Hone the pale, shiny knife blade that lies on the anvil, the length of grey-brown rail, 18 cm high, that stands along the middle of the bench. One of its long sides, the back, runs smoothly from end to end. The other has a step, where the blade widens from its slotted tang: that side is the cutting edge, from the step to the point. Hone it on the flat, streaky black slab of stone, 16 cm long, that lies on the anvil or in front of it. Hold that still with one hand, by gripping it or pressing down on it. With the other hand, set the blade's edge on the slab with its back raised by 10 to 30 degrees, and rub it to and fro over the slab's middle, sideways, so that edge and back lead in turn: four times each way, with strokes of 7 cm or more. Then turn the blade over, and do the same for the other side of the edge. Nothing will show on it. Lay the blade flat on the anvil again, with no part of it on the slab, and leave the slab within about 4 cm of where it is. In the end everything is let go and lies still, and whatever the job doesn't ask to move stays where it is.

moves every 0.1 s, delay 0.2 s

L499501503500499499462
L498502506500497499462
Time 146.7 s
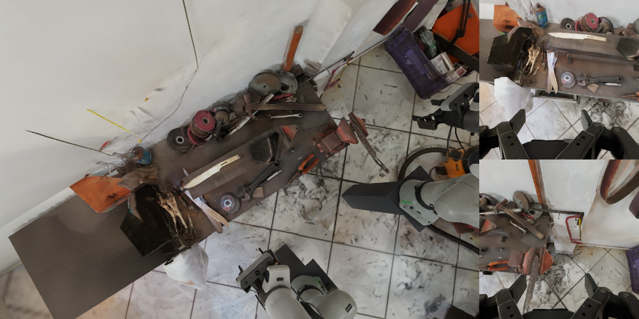C583 R664761327470587540577498563088e746719198 L509767194469589534577503564088e618719091

L495505514500494498463
L492507522500491497478
L489510532499487495493
L486512540499484493500
L482514550499480491500
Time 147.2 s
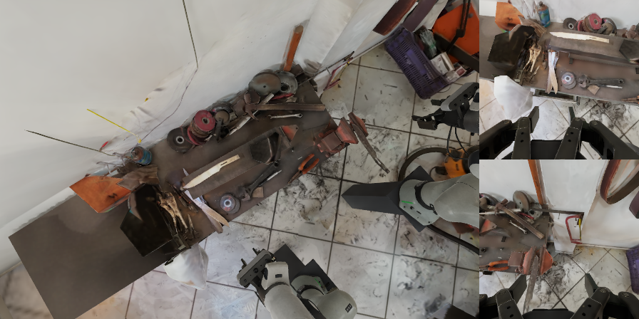C583 R664761327470587540577498563088e746719198 L508769197468589532572502569051e616715095

L478514557499478490500
L474516562498476489500
L472518566498475489500
L471519568499474488500
L472519570499473488500
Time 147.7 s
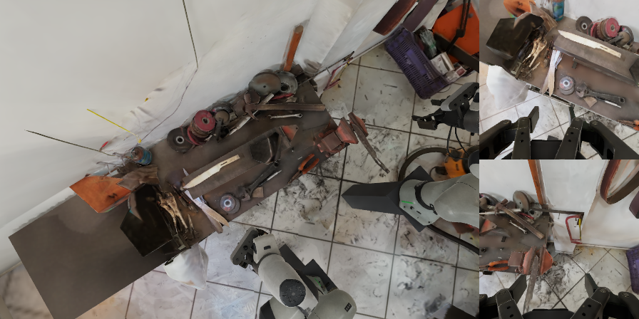C583 R664761327470587540577498563088e746719198 L503775213469593522551497586051e605701113

L473519570500473488500
L473518570500473488500
L473518568500474488500
L472518565498474488500
L471518562497474489500
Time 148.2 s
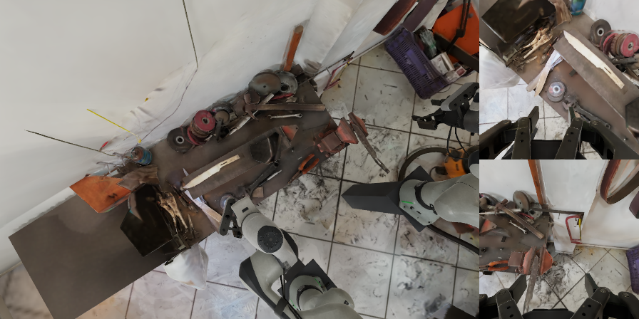C583 R664761327470587540577498563088e746719198 L495783237476596513520492598051e584691138

L471519562497474489500
L472521560497474490500
L472522559497474490500
L474523555497474490500
L475523553497475490500
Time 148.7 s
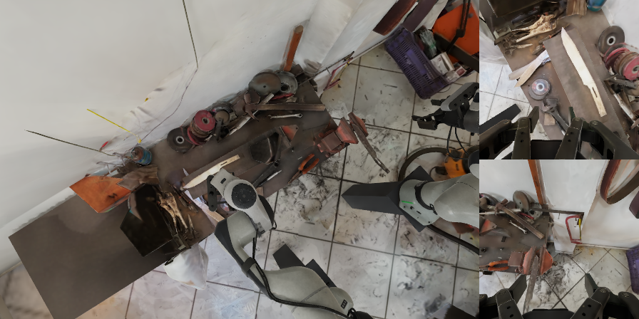C583 R664761327470587540577498563088e746719198 L487792257487599505486493599051e560694157

L478522548497478492500
L479520542497480493500
L481517534497483495500
L483513528497486496500
L486508520497489498500
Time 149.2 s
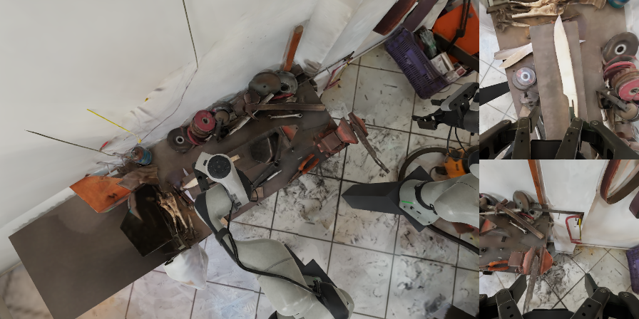C583 R664761327470587540577498563088e746719198 L481802273498600502459497591051e543704171

L489503515497492499500
L492499509497495500500
L494496506497497501500
L495495503498498501500
L495495501498498501500
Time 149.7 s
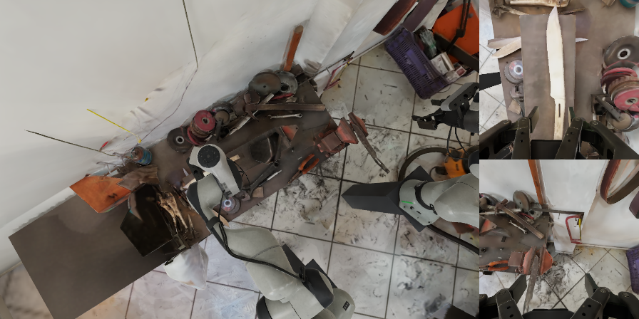C583 R664761327470587540577498563088e746719198 L479805278502600501451500587051e537711176

L495496500498498501500
L496497500498499501500
L496497501
L498499502
L499500502
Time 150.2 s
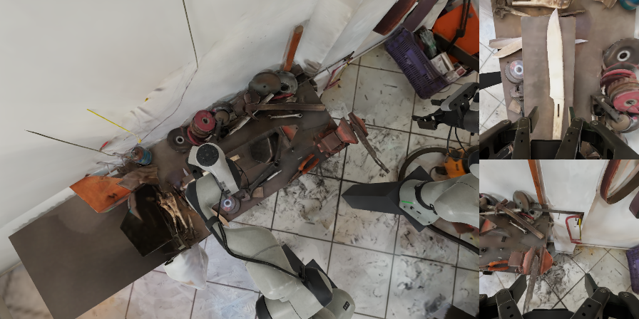C583 R664761327470587540577498563088e746719198 L478804278501600500450500587051e537711177

hold
hold
hold
hold
hold
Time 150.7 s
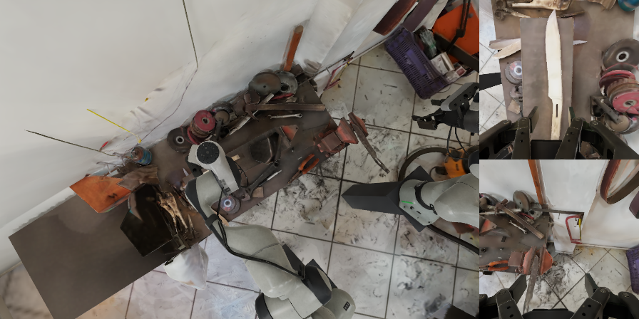C583 R664761327470587540577498563088e746719198 L478804279501600500450501586051e536712178

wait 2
L500501499
L500504499
L501509499
L501514500
L501521500
L501526501
L501527502
L501527502
L502524501
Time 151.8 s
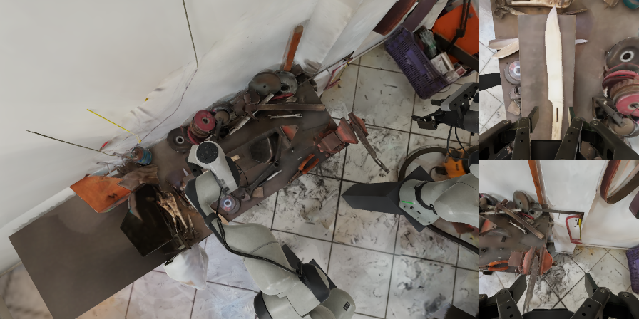C583 R664761327470587540577498563088e746719198 L478810279502600498450502587051e535714179

L501520500
L501514499
L501512499
L501511499
L501511500
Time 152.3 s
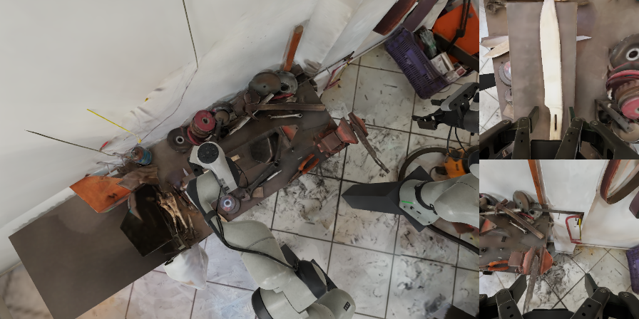C583 R664761327470587540577498563088e746719198 L478816279502600498450503587051e534716181

L501512500
L501513500
L501512500
L501513499
L502513499501499502460
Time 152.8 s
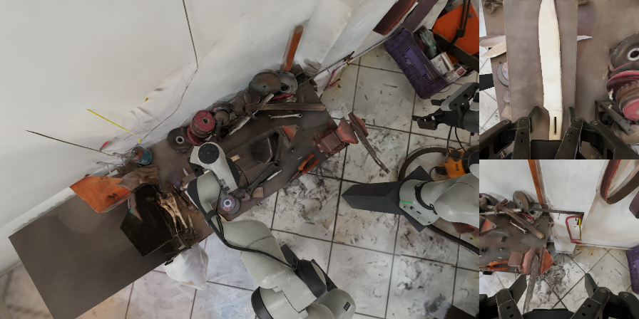C583 R664761327470587540577498563088e746719198 L478817279502600498450502587051e534716181

L502513499501499501460
L502513498501500501460
L504514495500500500465
L504512494500500500470
L504512494500500500470
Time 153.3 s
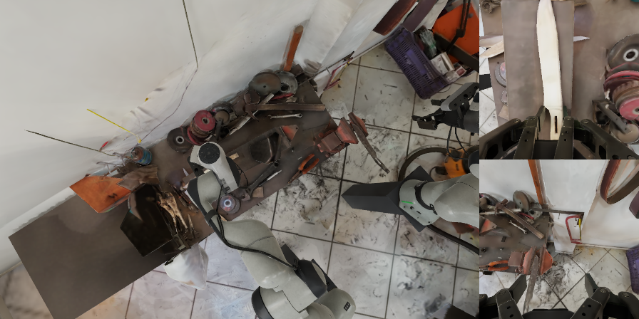C583 R664761327470587540577498563088e746719198 L477817280501600499450501587031e534716181

L504512494500500500470
L504512494
L504512494
L504512494
L504512494
L504512494
L504512494
L504512494
L504512494
L504512494
L504512494
L504512494
L504512494
R496502499502499500500 L504509494
R492504498503498499500 L504506494
R481509496507495499500 L504500494
R471513495511493498500 L505493495500501500490
R459520491515490498500 L507483495501503500490
R451525488518488497500 L508472496501505499490
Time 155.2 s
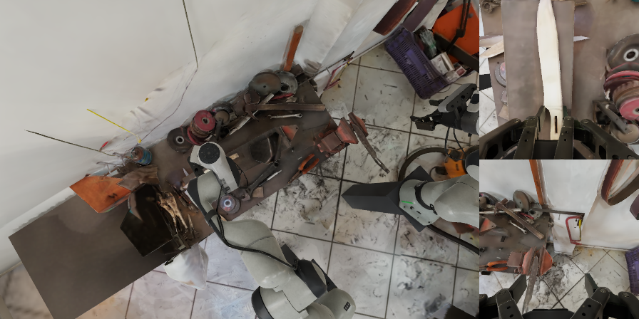C583 R661763327470585542576495565088e746719198 L477817280501600499450501587031e534715181

R445528485520486496500 L513464497502510499490
R442530484521486495500 L518458498503513498490
R440530484522486494500 L525460502504517497490
R439531484521486492500 L532465504505519495490
R438531484521486491500 L539474506506522494490
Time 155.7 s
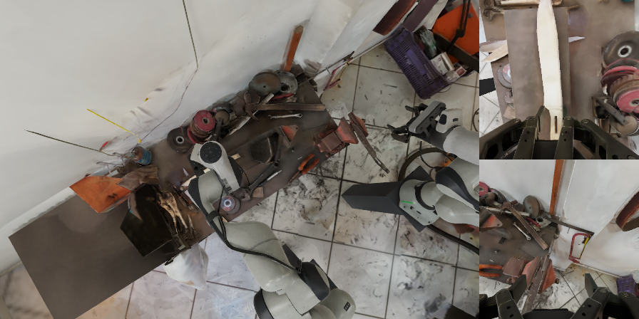C583 R641772322466575557563473573088e744717199 L479809281499600500459500591031e536713179

R437531484520486490500 L543481506506524493490
R439531484519487490500 L546486505507525493490
R442531486519488489500 L546488505507525493490
R444526487519489488460 L546488506508525493490
R443521486520490488460 L545488507509525494490
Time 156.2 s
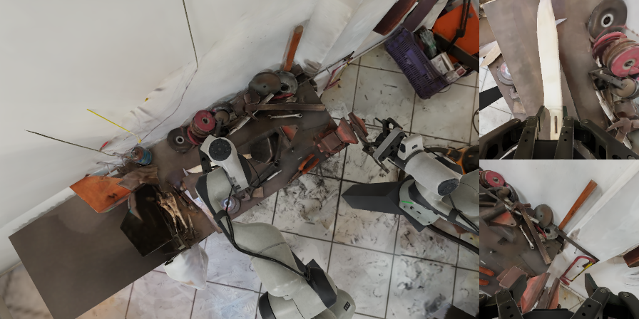C583 R619784314462562569545447572088e727711198 L492804285505600504486497599031e540710178

R443516484521490488460 L545487508509525494490
R444513481521491488460 L544487508509525494490
R448508481523491488476 L544487509509525494490
R451502481525492488485 L544487509509525494490
R454498481527493487500 L544487509509525494490
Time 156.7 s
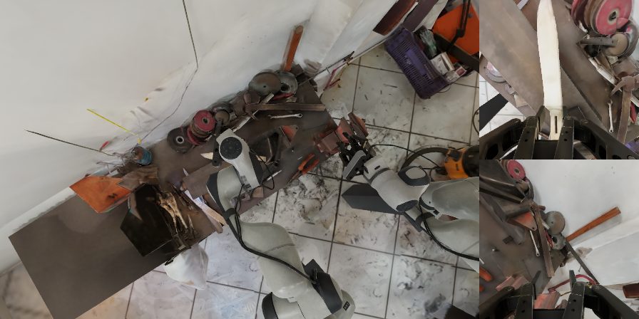C583 R598795304461553575524427564030e703717189 L506803289512599507517491598031e542708177

R457495481529494487500 L544487509509525494490
R458492480529495487500 L544487509509525494490
R458491479529495487500e488551474 L543487509509525494490
R459489478528495486500e489545479 L544487509509525494490
R459489477527496486500 L544487509509525494490
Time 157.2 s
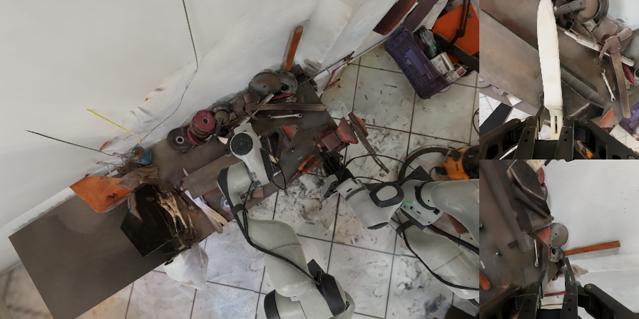C583 R581799293461539583502410543030e694731180 L521802293519598508546484587031e543707177

R461488476526496486500 L544487509508525493490
R462487476527496484500 L544487509508525493490
R465486476527497484500 L544488509507525493490
R467485477526497484500 L544489511507524492490
R472485481524498486500 L540490511507522492490
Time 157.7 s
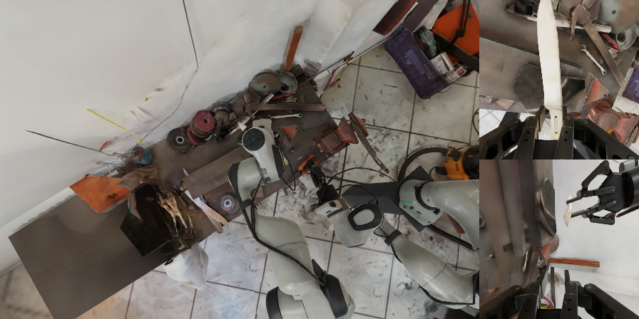C583 R569800281462524589481403518030e692741176 L534800297525596508569476568031e545707178

R476484485521498488500 L536490512506519492490
R482485491518499491500 L528489512505515493490
R486486495515499493500 L522488511504511493490
R490487500511499496500 L516488510504507493490
R493488503509500498500 L511488508503505494490
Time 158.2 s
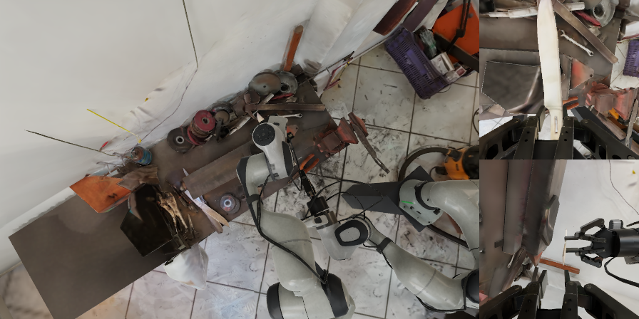C583 R561799272462513592467406499030e690746174 L544800298529595506582472551031e545708179

R496488505507500500500 L509489507503503494490
R497488506507500500500 L508489506503503494490
R497489505506500500500 L509489506503502495490
R497489505506500500500 L509489506503502495490
R497490504506500500500 L507490505502502495490
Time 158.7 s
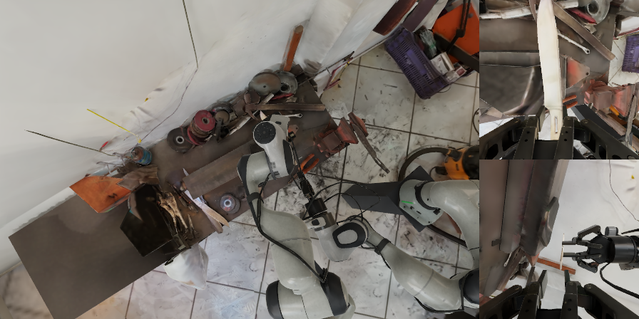C583 R561798272463511592465406497030e689747174 L545800299531595506582470548031e545709180

R497491503505499500500 L504493503501501497490
R498493502503499501500 L501496501
R499496501
hold
hold
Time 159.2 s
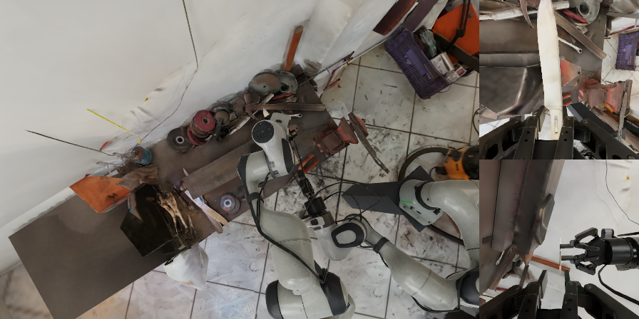C583 R560795273463505593465407491030e688750173 L547797301534594507582467546031e544709180

R500502498
R500502498
R501503498
R501503499
R502502499
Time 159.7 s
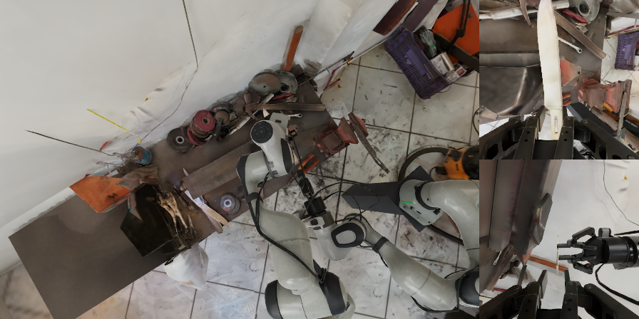C583 R559795273462505592465407491030e688751173 L547797301535594507582466546031e544709180

R502502500
R503502500
R503502500
R503502500
R503502500
R503502500
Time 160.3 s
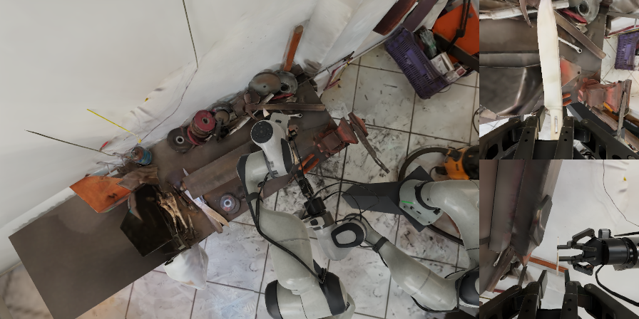C583 R559795273462505592466406491030e688751173 L547797301535594507582466546031e544709180

R502502500
R502502500
hold
hold
hold
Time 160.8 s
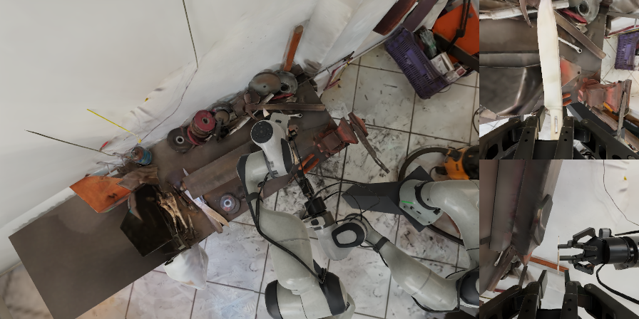C583 R560795273462506592466406492030e689751173 L547797301535594507582466546031e544709180

hold
hold
hold
hold
hold
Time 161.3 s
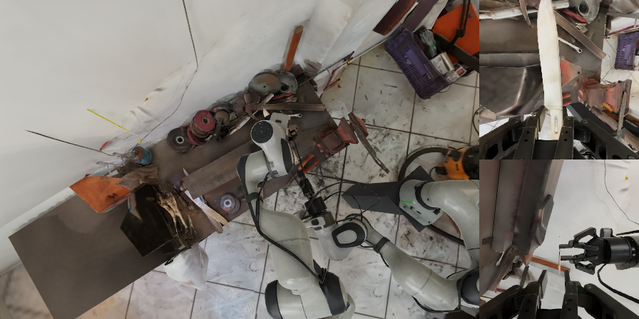C583 R560796273462507592466406493030e688750173 L547797301535594507582466546031e544709180

R499499503
R498499505
R496499511500499499500
R494498516499499499500
R490497524499498498500
R487497529
R485498533
R484499534501499498500
R482499533
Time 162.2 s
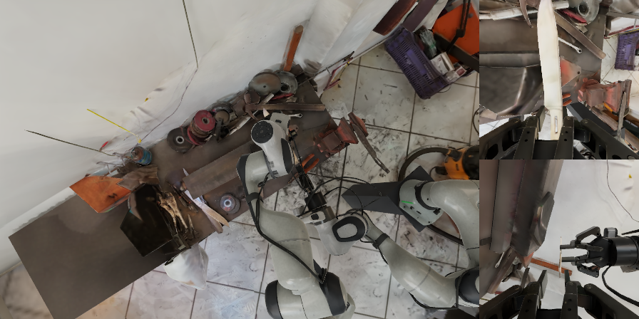C583 R558796280461510592465406495030e685749174 L547797301535594507582466546031e544709180

R480499532
R480497527503499500500
R479497524504498500500
R481495518505498500500
R483495514506498500500
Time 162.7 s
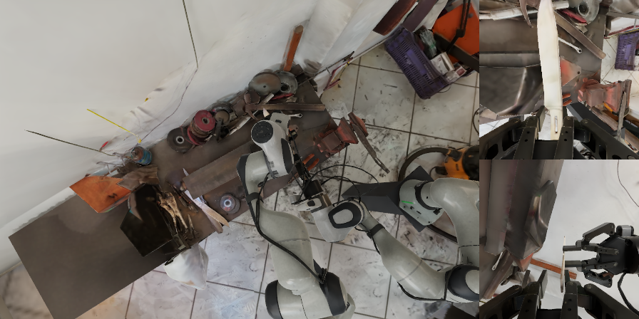C583 R556798291462514591464407499030e677749177 L547797300535594507582466546031e544709180

R485494509506498501500
R487494505506498501500
R488494503506498501500
R488493503507498501500
R488493503507498501500
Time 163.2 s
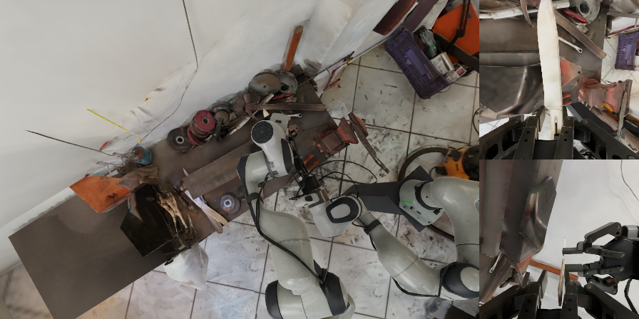C583 R554798293462515591464407500030e674750179 L547797300534594507582467547031e544709180

R489493504507498501500
R490494504506499501500
R493496504505499500500
R495497503503500500500
R498499502
hold
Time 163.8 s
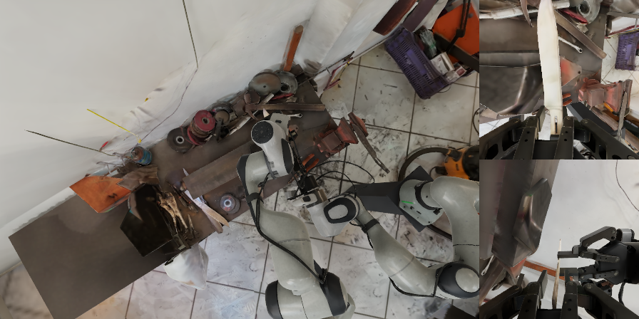C583 R551796294460509591464407494030e673753179 L547797300534594507582467547031e544709180

R502501499
R503501499
R503501499
R503501499
R503501499
R503501499
R503501499
R503501499
R503501499
R503501499
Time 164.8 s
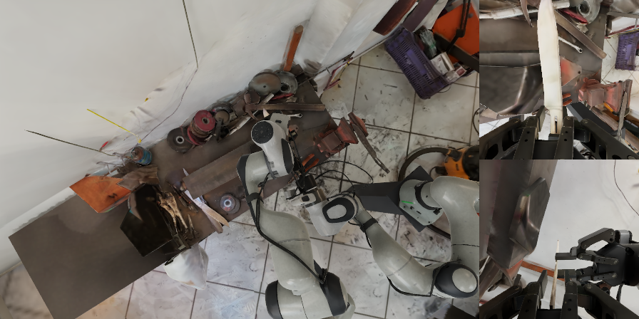C583 R551796294460508591464407493030e672755178 L547797300534594507582467547031e544709180

R503501500
R503501500
R503501501
R502500500
hold
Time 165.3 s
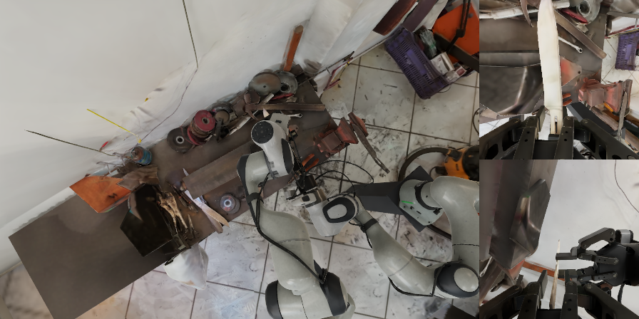C583 R551796294460510591465407495030e672753179 L547797300534594507582467547031e544709180

hold
R501500499501500499470
R500500499501500499470
R500501500501500500472
R500501500501500500488
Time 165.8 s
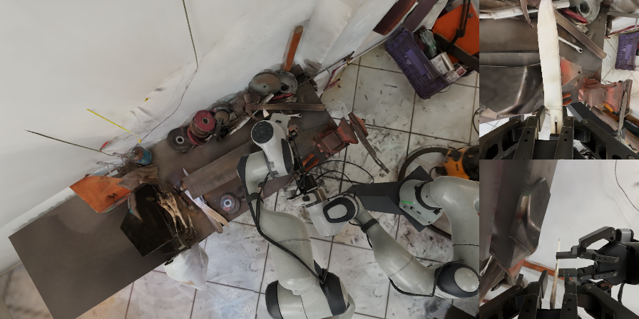C583 R551796294461510591464407494012e672753179 L547797300534594507582467547031e544709180

hold
hold
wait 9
L500500501501500500518
L500500501501500500518
L500499501501500500518
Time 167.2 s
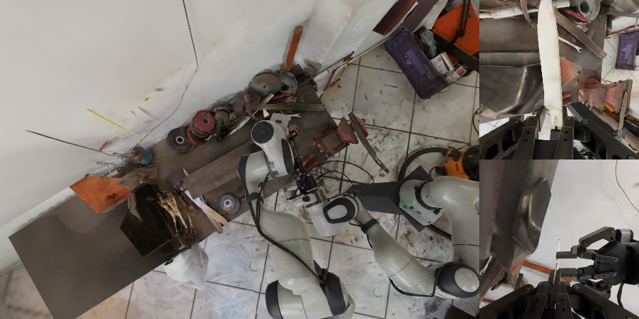C583 R551796294461509591464407494004e672754179 L547797300534594507582467547031e544709180

L500499500500500500513
R498494502 L501500498
R498492502 L501501497
R498492502 L501502497
R498493502 L501502497
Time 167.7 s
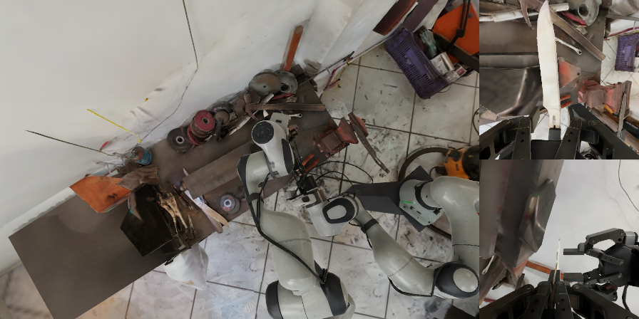C583 R552798294461509591463407494004e672754178 L547796301534594508582466547049e544709180

R498495501 L501502497
R499498500 L501502497
L501502498
L500501498
L500499499
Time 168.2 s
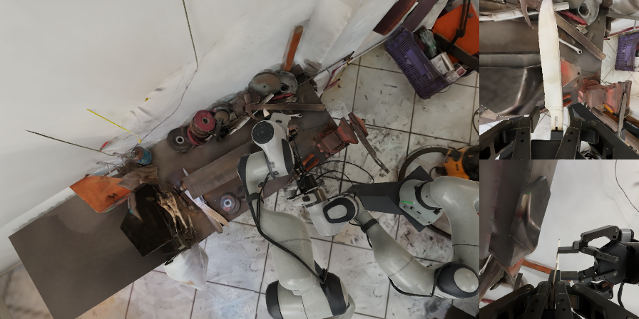C583 R552796294461509592464407494004e672754178 L547797301534594507582467547049e544709180

L499497500
R499501499 L498494500
R498503496 L494492499
R497504492 L490490498500500501500
R494507484501500502497 L481490495500500505460
R493510478502501503497 L474491493499500508460
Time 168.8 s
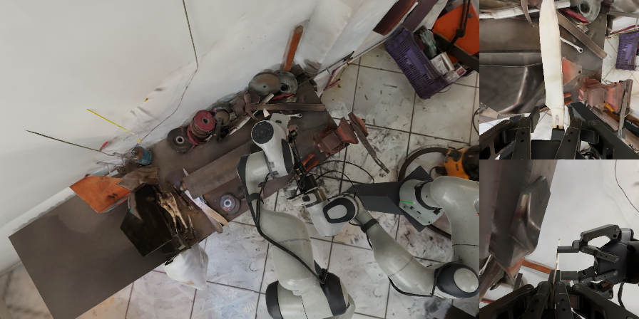C583 R551796294461509591464407493004e673754178 L546797300534594507582467547049e545708179

R492512470503502504497 L464494489498501512460
R491514464503503504497 L457497486497501515467
R494510472502502504497 L468498490498500512482
R493510472502503504497 L467500489498500513492
R493510472502503504497 L466502487497500514500
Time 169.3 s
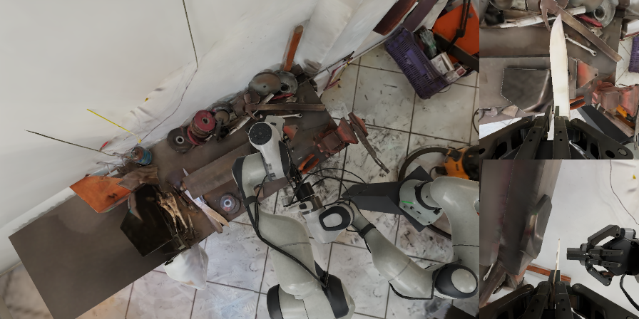C583 R548800284460505592467406491004e674757177 L534796296522597504585478547001e545707178

R495509478502503504497 L473502489497500512500
R495511477501503504497 L473506488498500512500
R495511477501503504497 L472509488498500513500
R497512480501503503497 L474515489498500512500
R497512482501503503497 L478520492499500511500
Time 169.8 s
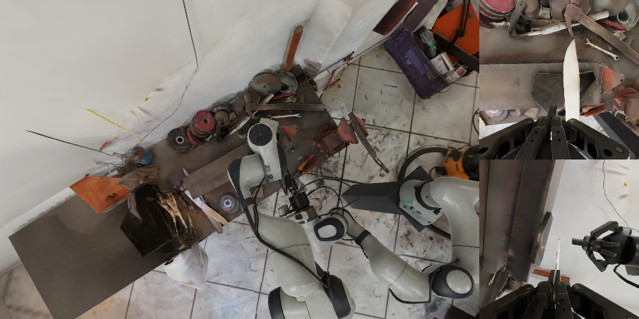C583 R545804276461501592471405488004e674761176 L523798291509600500587492548000e546706177

R499512488500503502497 L487524497500500507500
R500511493499503501497 L493527500501500505500
R500511497 L498526503502500503500
R500511499498503501497 L499525505502500503500
R499511499498503501497 L500522507
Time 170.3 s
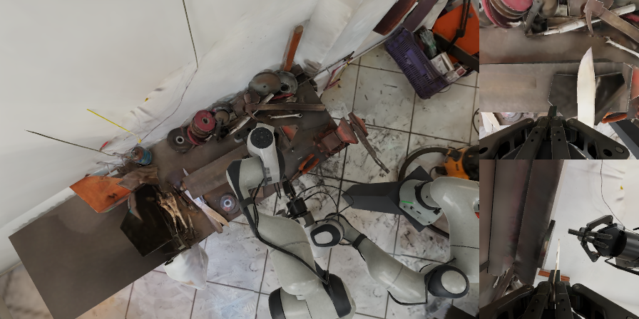C583 R544808272461498592472405486004e674765176 L517806288501600498588500548000e546707177

R498511499498503501497e492497504 L500520509
R497511498498503501497e491496505 L500518510
R496510497 L499516510
R493508495 L499515510
R492506494 L499515510
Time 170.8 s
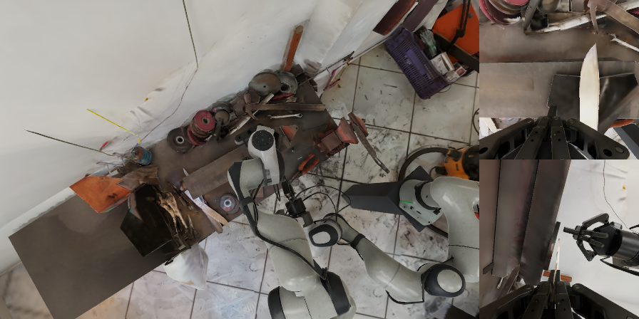C583 R543812272462498593473405487004e673766176 L517812287500600497587501548000e546707178

R494503495 L499512510
R493505495 L500511510
R493506495 L500512510
R495506495e492492505 L500512509
R494507495e492491505 L500514509
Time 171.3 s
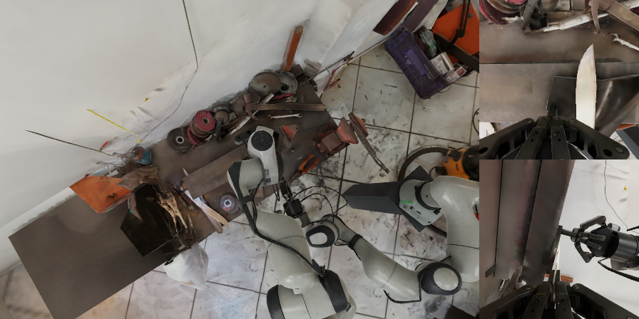C583 R541813271463498593473404487004e671767177 L517814288500600498587501549000e545708179

R494507494 L500515509
R494507494 L500516509
R494507494 L500517509
R495507494497500498497 L500517509
R496507495497500498497 L500517509
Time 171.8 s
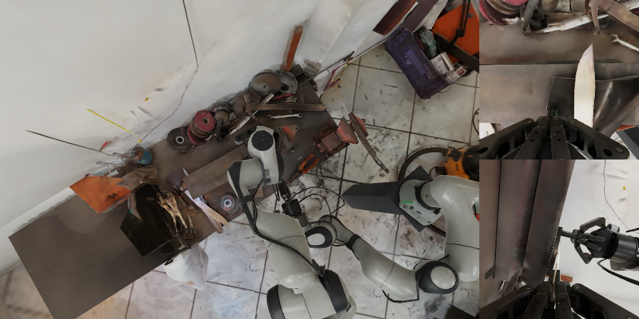C583 R540814270464496593474404486004e670767178 L517814288500600498587501549000e545708179

R497507495497500498497 L500517508
R497507495497500498497 L500517508
R497507495497500498497 L500517508
R497507495497500498497 L500517508
R498506496497500499497 L501517508
R500506497497500499497 L501517508
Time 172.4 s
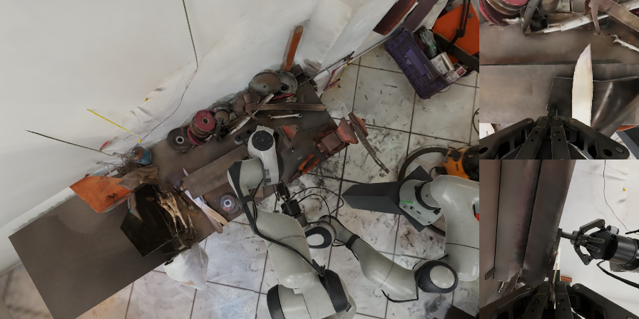C583 R539814270463496593474405486004e669767178 L517814288500600498587501549000e545708179

R501506498497500499497 L501517508
R502506498497501499497 L501517508
R502506499497501499497 L501517508
R502506499497500499497 L501517508
R502506499497500499497 L501517508
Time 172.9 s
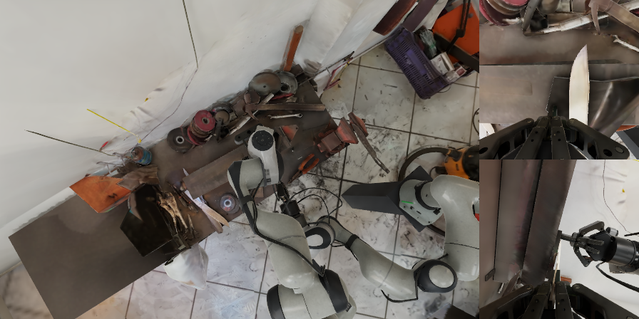C583 R539814269463496593474404486004e669767179 L517814288500600498587501549000e545708179

R503506499497500499497 L501517508
R503506499497500499497 L501517508
R503506499497500499497 L501519508
R503506499497500499497 L501522508
R503506499497500499497 L501524508
R503506499497500499497 L501527508
R503506499497500499497 L501527508
R503506499 L501527508
R503506499 L501527508
R503506499 L501527507
R503506499 L501527507
R503506499 L501527507
R503506499 L501527507
R503506499 L501527507
R507504501497498498497 L501527507
R511502502497497498497 L501527507
R520502507496497498497 L501527507
R529502511496498499497 L501527507
R540502517496499499497 L501527507
R549502522497500499497 L501527507
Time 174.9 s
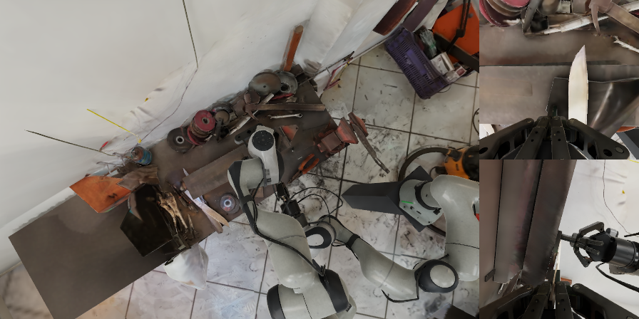C583 R539814270461497592474404486004e670765178 L517814289499600498587502549000e545708179

R553502524 L501527507
R554502525 L501527507
R550502522 L501527506
R545502520 L501527506
R535502515 L501527506
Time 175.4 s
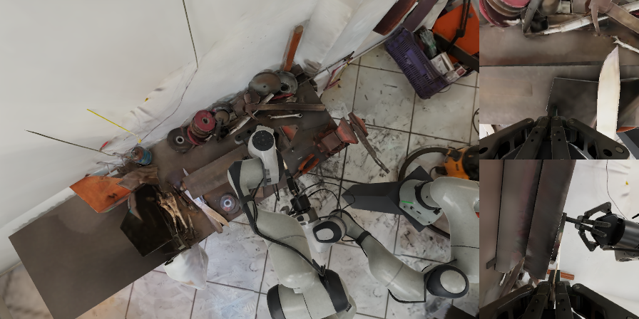C583 R552814277461497592474404486004e676764175 L517814289499600499587502549000e545708179

R527502511 L502527506
R516502505 L502527506
R507501501497499499496 L502527506
R496501495497499499496 L502527506
R486501490497499499496 L502527506
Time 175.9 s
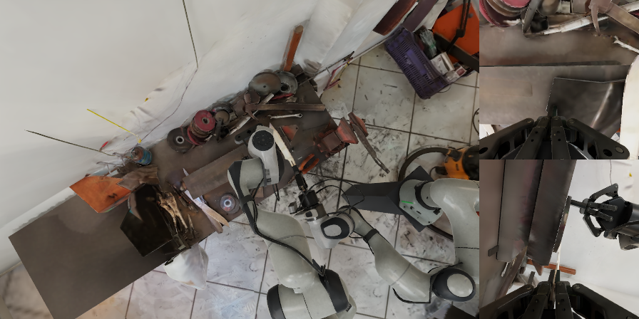C583 R558814280462497592474405486004e680764173 L517814289499600499587502549000e545708179

R474501483497498499496 L502527506
R463502479497499499496 L502527506
R459502478 L502527506
R459502479 L502527506
R464502483498501498496 L502527506
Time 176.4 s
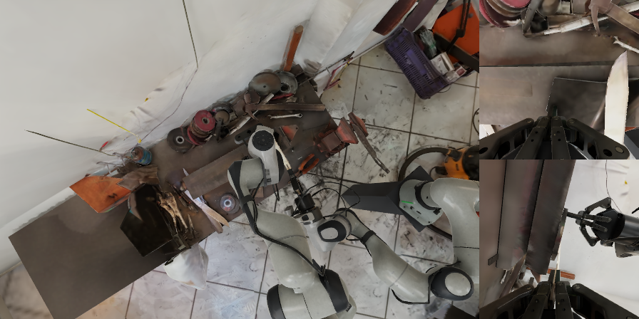C583 R550814274459498591475404486004e677764175 L517814289499600499587502549000e545708179

R470502486497502498496 L502527506
R481502491497502498496 L502527506
R489502494498502499496 L502527506
R501502499498503499496 L502527506
R510502503498503499496e503495499 L502527506
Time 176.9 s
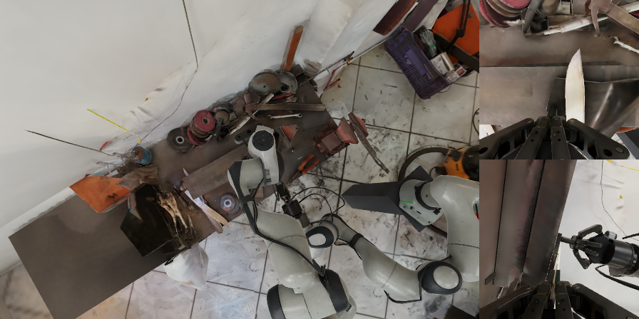C583 R537814268458498591474404486004e670764178 L517814289499600499587502549000e545708179

R521502509498503498496e510494495 L502527506
R530502514498503498496 L502527506
R542502521498503498496 L502527506
R552501525498502499496 L502527506
R557502527497501499496 L502527506
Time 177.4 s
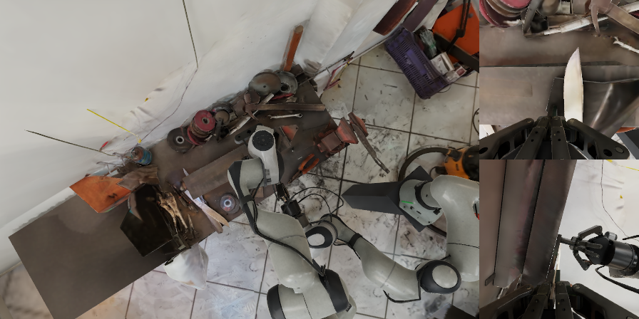C583 R539814270459498591474404486004e671764178 L517814289499600499587502549000e545708179

R558502527497500499496 L502527506
R554502524 L502527506
R548502521 L502527506
R538502516 L502527506
R529502512 L502527506
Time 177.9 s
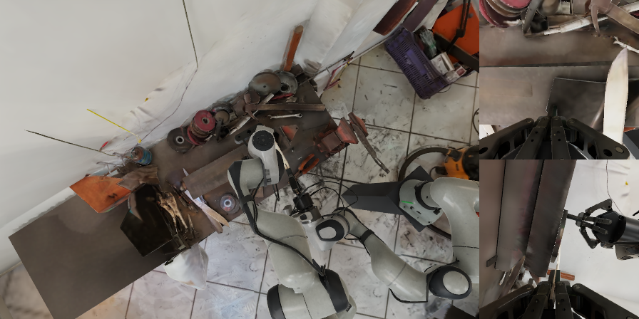C583 R554814278460498591474404486004e677763175 L517814289499600499587502549000e545708179

R516501506 L502527506
R507501501 L502527506
R495501496 L502527506
R486501491 L502527506
R474501484497499499496 L502527506
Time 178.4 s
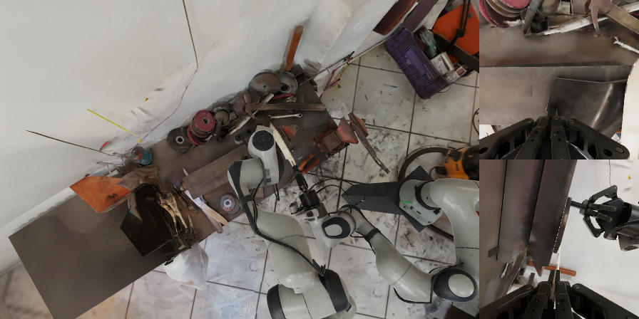C583 R558814280460498592474405486004e680763174 L517814289499600499587502549000e545708179

R464501479497499499496 L502527506
R461501479 L502527506
R461502480498501498496 L502527506
R466502484498502498496 L502527505
R472502486497502499496 L502527505
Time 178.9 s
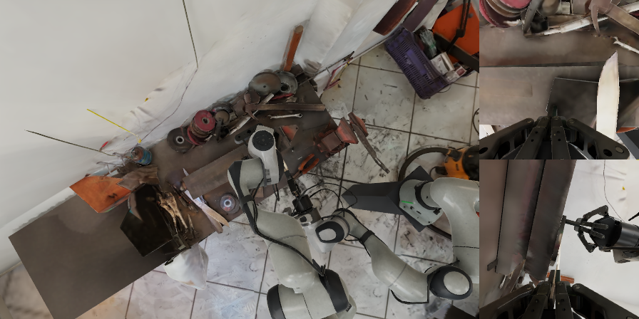C583 R547814272457498590474404486004e676763175 L517814289499600499587502549000e545708179

R481502491497503499496 L502527505
R490501494497503499496 L502527505
R497501498498503498496 L502527505
R502501500498503498496 L502527505
R505501501498503498496 L502527505
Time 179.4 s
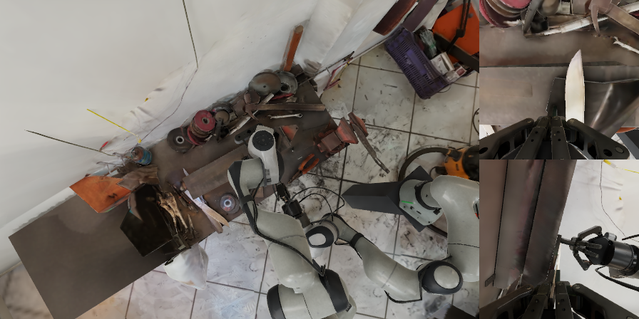C583 R537814268456498590475404486004e670763178 L517814289499600499587502549000e545708179

R505501501498503498496 L502527505
R505501501498503499496 L502527505
R505501502498502499496 L502527505
R505502502 L502527505
R505502502 L502527505
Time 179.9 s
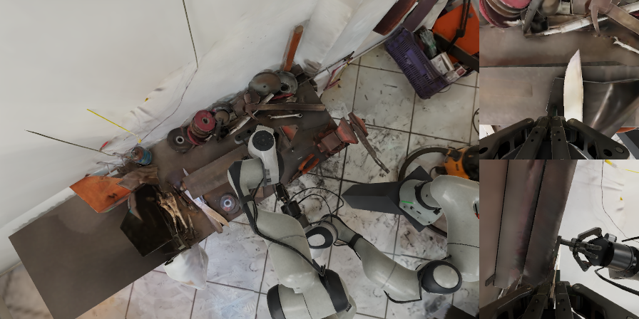C583 R537814268457499590474404487004e669763178 L517814289499600499587502549000e545708179

R505502502 L502527505
R505502503 L502527505
R505502503 L502527505
R507502504498500499497 L502527505
R509503505498498499496 L502527505
R518503510 L502527505
R527503514 L502527505
R539503520 L502527505
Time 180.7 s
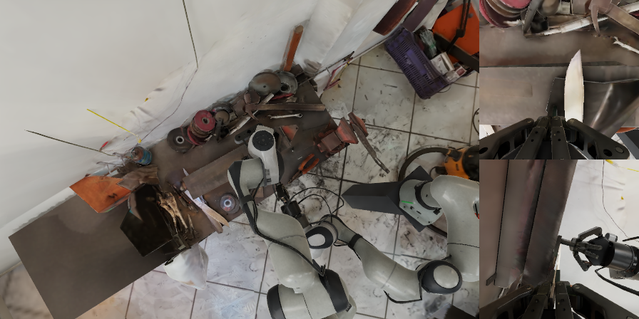C583 R538814268457500590473404488004e671763178 L517814289499600499587502549000e545708179

R547503523 L502527505
R550504524 L502527505
R551504524 L502527505
R545504521 L502527505
R539503518 L502527505
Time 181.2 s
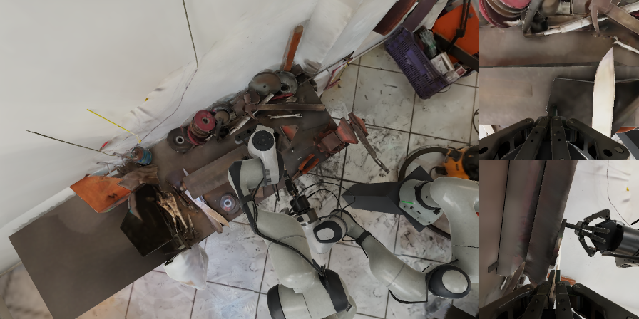C583 R550814276458501591472405489004e676762175 L517814289499600499587502549000e545708179

R529503513 L502527505
R520503510500497500496 L502527505
R508503504500497500496 L502527505
R499503500500496500496 L502527505
R488503493500496500496 L502527505
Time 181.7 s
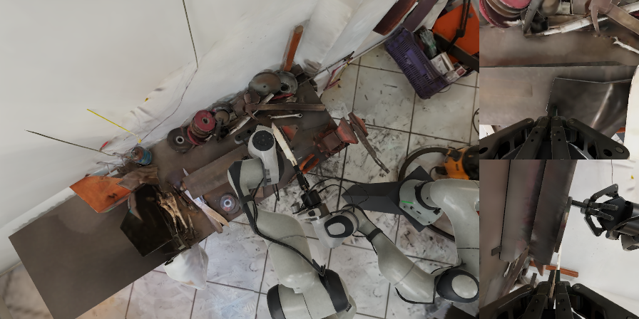C583 R560813280459501591472405489004e682762173 L517814289499600499587502549000e545708179

R478503488500496500496 L502527505
R466503482499495500496 L502527505
R455504477499495500496 L502527505
R451504475500496499496 L502527505
R451504476500497499496 L502527505
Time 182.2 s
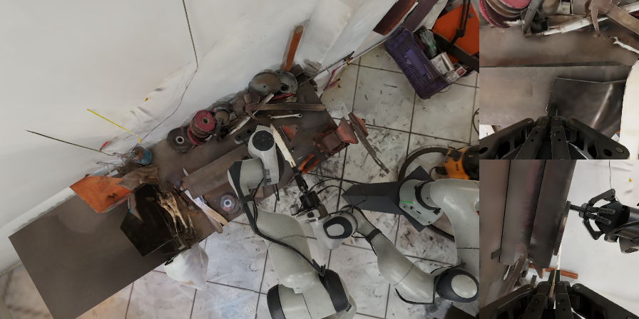C583 R555813276457502590473404489004e680762174 L517814289499600499587502549000e545708179

R456504479 L502527505
R462503482 L502527505
R473503487 L502527505
R481503490 L502527505
R492503496 L502527505
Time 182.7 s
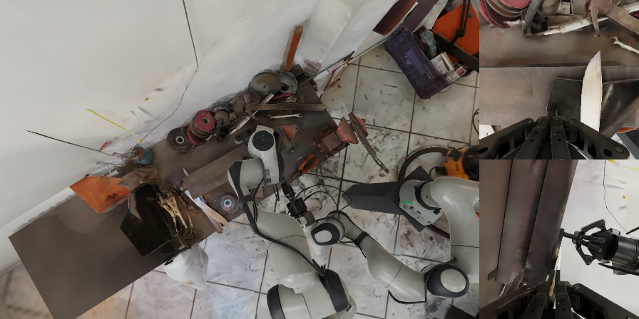C583 R541814269455502589473404488004e673762176 L517814289499600499587502549000e545708179

R501503500 L502527505
R512503506 L502527505
R522503511 L502527505
R534503517 L502527505
R544503522 L502527505
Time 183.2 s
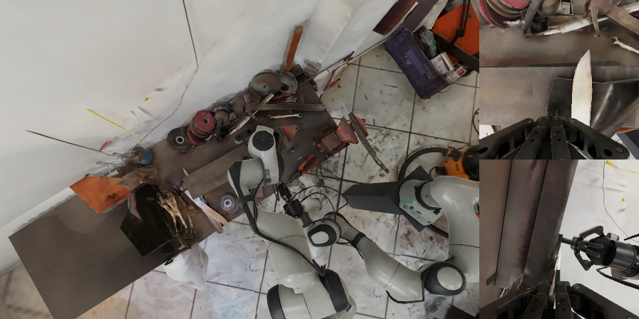C583 R540814269455502590473405488004e673762177 L517814289499600499587502549000e545708179

R549503523 L502527505
R550503524 L502527505
R545503521500497501496 L502527505
R540503519500497501496 L502527505
R529503514500496500496 L502527505
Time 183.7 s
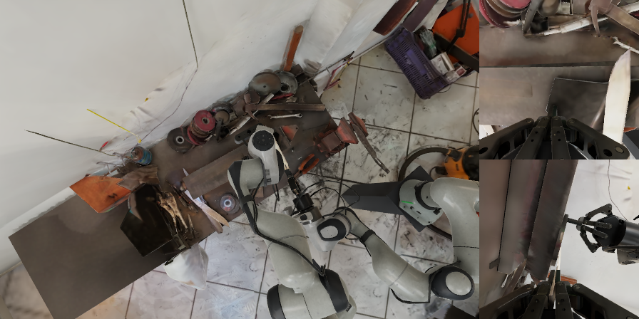C583 R553814277457502590472405489004e678762174 L517814289499600499587502549000e545708179

R520503510500496500496 L502527505
R508503504500496500496 L502527505
R500503500500496500496 L502527505
R488503494500496500496 L502527505
R479503489500496500496 L502527505
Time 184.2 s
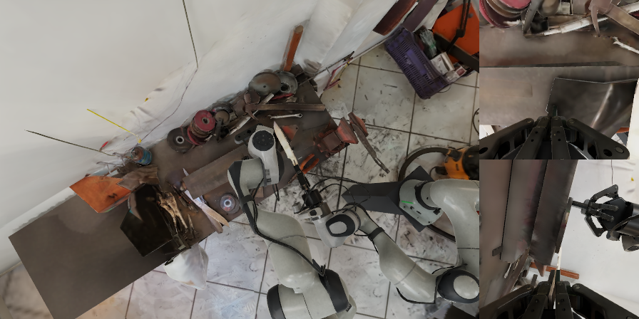C583 R560814280457503590472405490004e682762173 L517814289499600499587502549000e545708179

R467503482500495500496 L502527505
R457503477500495500496 L502527505
R453504476501496500496 L502527505
R452504477501497500496 L502527505
R457503480e474499512 L502527505
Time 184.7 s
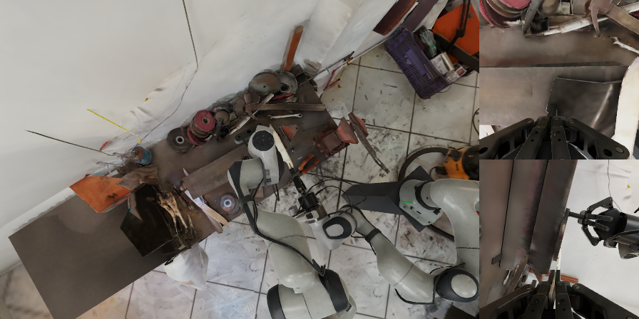C583 R552814275454503589473404489004e679762174 L517814289499600499587502549000e545708179

R462503483e477499511 L502527505
R472503487 L502527505
R481502490 L502527505
R489502494 L502527505
R494502496 L502527505
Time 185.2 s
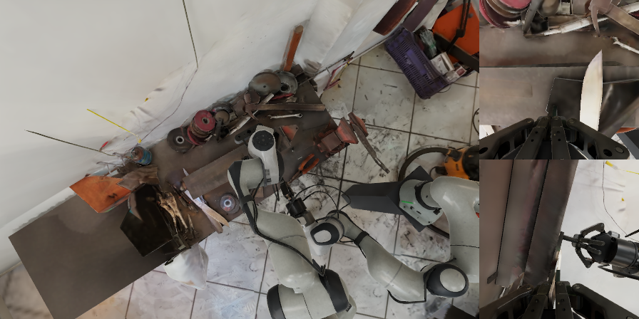C583 R540814269453502588473404488004e673762177 L517814289499600499587502549000e545708179

R496502497 L502527505
R497502497 L502527505
R497502497 L502527505
R497502497 L502527505
R497502498 L502527505
R498502499 L502527505
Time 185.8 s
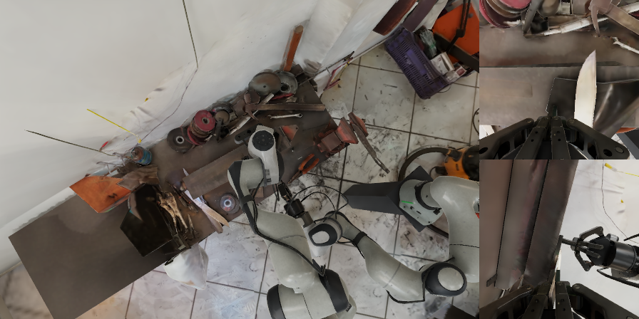C583 R539814269453502588473404488004e672762177 L517814289499600499587502549000e545708179

R499502499 L502527505
R499502500 L502527505
L502527505
L502527505
R500498500499495499496 L502521505
R500495500498492498496 L502516505
R506491503498492498496 L502503504
R515488507498494499496 L502490504
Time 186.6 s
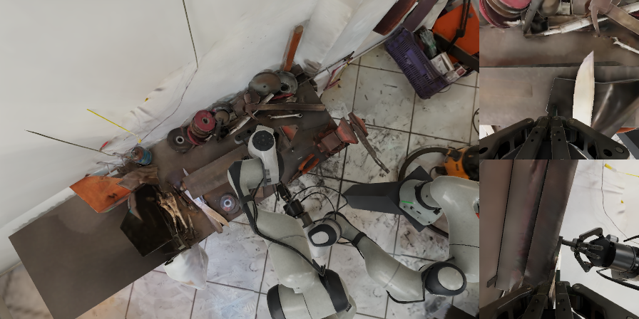C583 R538814268452503588473404488004e672762177 L517814289499600499587502549000e545708179

R523486509499496500496 L501470503
R528483511 L501451502
R529480512504498496496 L503435502
R528477512507498492496 L507428503502501497500
R522476509515498479496 L515436508503502495500
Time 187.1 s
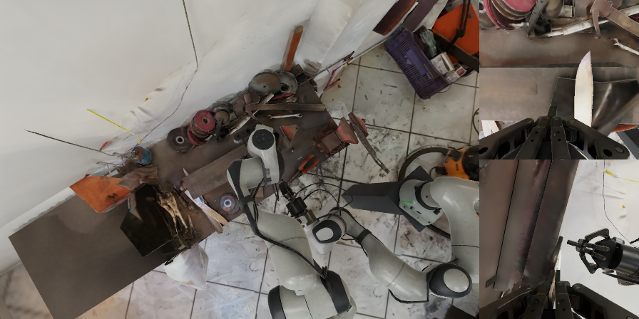C583 R541813270449507586470405489004e674759177 L515806289497600498587503550000e547707178

R515475506522498468496 L521447513503502494500
R510474504527498460497 L529467521504503491500
R508474504529499456497 L536481528504503489500
R507476506530500454497 L542494534505503487500
R505477506531500453496 L545500539506503486500
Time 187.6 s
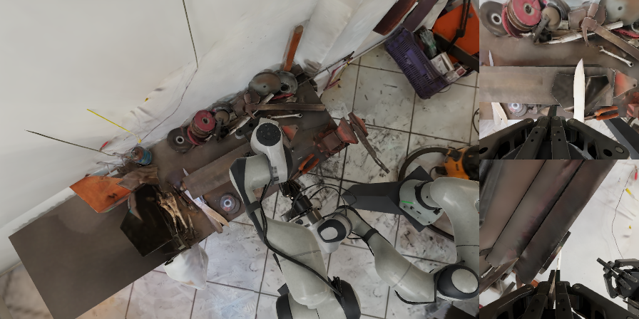C583 R545810271448507585437429468004e676753177 L520786291500600501586500550000e551704176

R502478506531500453497e495475512 L546504543506502486500
R500479506531499453497e494479511 L546505546507501485500
R499481506531499453497 L543507546507501486500
R498483506532498452497 L540509546507500487500
R498485506532498452497 L533515540507499488500
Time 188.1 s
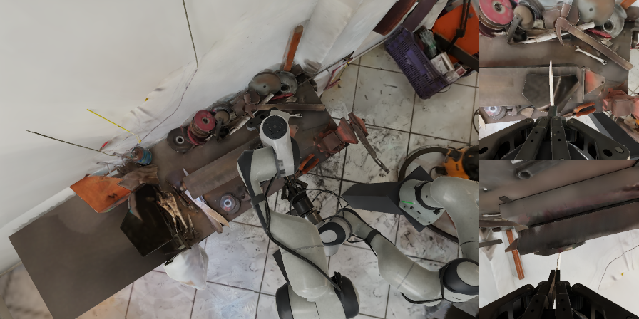C583 R546809271452509587412495452004e674743182 L534787301511599506587487547000e550706180

R498487506531498452497 L528520535506499489500
R498487506531498452497 L520529527505499491500
R498488506531498452497 L514534522504499493500
R498488505530498452497e494495507 L511537517504499494500
R498489505529498453497e494496506 L509539513503499495500
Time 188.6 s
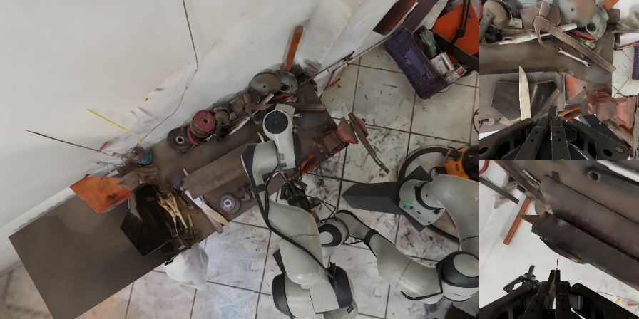C583 R546810271455509589434564460004e670738185 L542795308519598509586479547000e548711185

R498488505524498462497 L508536510503499496500
R499488506519498472497 L506532509503499497500
R499491506513499484497 L505526509503500498500
R500494507509499492497 L504521509503500498500
R501498507507499497497 L504517509
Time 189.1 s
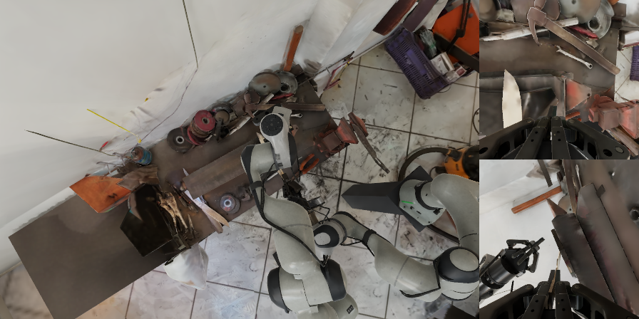C583 R545810270457509590473594478004e668737188 L543808310521597510585477548000e546714188

R502501507506499499497 L503515509
R503502508506499500497 L503514509
R504502509506499501497 L503514509
R507503511505499501497 L503514509
R510505513505499502497 L503514509
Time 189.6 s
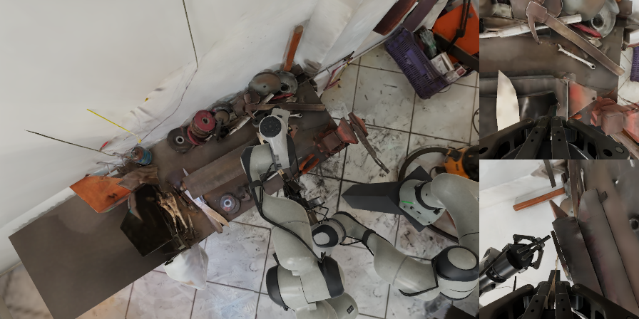C583 R546812271457509590477595480004e667737188 L543813310522597510584476548000e545715189

R514507515504499502497 L503515509
R517508516504499502496 L503517509
R519509516504499502496 L503519509
R519509516503499502496 L503521508
R518509513503499502496 L503522508
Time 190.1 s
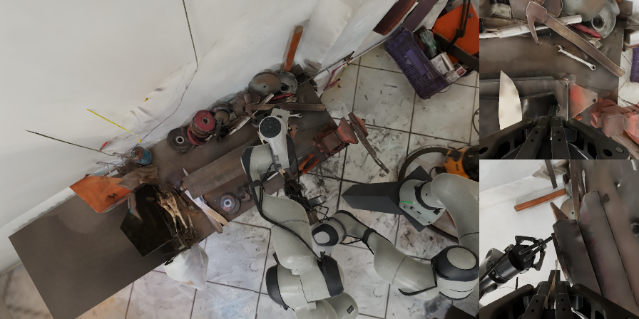C583 R548813272457507590477596481004e667737188 L543813311522597511584476548000e545716189

R516508511503499502496e508514487 L503523507
R513507510503498502496 L503523507
R511506509503498502496 L503523507
R510506508502498502496 L503523507
R510506508502498502496 L503523507
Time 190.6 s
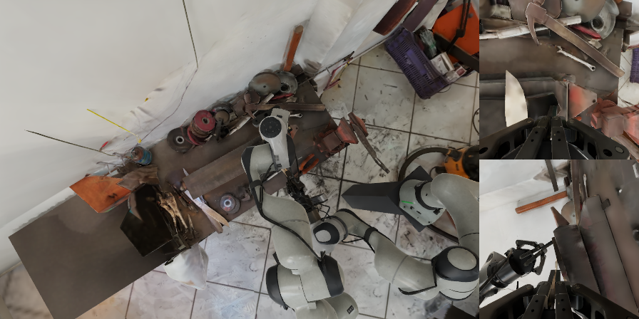C583 R550814274458507590477596482004e668737188 L543813311521597511584476548000e545716189

R509506508502498502496 L503523507
R509506508502498502496 L503523507
R509506508502498502496 L503523507
R509506508502498502496 L503523507
R512504509501502501496 L503523507
R515502511500507500496 L503523507
R516502512500507500496 L503523507
R517502512500506500496 L503523507
R510503508500503500496 L503523507
R505504505 L503523507
R496504500 L503523507
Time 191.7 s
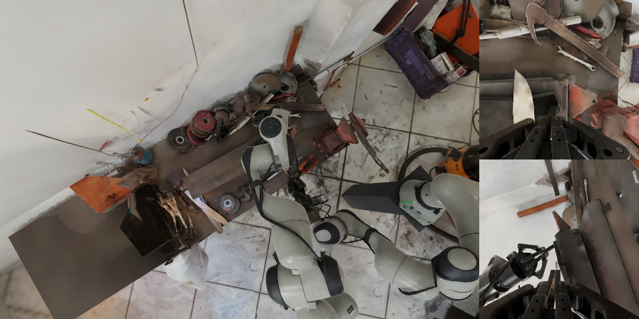C583 R552814275461507592476596483004e667737188 L543813311521597511584476548000e545716189

R486505495 L503523507
R474506488 L503523507
R464507483 L503523507
R459508482 L503523507
R457509482 L503523507
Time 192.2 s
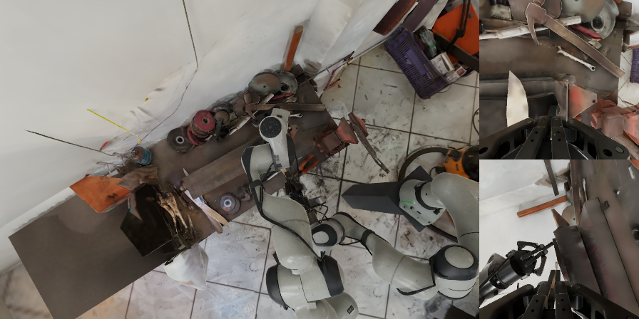C583 R547813271463508592476595482004e665738189 L543813311521597511584476548000e545716189

R461510485e479539498 L503523507
R465511487504500501496e481540497 L503523507
R474511491504500501496 L503523507
R481511494505500501496 L503523507
R493508501504500501496 L503523507
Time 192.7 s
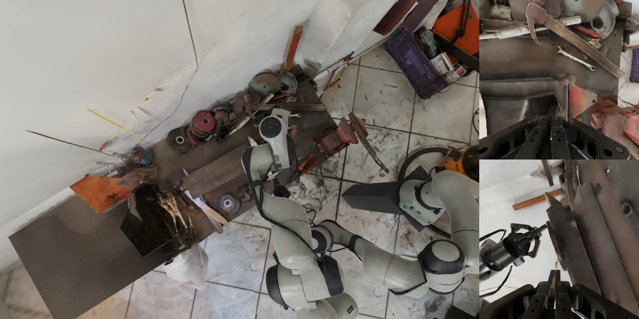C583 R534813265463510593476595480004e659742192 L543813311521597511584476548000e545716189

R501506505503500500496 L503523507
R514504511 L503523507
R523503517 L503523507
R536503523502501500496 L503523507
R546502528502502500496 L503523506
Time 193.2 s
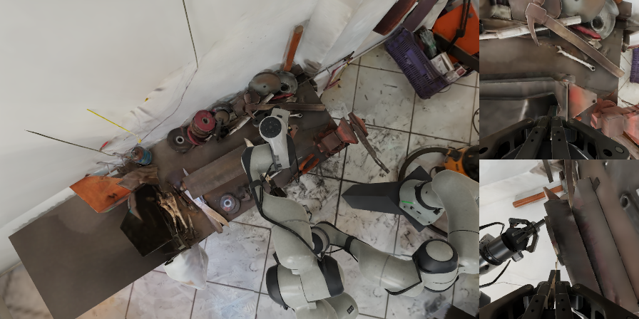C583 R533813264464508593476595482004e659744191 L543813311521597511584476548000e545716189

R552501529 L503523506
R554500529e529487484 L503523506
R549499526500500501496e528487485 L503523506
R545499524 L503523506
R535500518 L503523506
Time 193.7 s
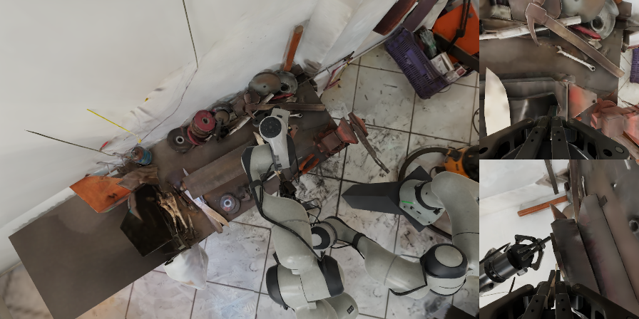C583 R546814272467508594477596484004e663742189 L543813311521597511584476548000e545716189

R526501514 L503523506
R514502508 L503523506
R505503505 L503523506
R494503499 L503523506
R484504494 L503523506
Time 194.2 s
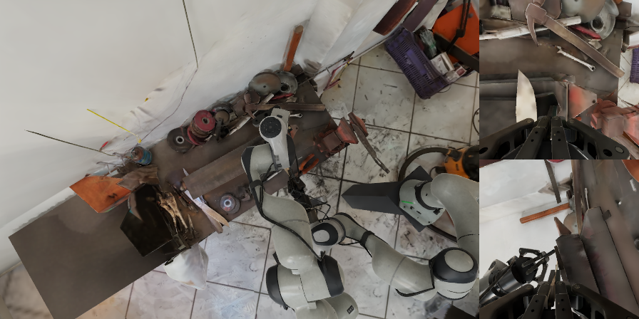C583 R553814275468508594477596484004e667740187 L543813311521597511584476548000e545716189

R471504487 L503523506
R461505482 L503523506
R457506481 L503523506
R456507482 L503523506
R460508485 L503523506
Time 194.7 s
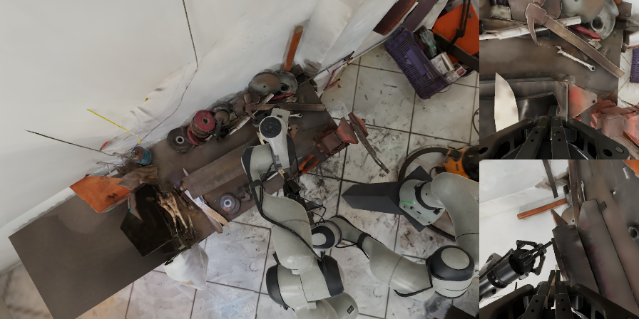C583 R545814270466510594477595482004e664741189 L543813311521597512584476548000e545716189

R464509487503500501496 L503523506
R474509492504500501496 L503523506
R481508495504500501496e490532495 L503523506
R493506501504500500496 L503523506
R501505504504500500496 L503523506
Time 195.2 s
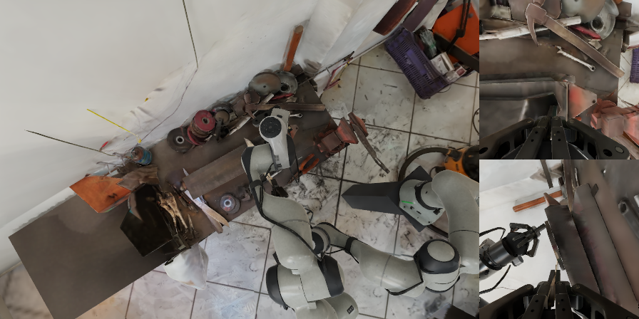C583 R533814264466511594476595480004e658744192 L543813311521597512584476548000e545716189

R512503510503501500496 L503523506
R522502515503501500496 L503523506
R535502522503502500496 L503523506
R545502527502502500496 L503523506
R551501529 L503523506
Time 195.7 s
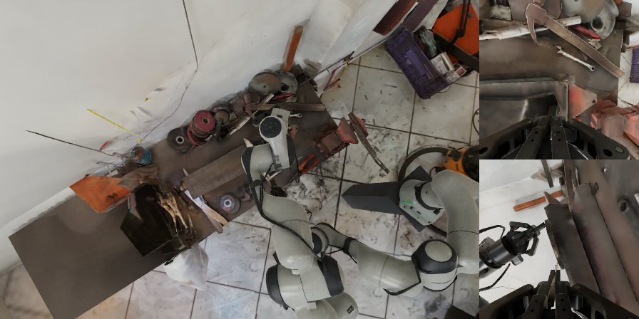C583 R535814266468510594477596482004e659745191 L543813311521597512584476548000e545716189

R553500528 L503523506
R549499525500501502496e528489484 L503523506
R545499523e525490486 L503523506
R535500518 L503523506
R526501515 L503523506
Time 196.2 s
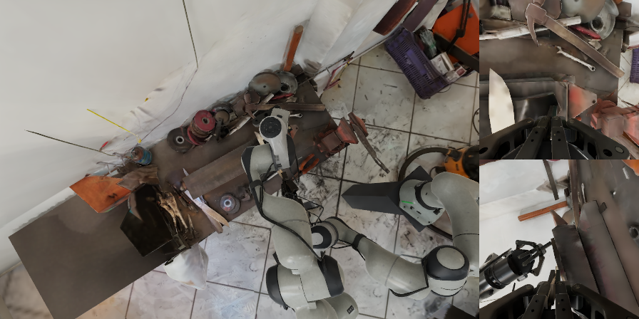C583 R549814273470510595477596483004e664743188 L543813311521597512584476548000e545716189

R518501511 L503523506
R513501509 L503523506
R511501508 L503523506
R510501508 L503523506
R510501508 L503523506
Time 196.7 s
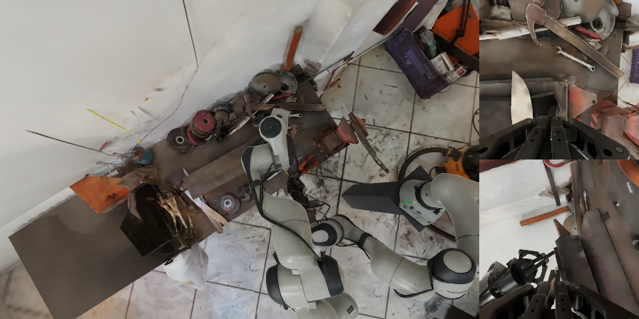C583 R553814275471509595477596484004e666741187 L543813311521597512584476548000e545716189

R510501508 L503523506
R510501508 L503523506
R510501508 L503523506
R499502501499503501496 L503523506
R488503495499506500496 L503523506
R480503490499506500496 L503523506
R473504487499504500496 L503523506
R468505486 L503523506
R466506486 L503523506
R465508485 L503523506
R464510485 L503523506
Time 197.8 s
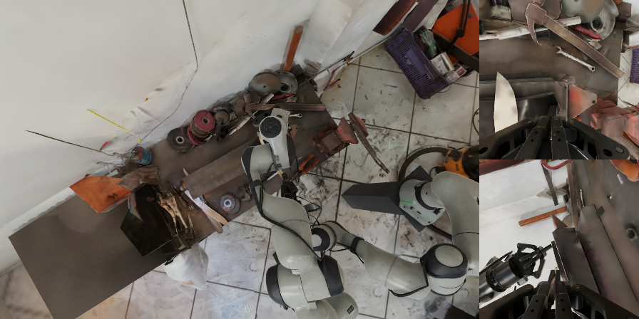C583 R544814270476512596476595482004e661743190 L543813311521597512584476548000e545716189

R467511487503500501496 L503523506
R470512489504500501496 L503523506
R477511492504500500496 L503523506
R483510495504500500496 L503523506
R494508500504500500496 L503523506
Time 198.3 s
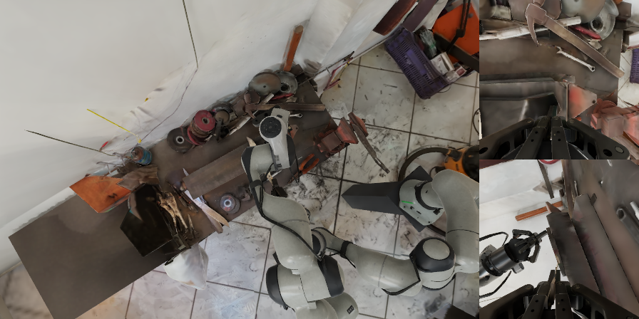C583 R534813264476514596476595481004e656747193 L543813311521597512584476548000e545716189

R503506505503501500496 L503523506
R515505511503501500496 L503523506
R526503516503502500496 L503523506
R539503524502503500496 L503523506
R550503528502503500496e527490480 L503523506
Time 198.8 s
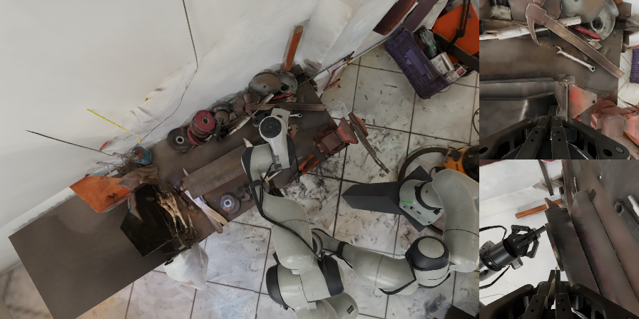C583 R533814264476513596476595482004e655748193 L543813311521597512584476548000e545716189

R555501530501503501496e530486479 L503523506
R558500530500503501496 L503523506
R555500527499503502496 L503523506
R550500524499503502496 L503523506
R538500519 L503523506
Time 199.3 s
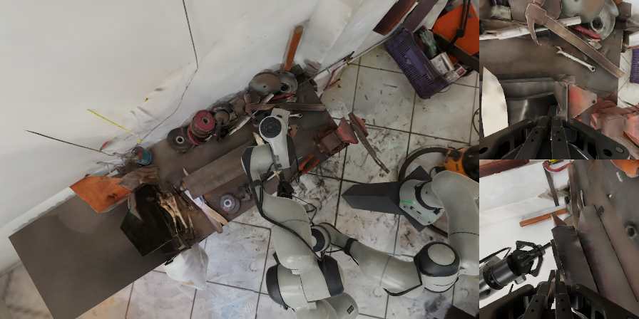C583 R547814273480512597478596484004e660745190 L543813311521597512584476548000e545716189

R529501515 L503523506
R515502509 L503523506
R506503504 L503523506
R494503498 L503523506
R484504493 L503523506
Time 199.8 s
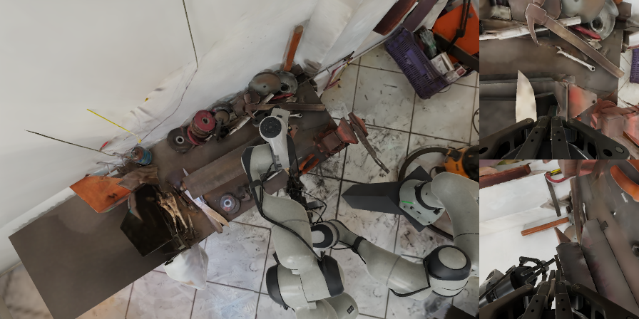C583 R554814276483513598477596483004e663742189 L543813311521597512584476548000e545716189

R470504486 L503523506
R460505481 L503523506
R455506480 L503523506
R453508480503500500496 L503523506
R457509484504500500496 L503523506
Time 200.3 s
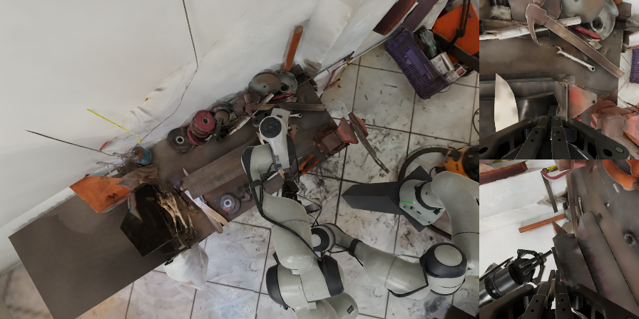C583 R546814270482515597476595480004e660744190 L543813311521597512584476548000e545716189

R462510486505500500496 L503523506
R472509491505500500496e484541500 L503523506
R480508494505500500496 L503523506
R492506499505500500496 L503523506
R501504503504500500496 L503523506
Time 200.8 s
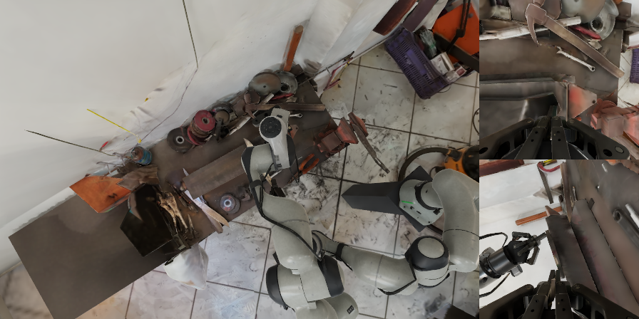C583 R534814264482516597476595480004e654750194 L543813311521597512584476548000e545716189

R513503510504500500496 L503523506
R523501516503501500496 L503523506
R537501523503502500496 L503523506
R547501527502503500496 L503523506
R554500529501503501496 L503523506
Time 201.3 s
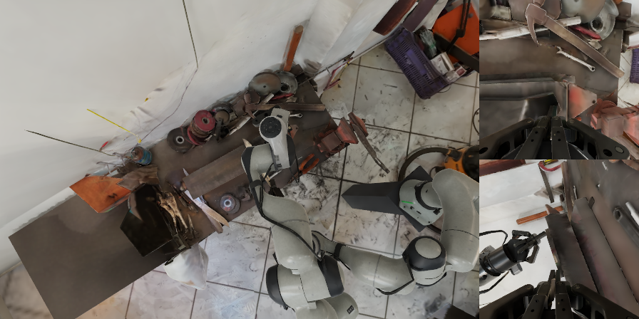C583 R535814266483514597477596482004e654751193 L543813311521597512584476548000e545716189

R556499529501503502496 L503523506
R553499526 L503523506
R548499524500502502496 L503523506
R537500519 L503523506
R528501515e516495489 L503523506
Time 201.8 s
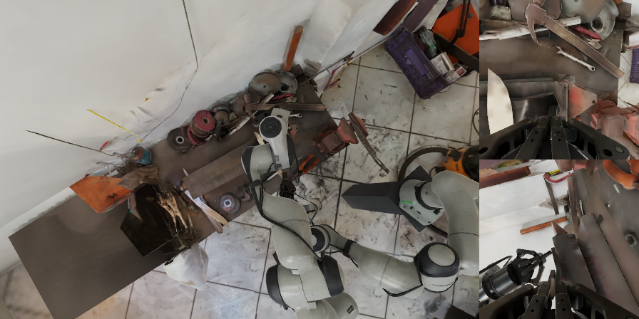C583 R550815274487514598477596483004e660746190 L543813311521597512584476548000e545716189

R519501511e512500491 L503523505
R514501509 L503523505
R512501508502499502496 L503523505
R511501507502500502496 L503523505
R510501507502500502496 L503523505
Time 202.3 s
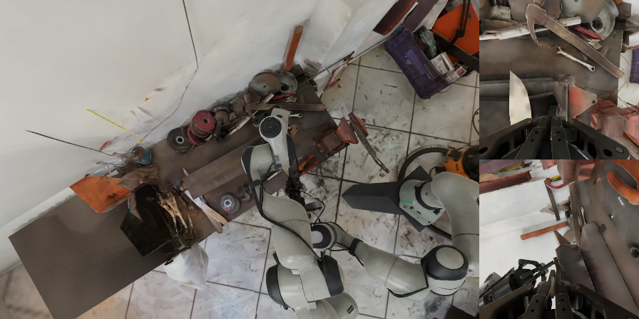C583 R554815276487515598478596482004e663743188 L543813311521597512584476548000e545716189

R510501507502500502496 L503523505
R510501507502500502496 L503523505
R509501507502499502496 L503523505
R506500505 L503523505
R502500503 L503523505
R499499501 L503523505
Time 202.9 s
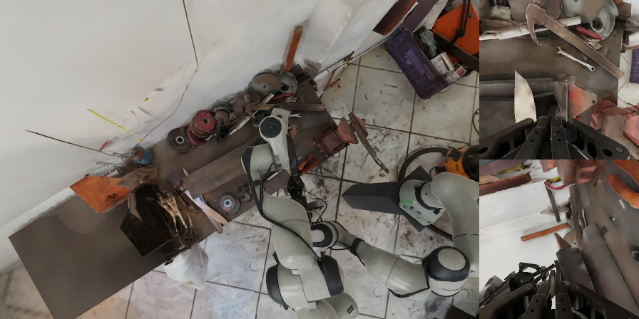C583 R557815277488515598477596483004e664743187 L543813311521597512584476548000e545716189

R497499501 L503523505
R497499501 L503523505
R497499500 L503523505
R497497500 L503516505
R497496500 L503510505
R496492500 L503495505
R496488500 L503480505
R495483500 L501461504
R493478500 L500444502
R486476498503498499496 L497438498
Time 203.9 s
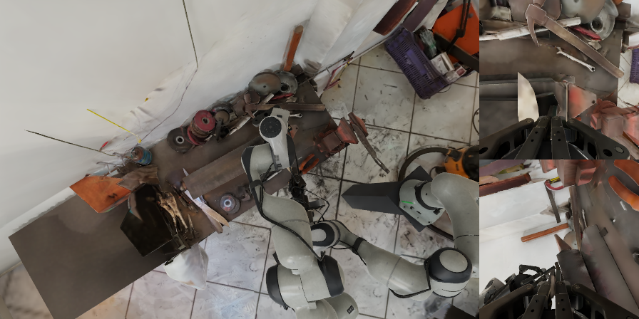C583 R557815277487515598476595482004e665743187 L542811311521597512584476548000e546715188

R480474497505497497496 L495440495
R468476495506495494497 L491452490501501497500
R456477494508493493496 L487464487501502497500
R445480495510491492496 L484472486501502496500
R438483497512490491497 L483476485501502496500
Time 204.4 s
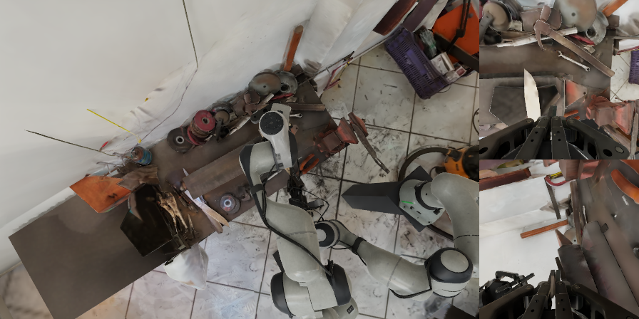C583 R553813276483515597480596482004e664744187 L538792308519598511585478549000e548710184

R434487498513490491497 L484476485501502496500
R433489498513490491497 L484475484502502496500
R433489497513490491497 L485474484502502496500
R434488496513490492497 L484473483502502497500
R441489496512491493497 L484474482502503497500
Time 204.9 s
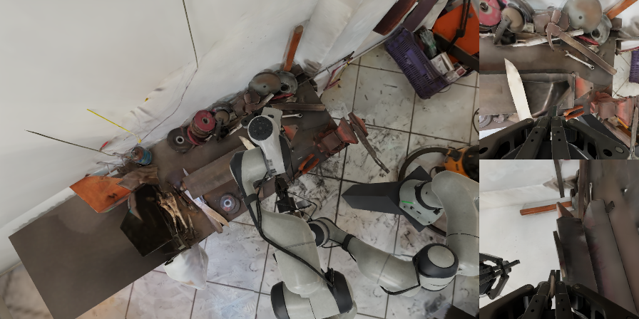C583 R534813274472510596493599487004e657751190 L530785302520597511584477549000e548707179

R447490496511492494497 L484474482502503497500
R459493497510494496497 L485475483502503497500
R468495497508496497497 L486475484502502497500
R477496498507498499497 L489478487502502497500
R482496499506499500497 L492481490502502497500
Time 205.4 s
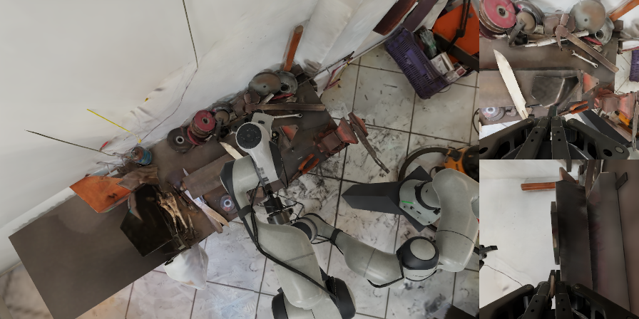C583 R520817273464506593501600494004e650759194 L522777295519598511584478549000e548704175

R486496499505499500496 L496485495502502496500
R488498499504500500496 L500489498502503496500
R489500499503500500496 L503492501502503496500
R489501499 L504493503502503496500
R489502500 L505494504503502496500
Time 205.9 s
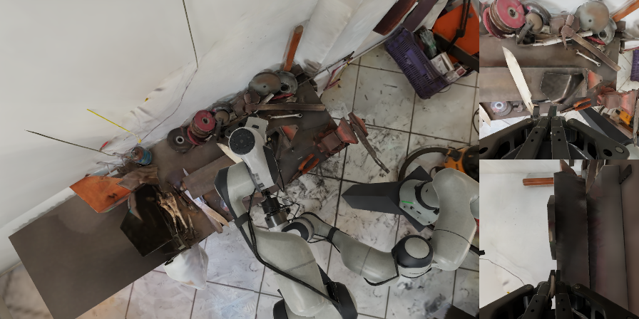C583 R519818273463503593502600497004e649762195 L518773291519598510584478549000e549703173

R489503500 L504494505503502496500
R490503500 L504494505503502497500
R490503500 L502494504502502498500
R490503500 L501496502
R490503500 L501498501
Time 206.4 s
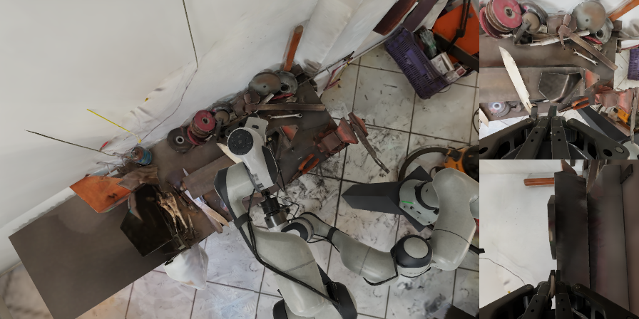C583 R518818273463502593501600498004e649763195 L519772292521597512585476548000e549703173

R490503500
R490503500
R490503500
R490503500
R490502500501500500540
R490502500501500500540
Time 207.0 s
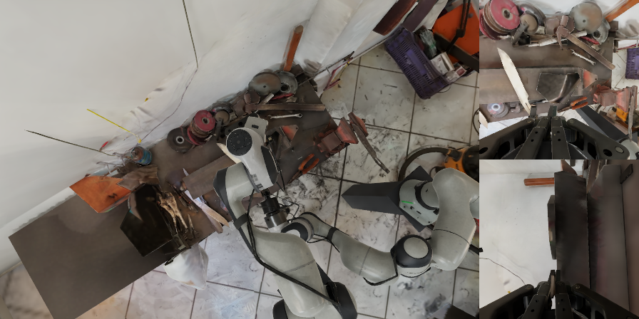C583 R518818273463502593501600498004e648763196 L519771292522597512585475547000e549703173

R490501500501500500540
R490495501502500501531
R490488501502500501518
R492485500502500502505
R493483498
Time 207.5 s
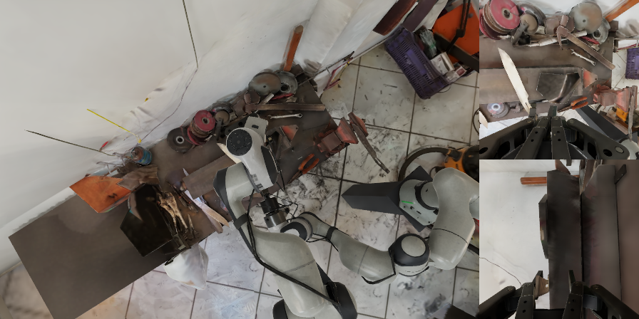C583 R518822273463504593503600497048e648764196 L519771292522597512585475547000e549703173

R494482496
R497482490
R500482484
R505481473
R511481464
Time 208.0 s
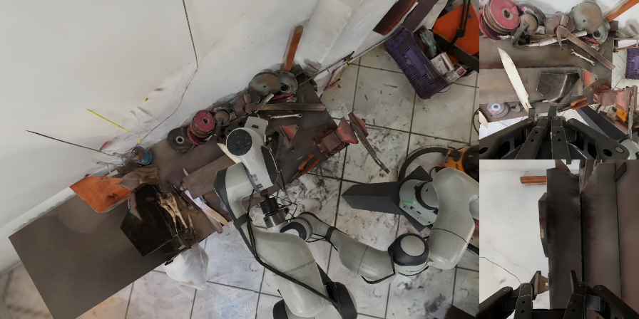C583 R517821272462504592503600497048e648765196 L519771292522597512585475547000e549703173

R517481457502502501500
R522482453502503501500
R523482458501504501500
R523483464500504501500
R520484475499505501500
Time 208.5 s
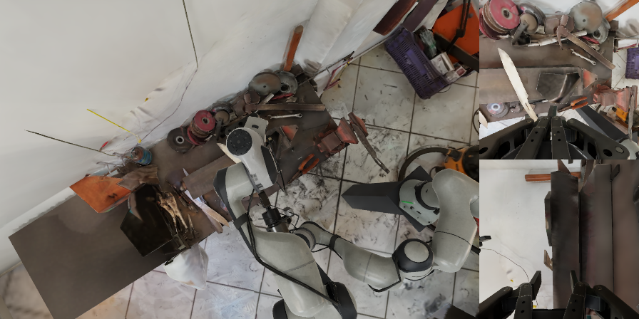C583 R520821257459500591502600500048e652765191 L519772292522597512585475547000e548703173

R518484484498505500500
R514485493498505500500
R512485499498505500500
R511485502498505500500
R511485502498505500500
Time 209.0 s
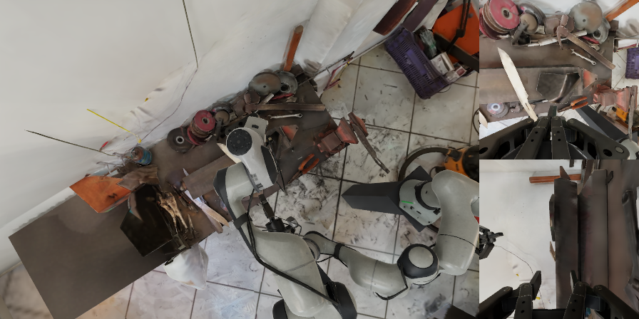C583 R522820249459500591501600501048e656764188 L519772292522597512585475547000e548703173

R511485501498505500500
R510485500498505500500
R509487499498504500500
R507491499498503499500
R505496499
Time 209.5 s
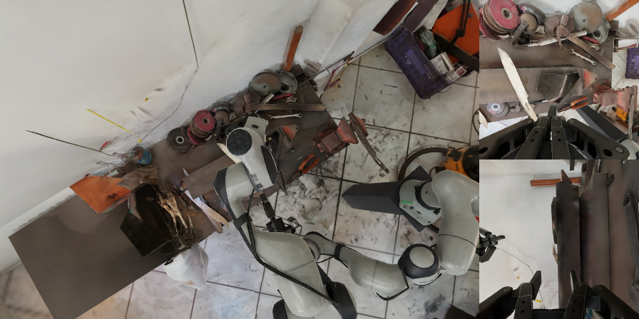C583 R524817250461500592501600500048e656763188 L519772292522597512585475547000e548703173

R503500500
R501502501
R499503501
R498502500
R497500500
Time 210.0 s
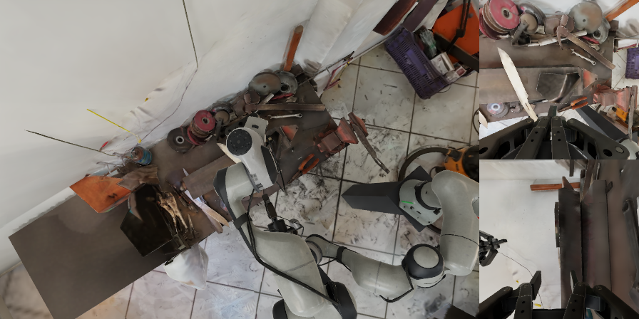C583 R526816249463503593502600498048e657760188 L519772292522597512585475547000e548703173

R497499500
R497499500
R497499500
R496499500
R496499500
R497499500
R496499499
R496499499
R497499499
R498500499
hold
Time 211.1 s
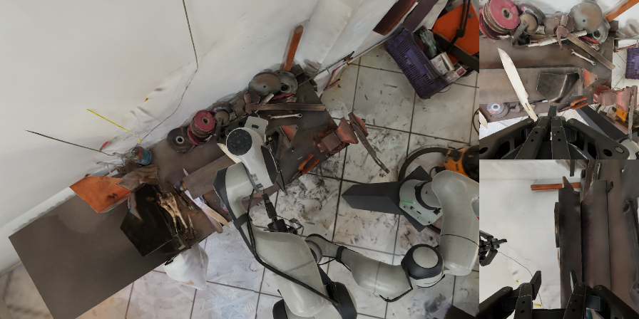C583 R525816249463502593502600499048e656760188 L519772292522597512585475547000e548703173

hold
hold
hold
L500500500500500500540
L500500500500500500540
L500500500500500500540
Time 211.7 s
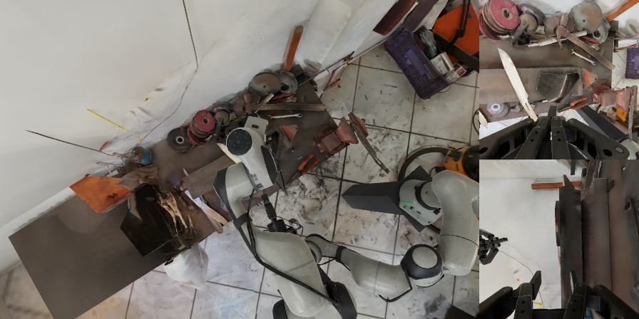C583 R525816249463501593502600500048e656761188 L519772292522597512585475547001e548703173

L500500500500500500538
L500500500500500500525
L500500500500500500513
hold
hold
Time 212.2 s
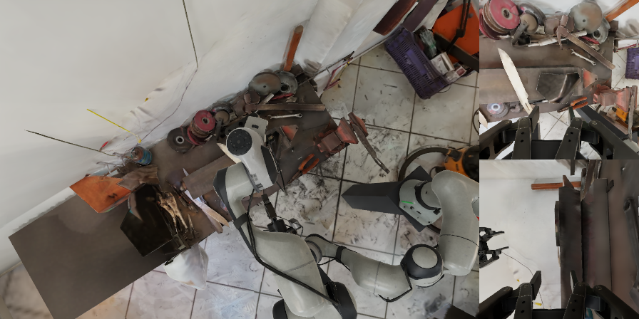C583 R525816249463501593502600499048e656761188 L519772292522597512585475547051e548703173

hold
hold
hold
hold
hold
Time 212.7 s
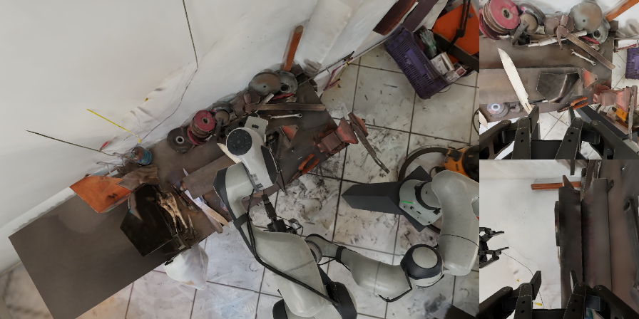C583 R525816249463501593502600499048e656761188 L519772292522597512585475547051e548703173

hold
hold
hold
hold
hold
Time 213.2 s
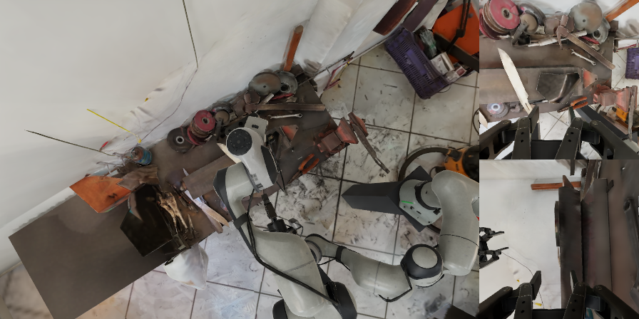C583 R525816249463501593502600499048e656761188 L519772292522597512585475547051e548703173

hold
hold
hold
hold
hold
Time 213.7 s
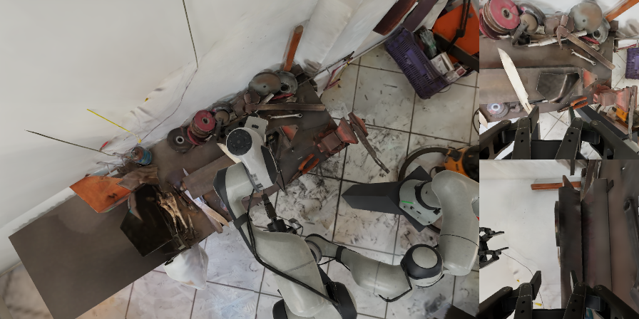C583 R525816249463501593502600499048e656761188 L519772292522597512585475547051e548703173

done
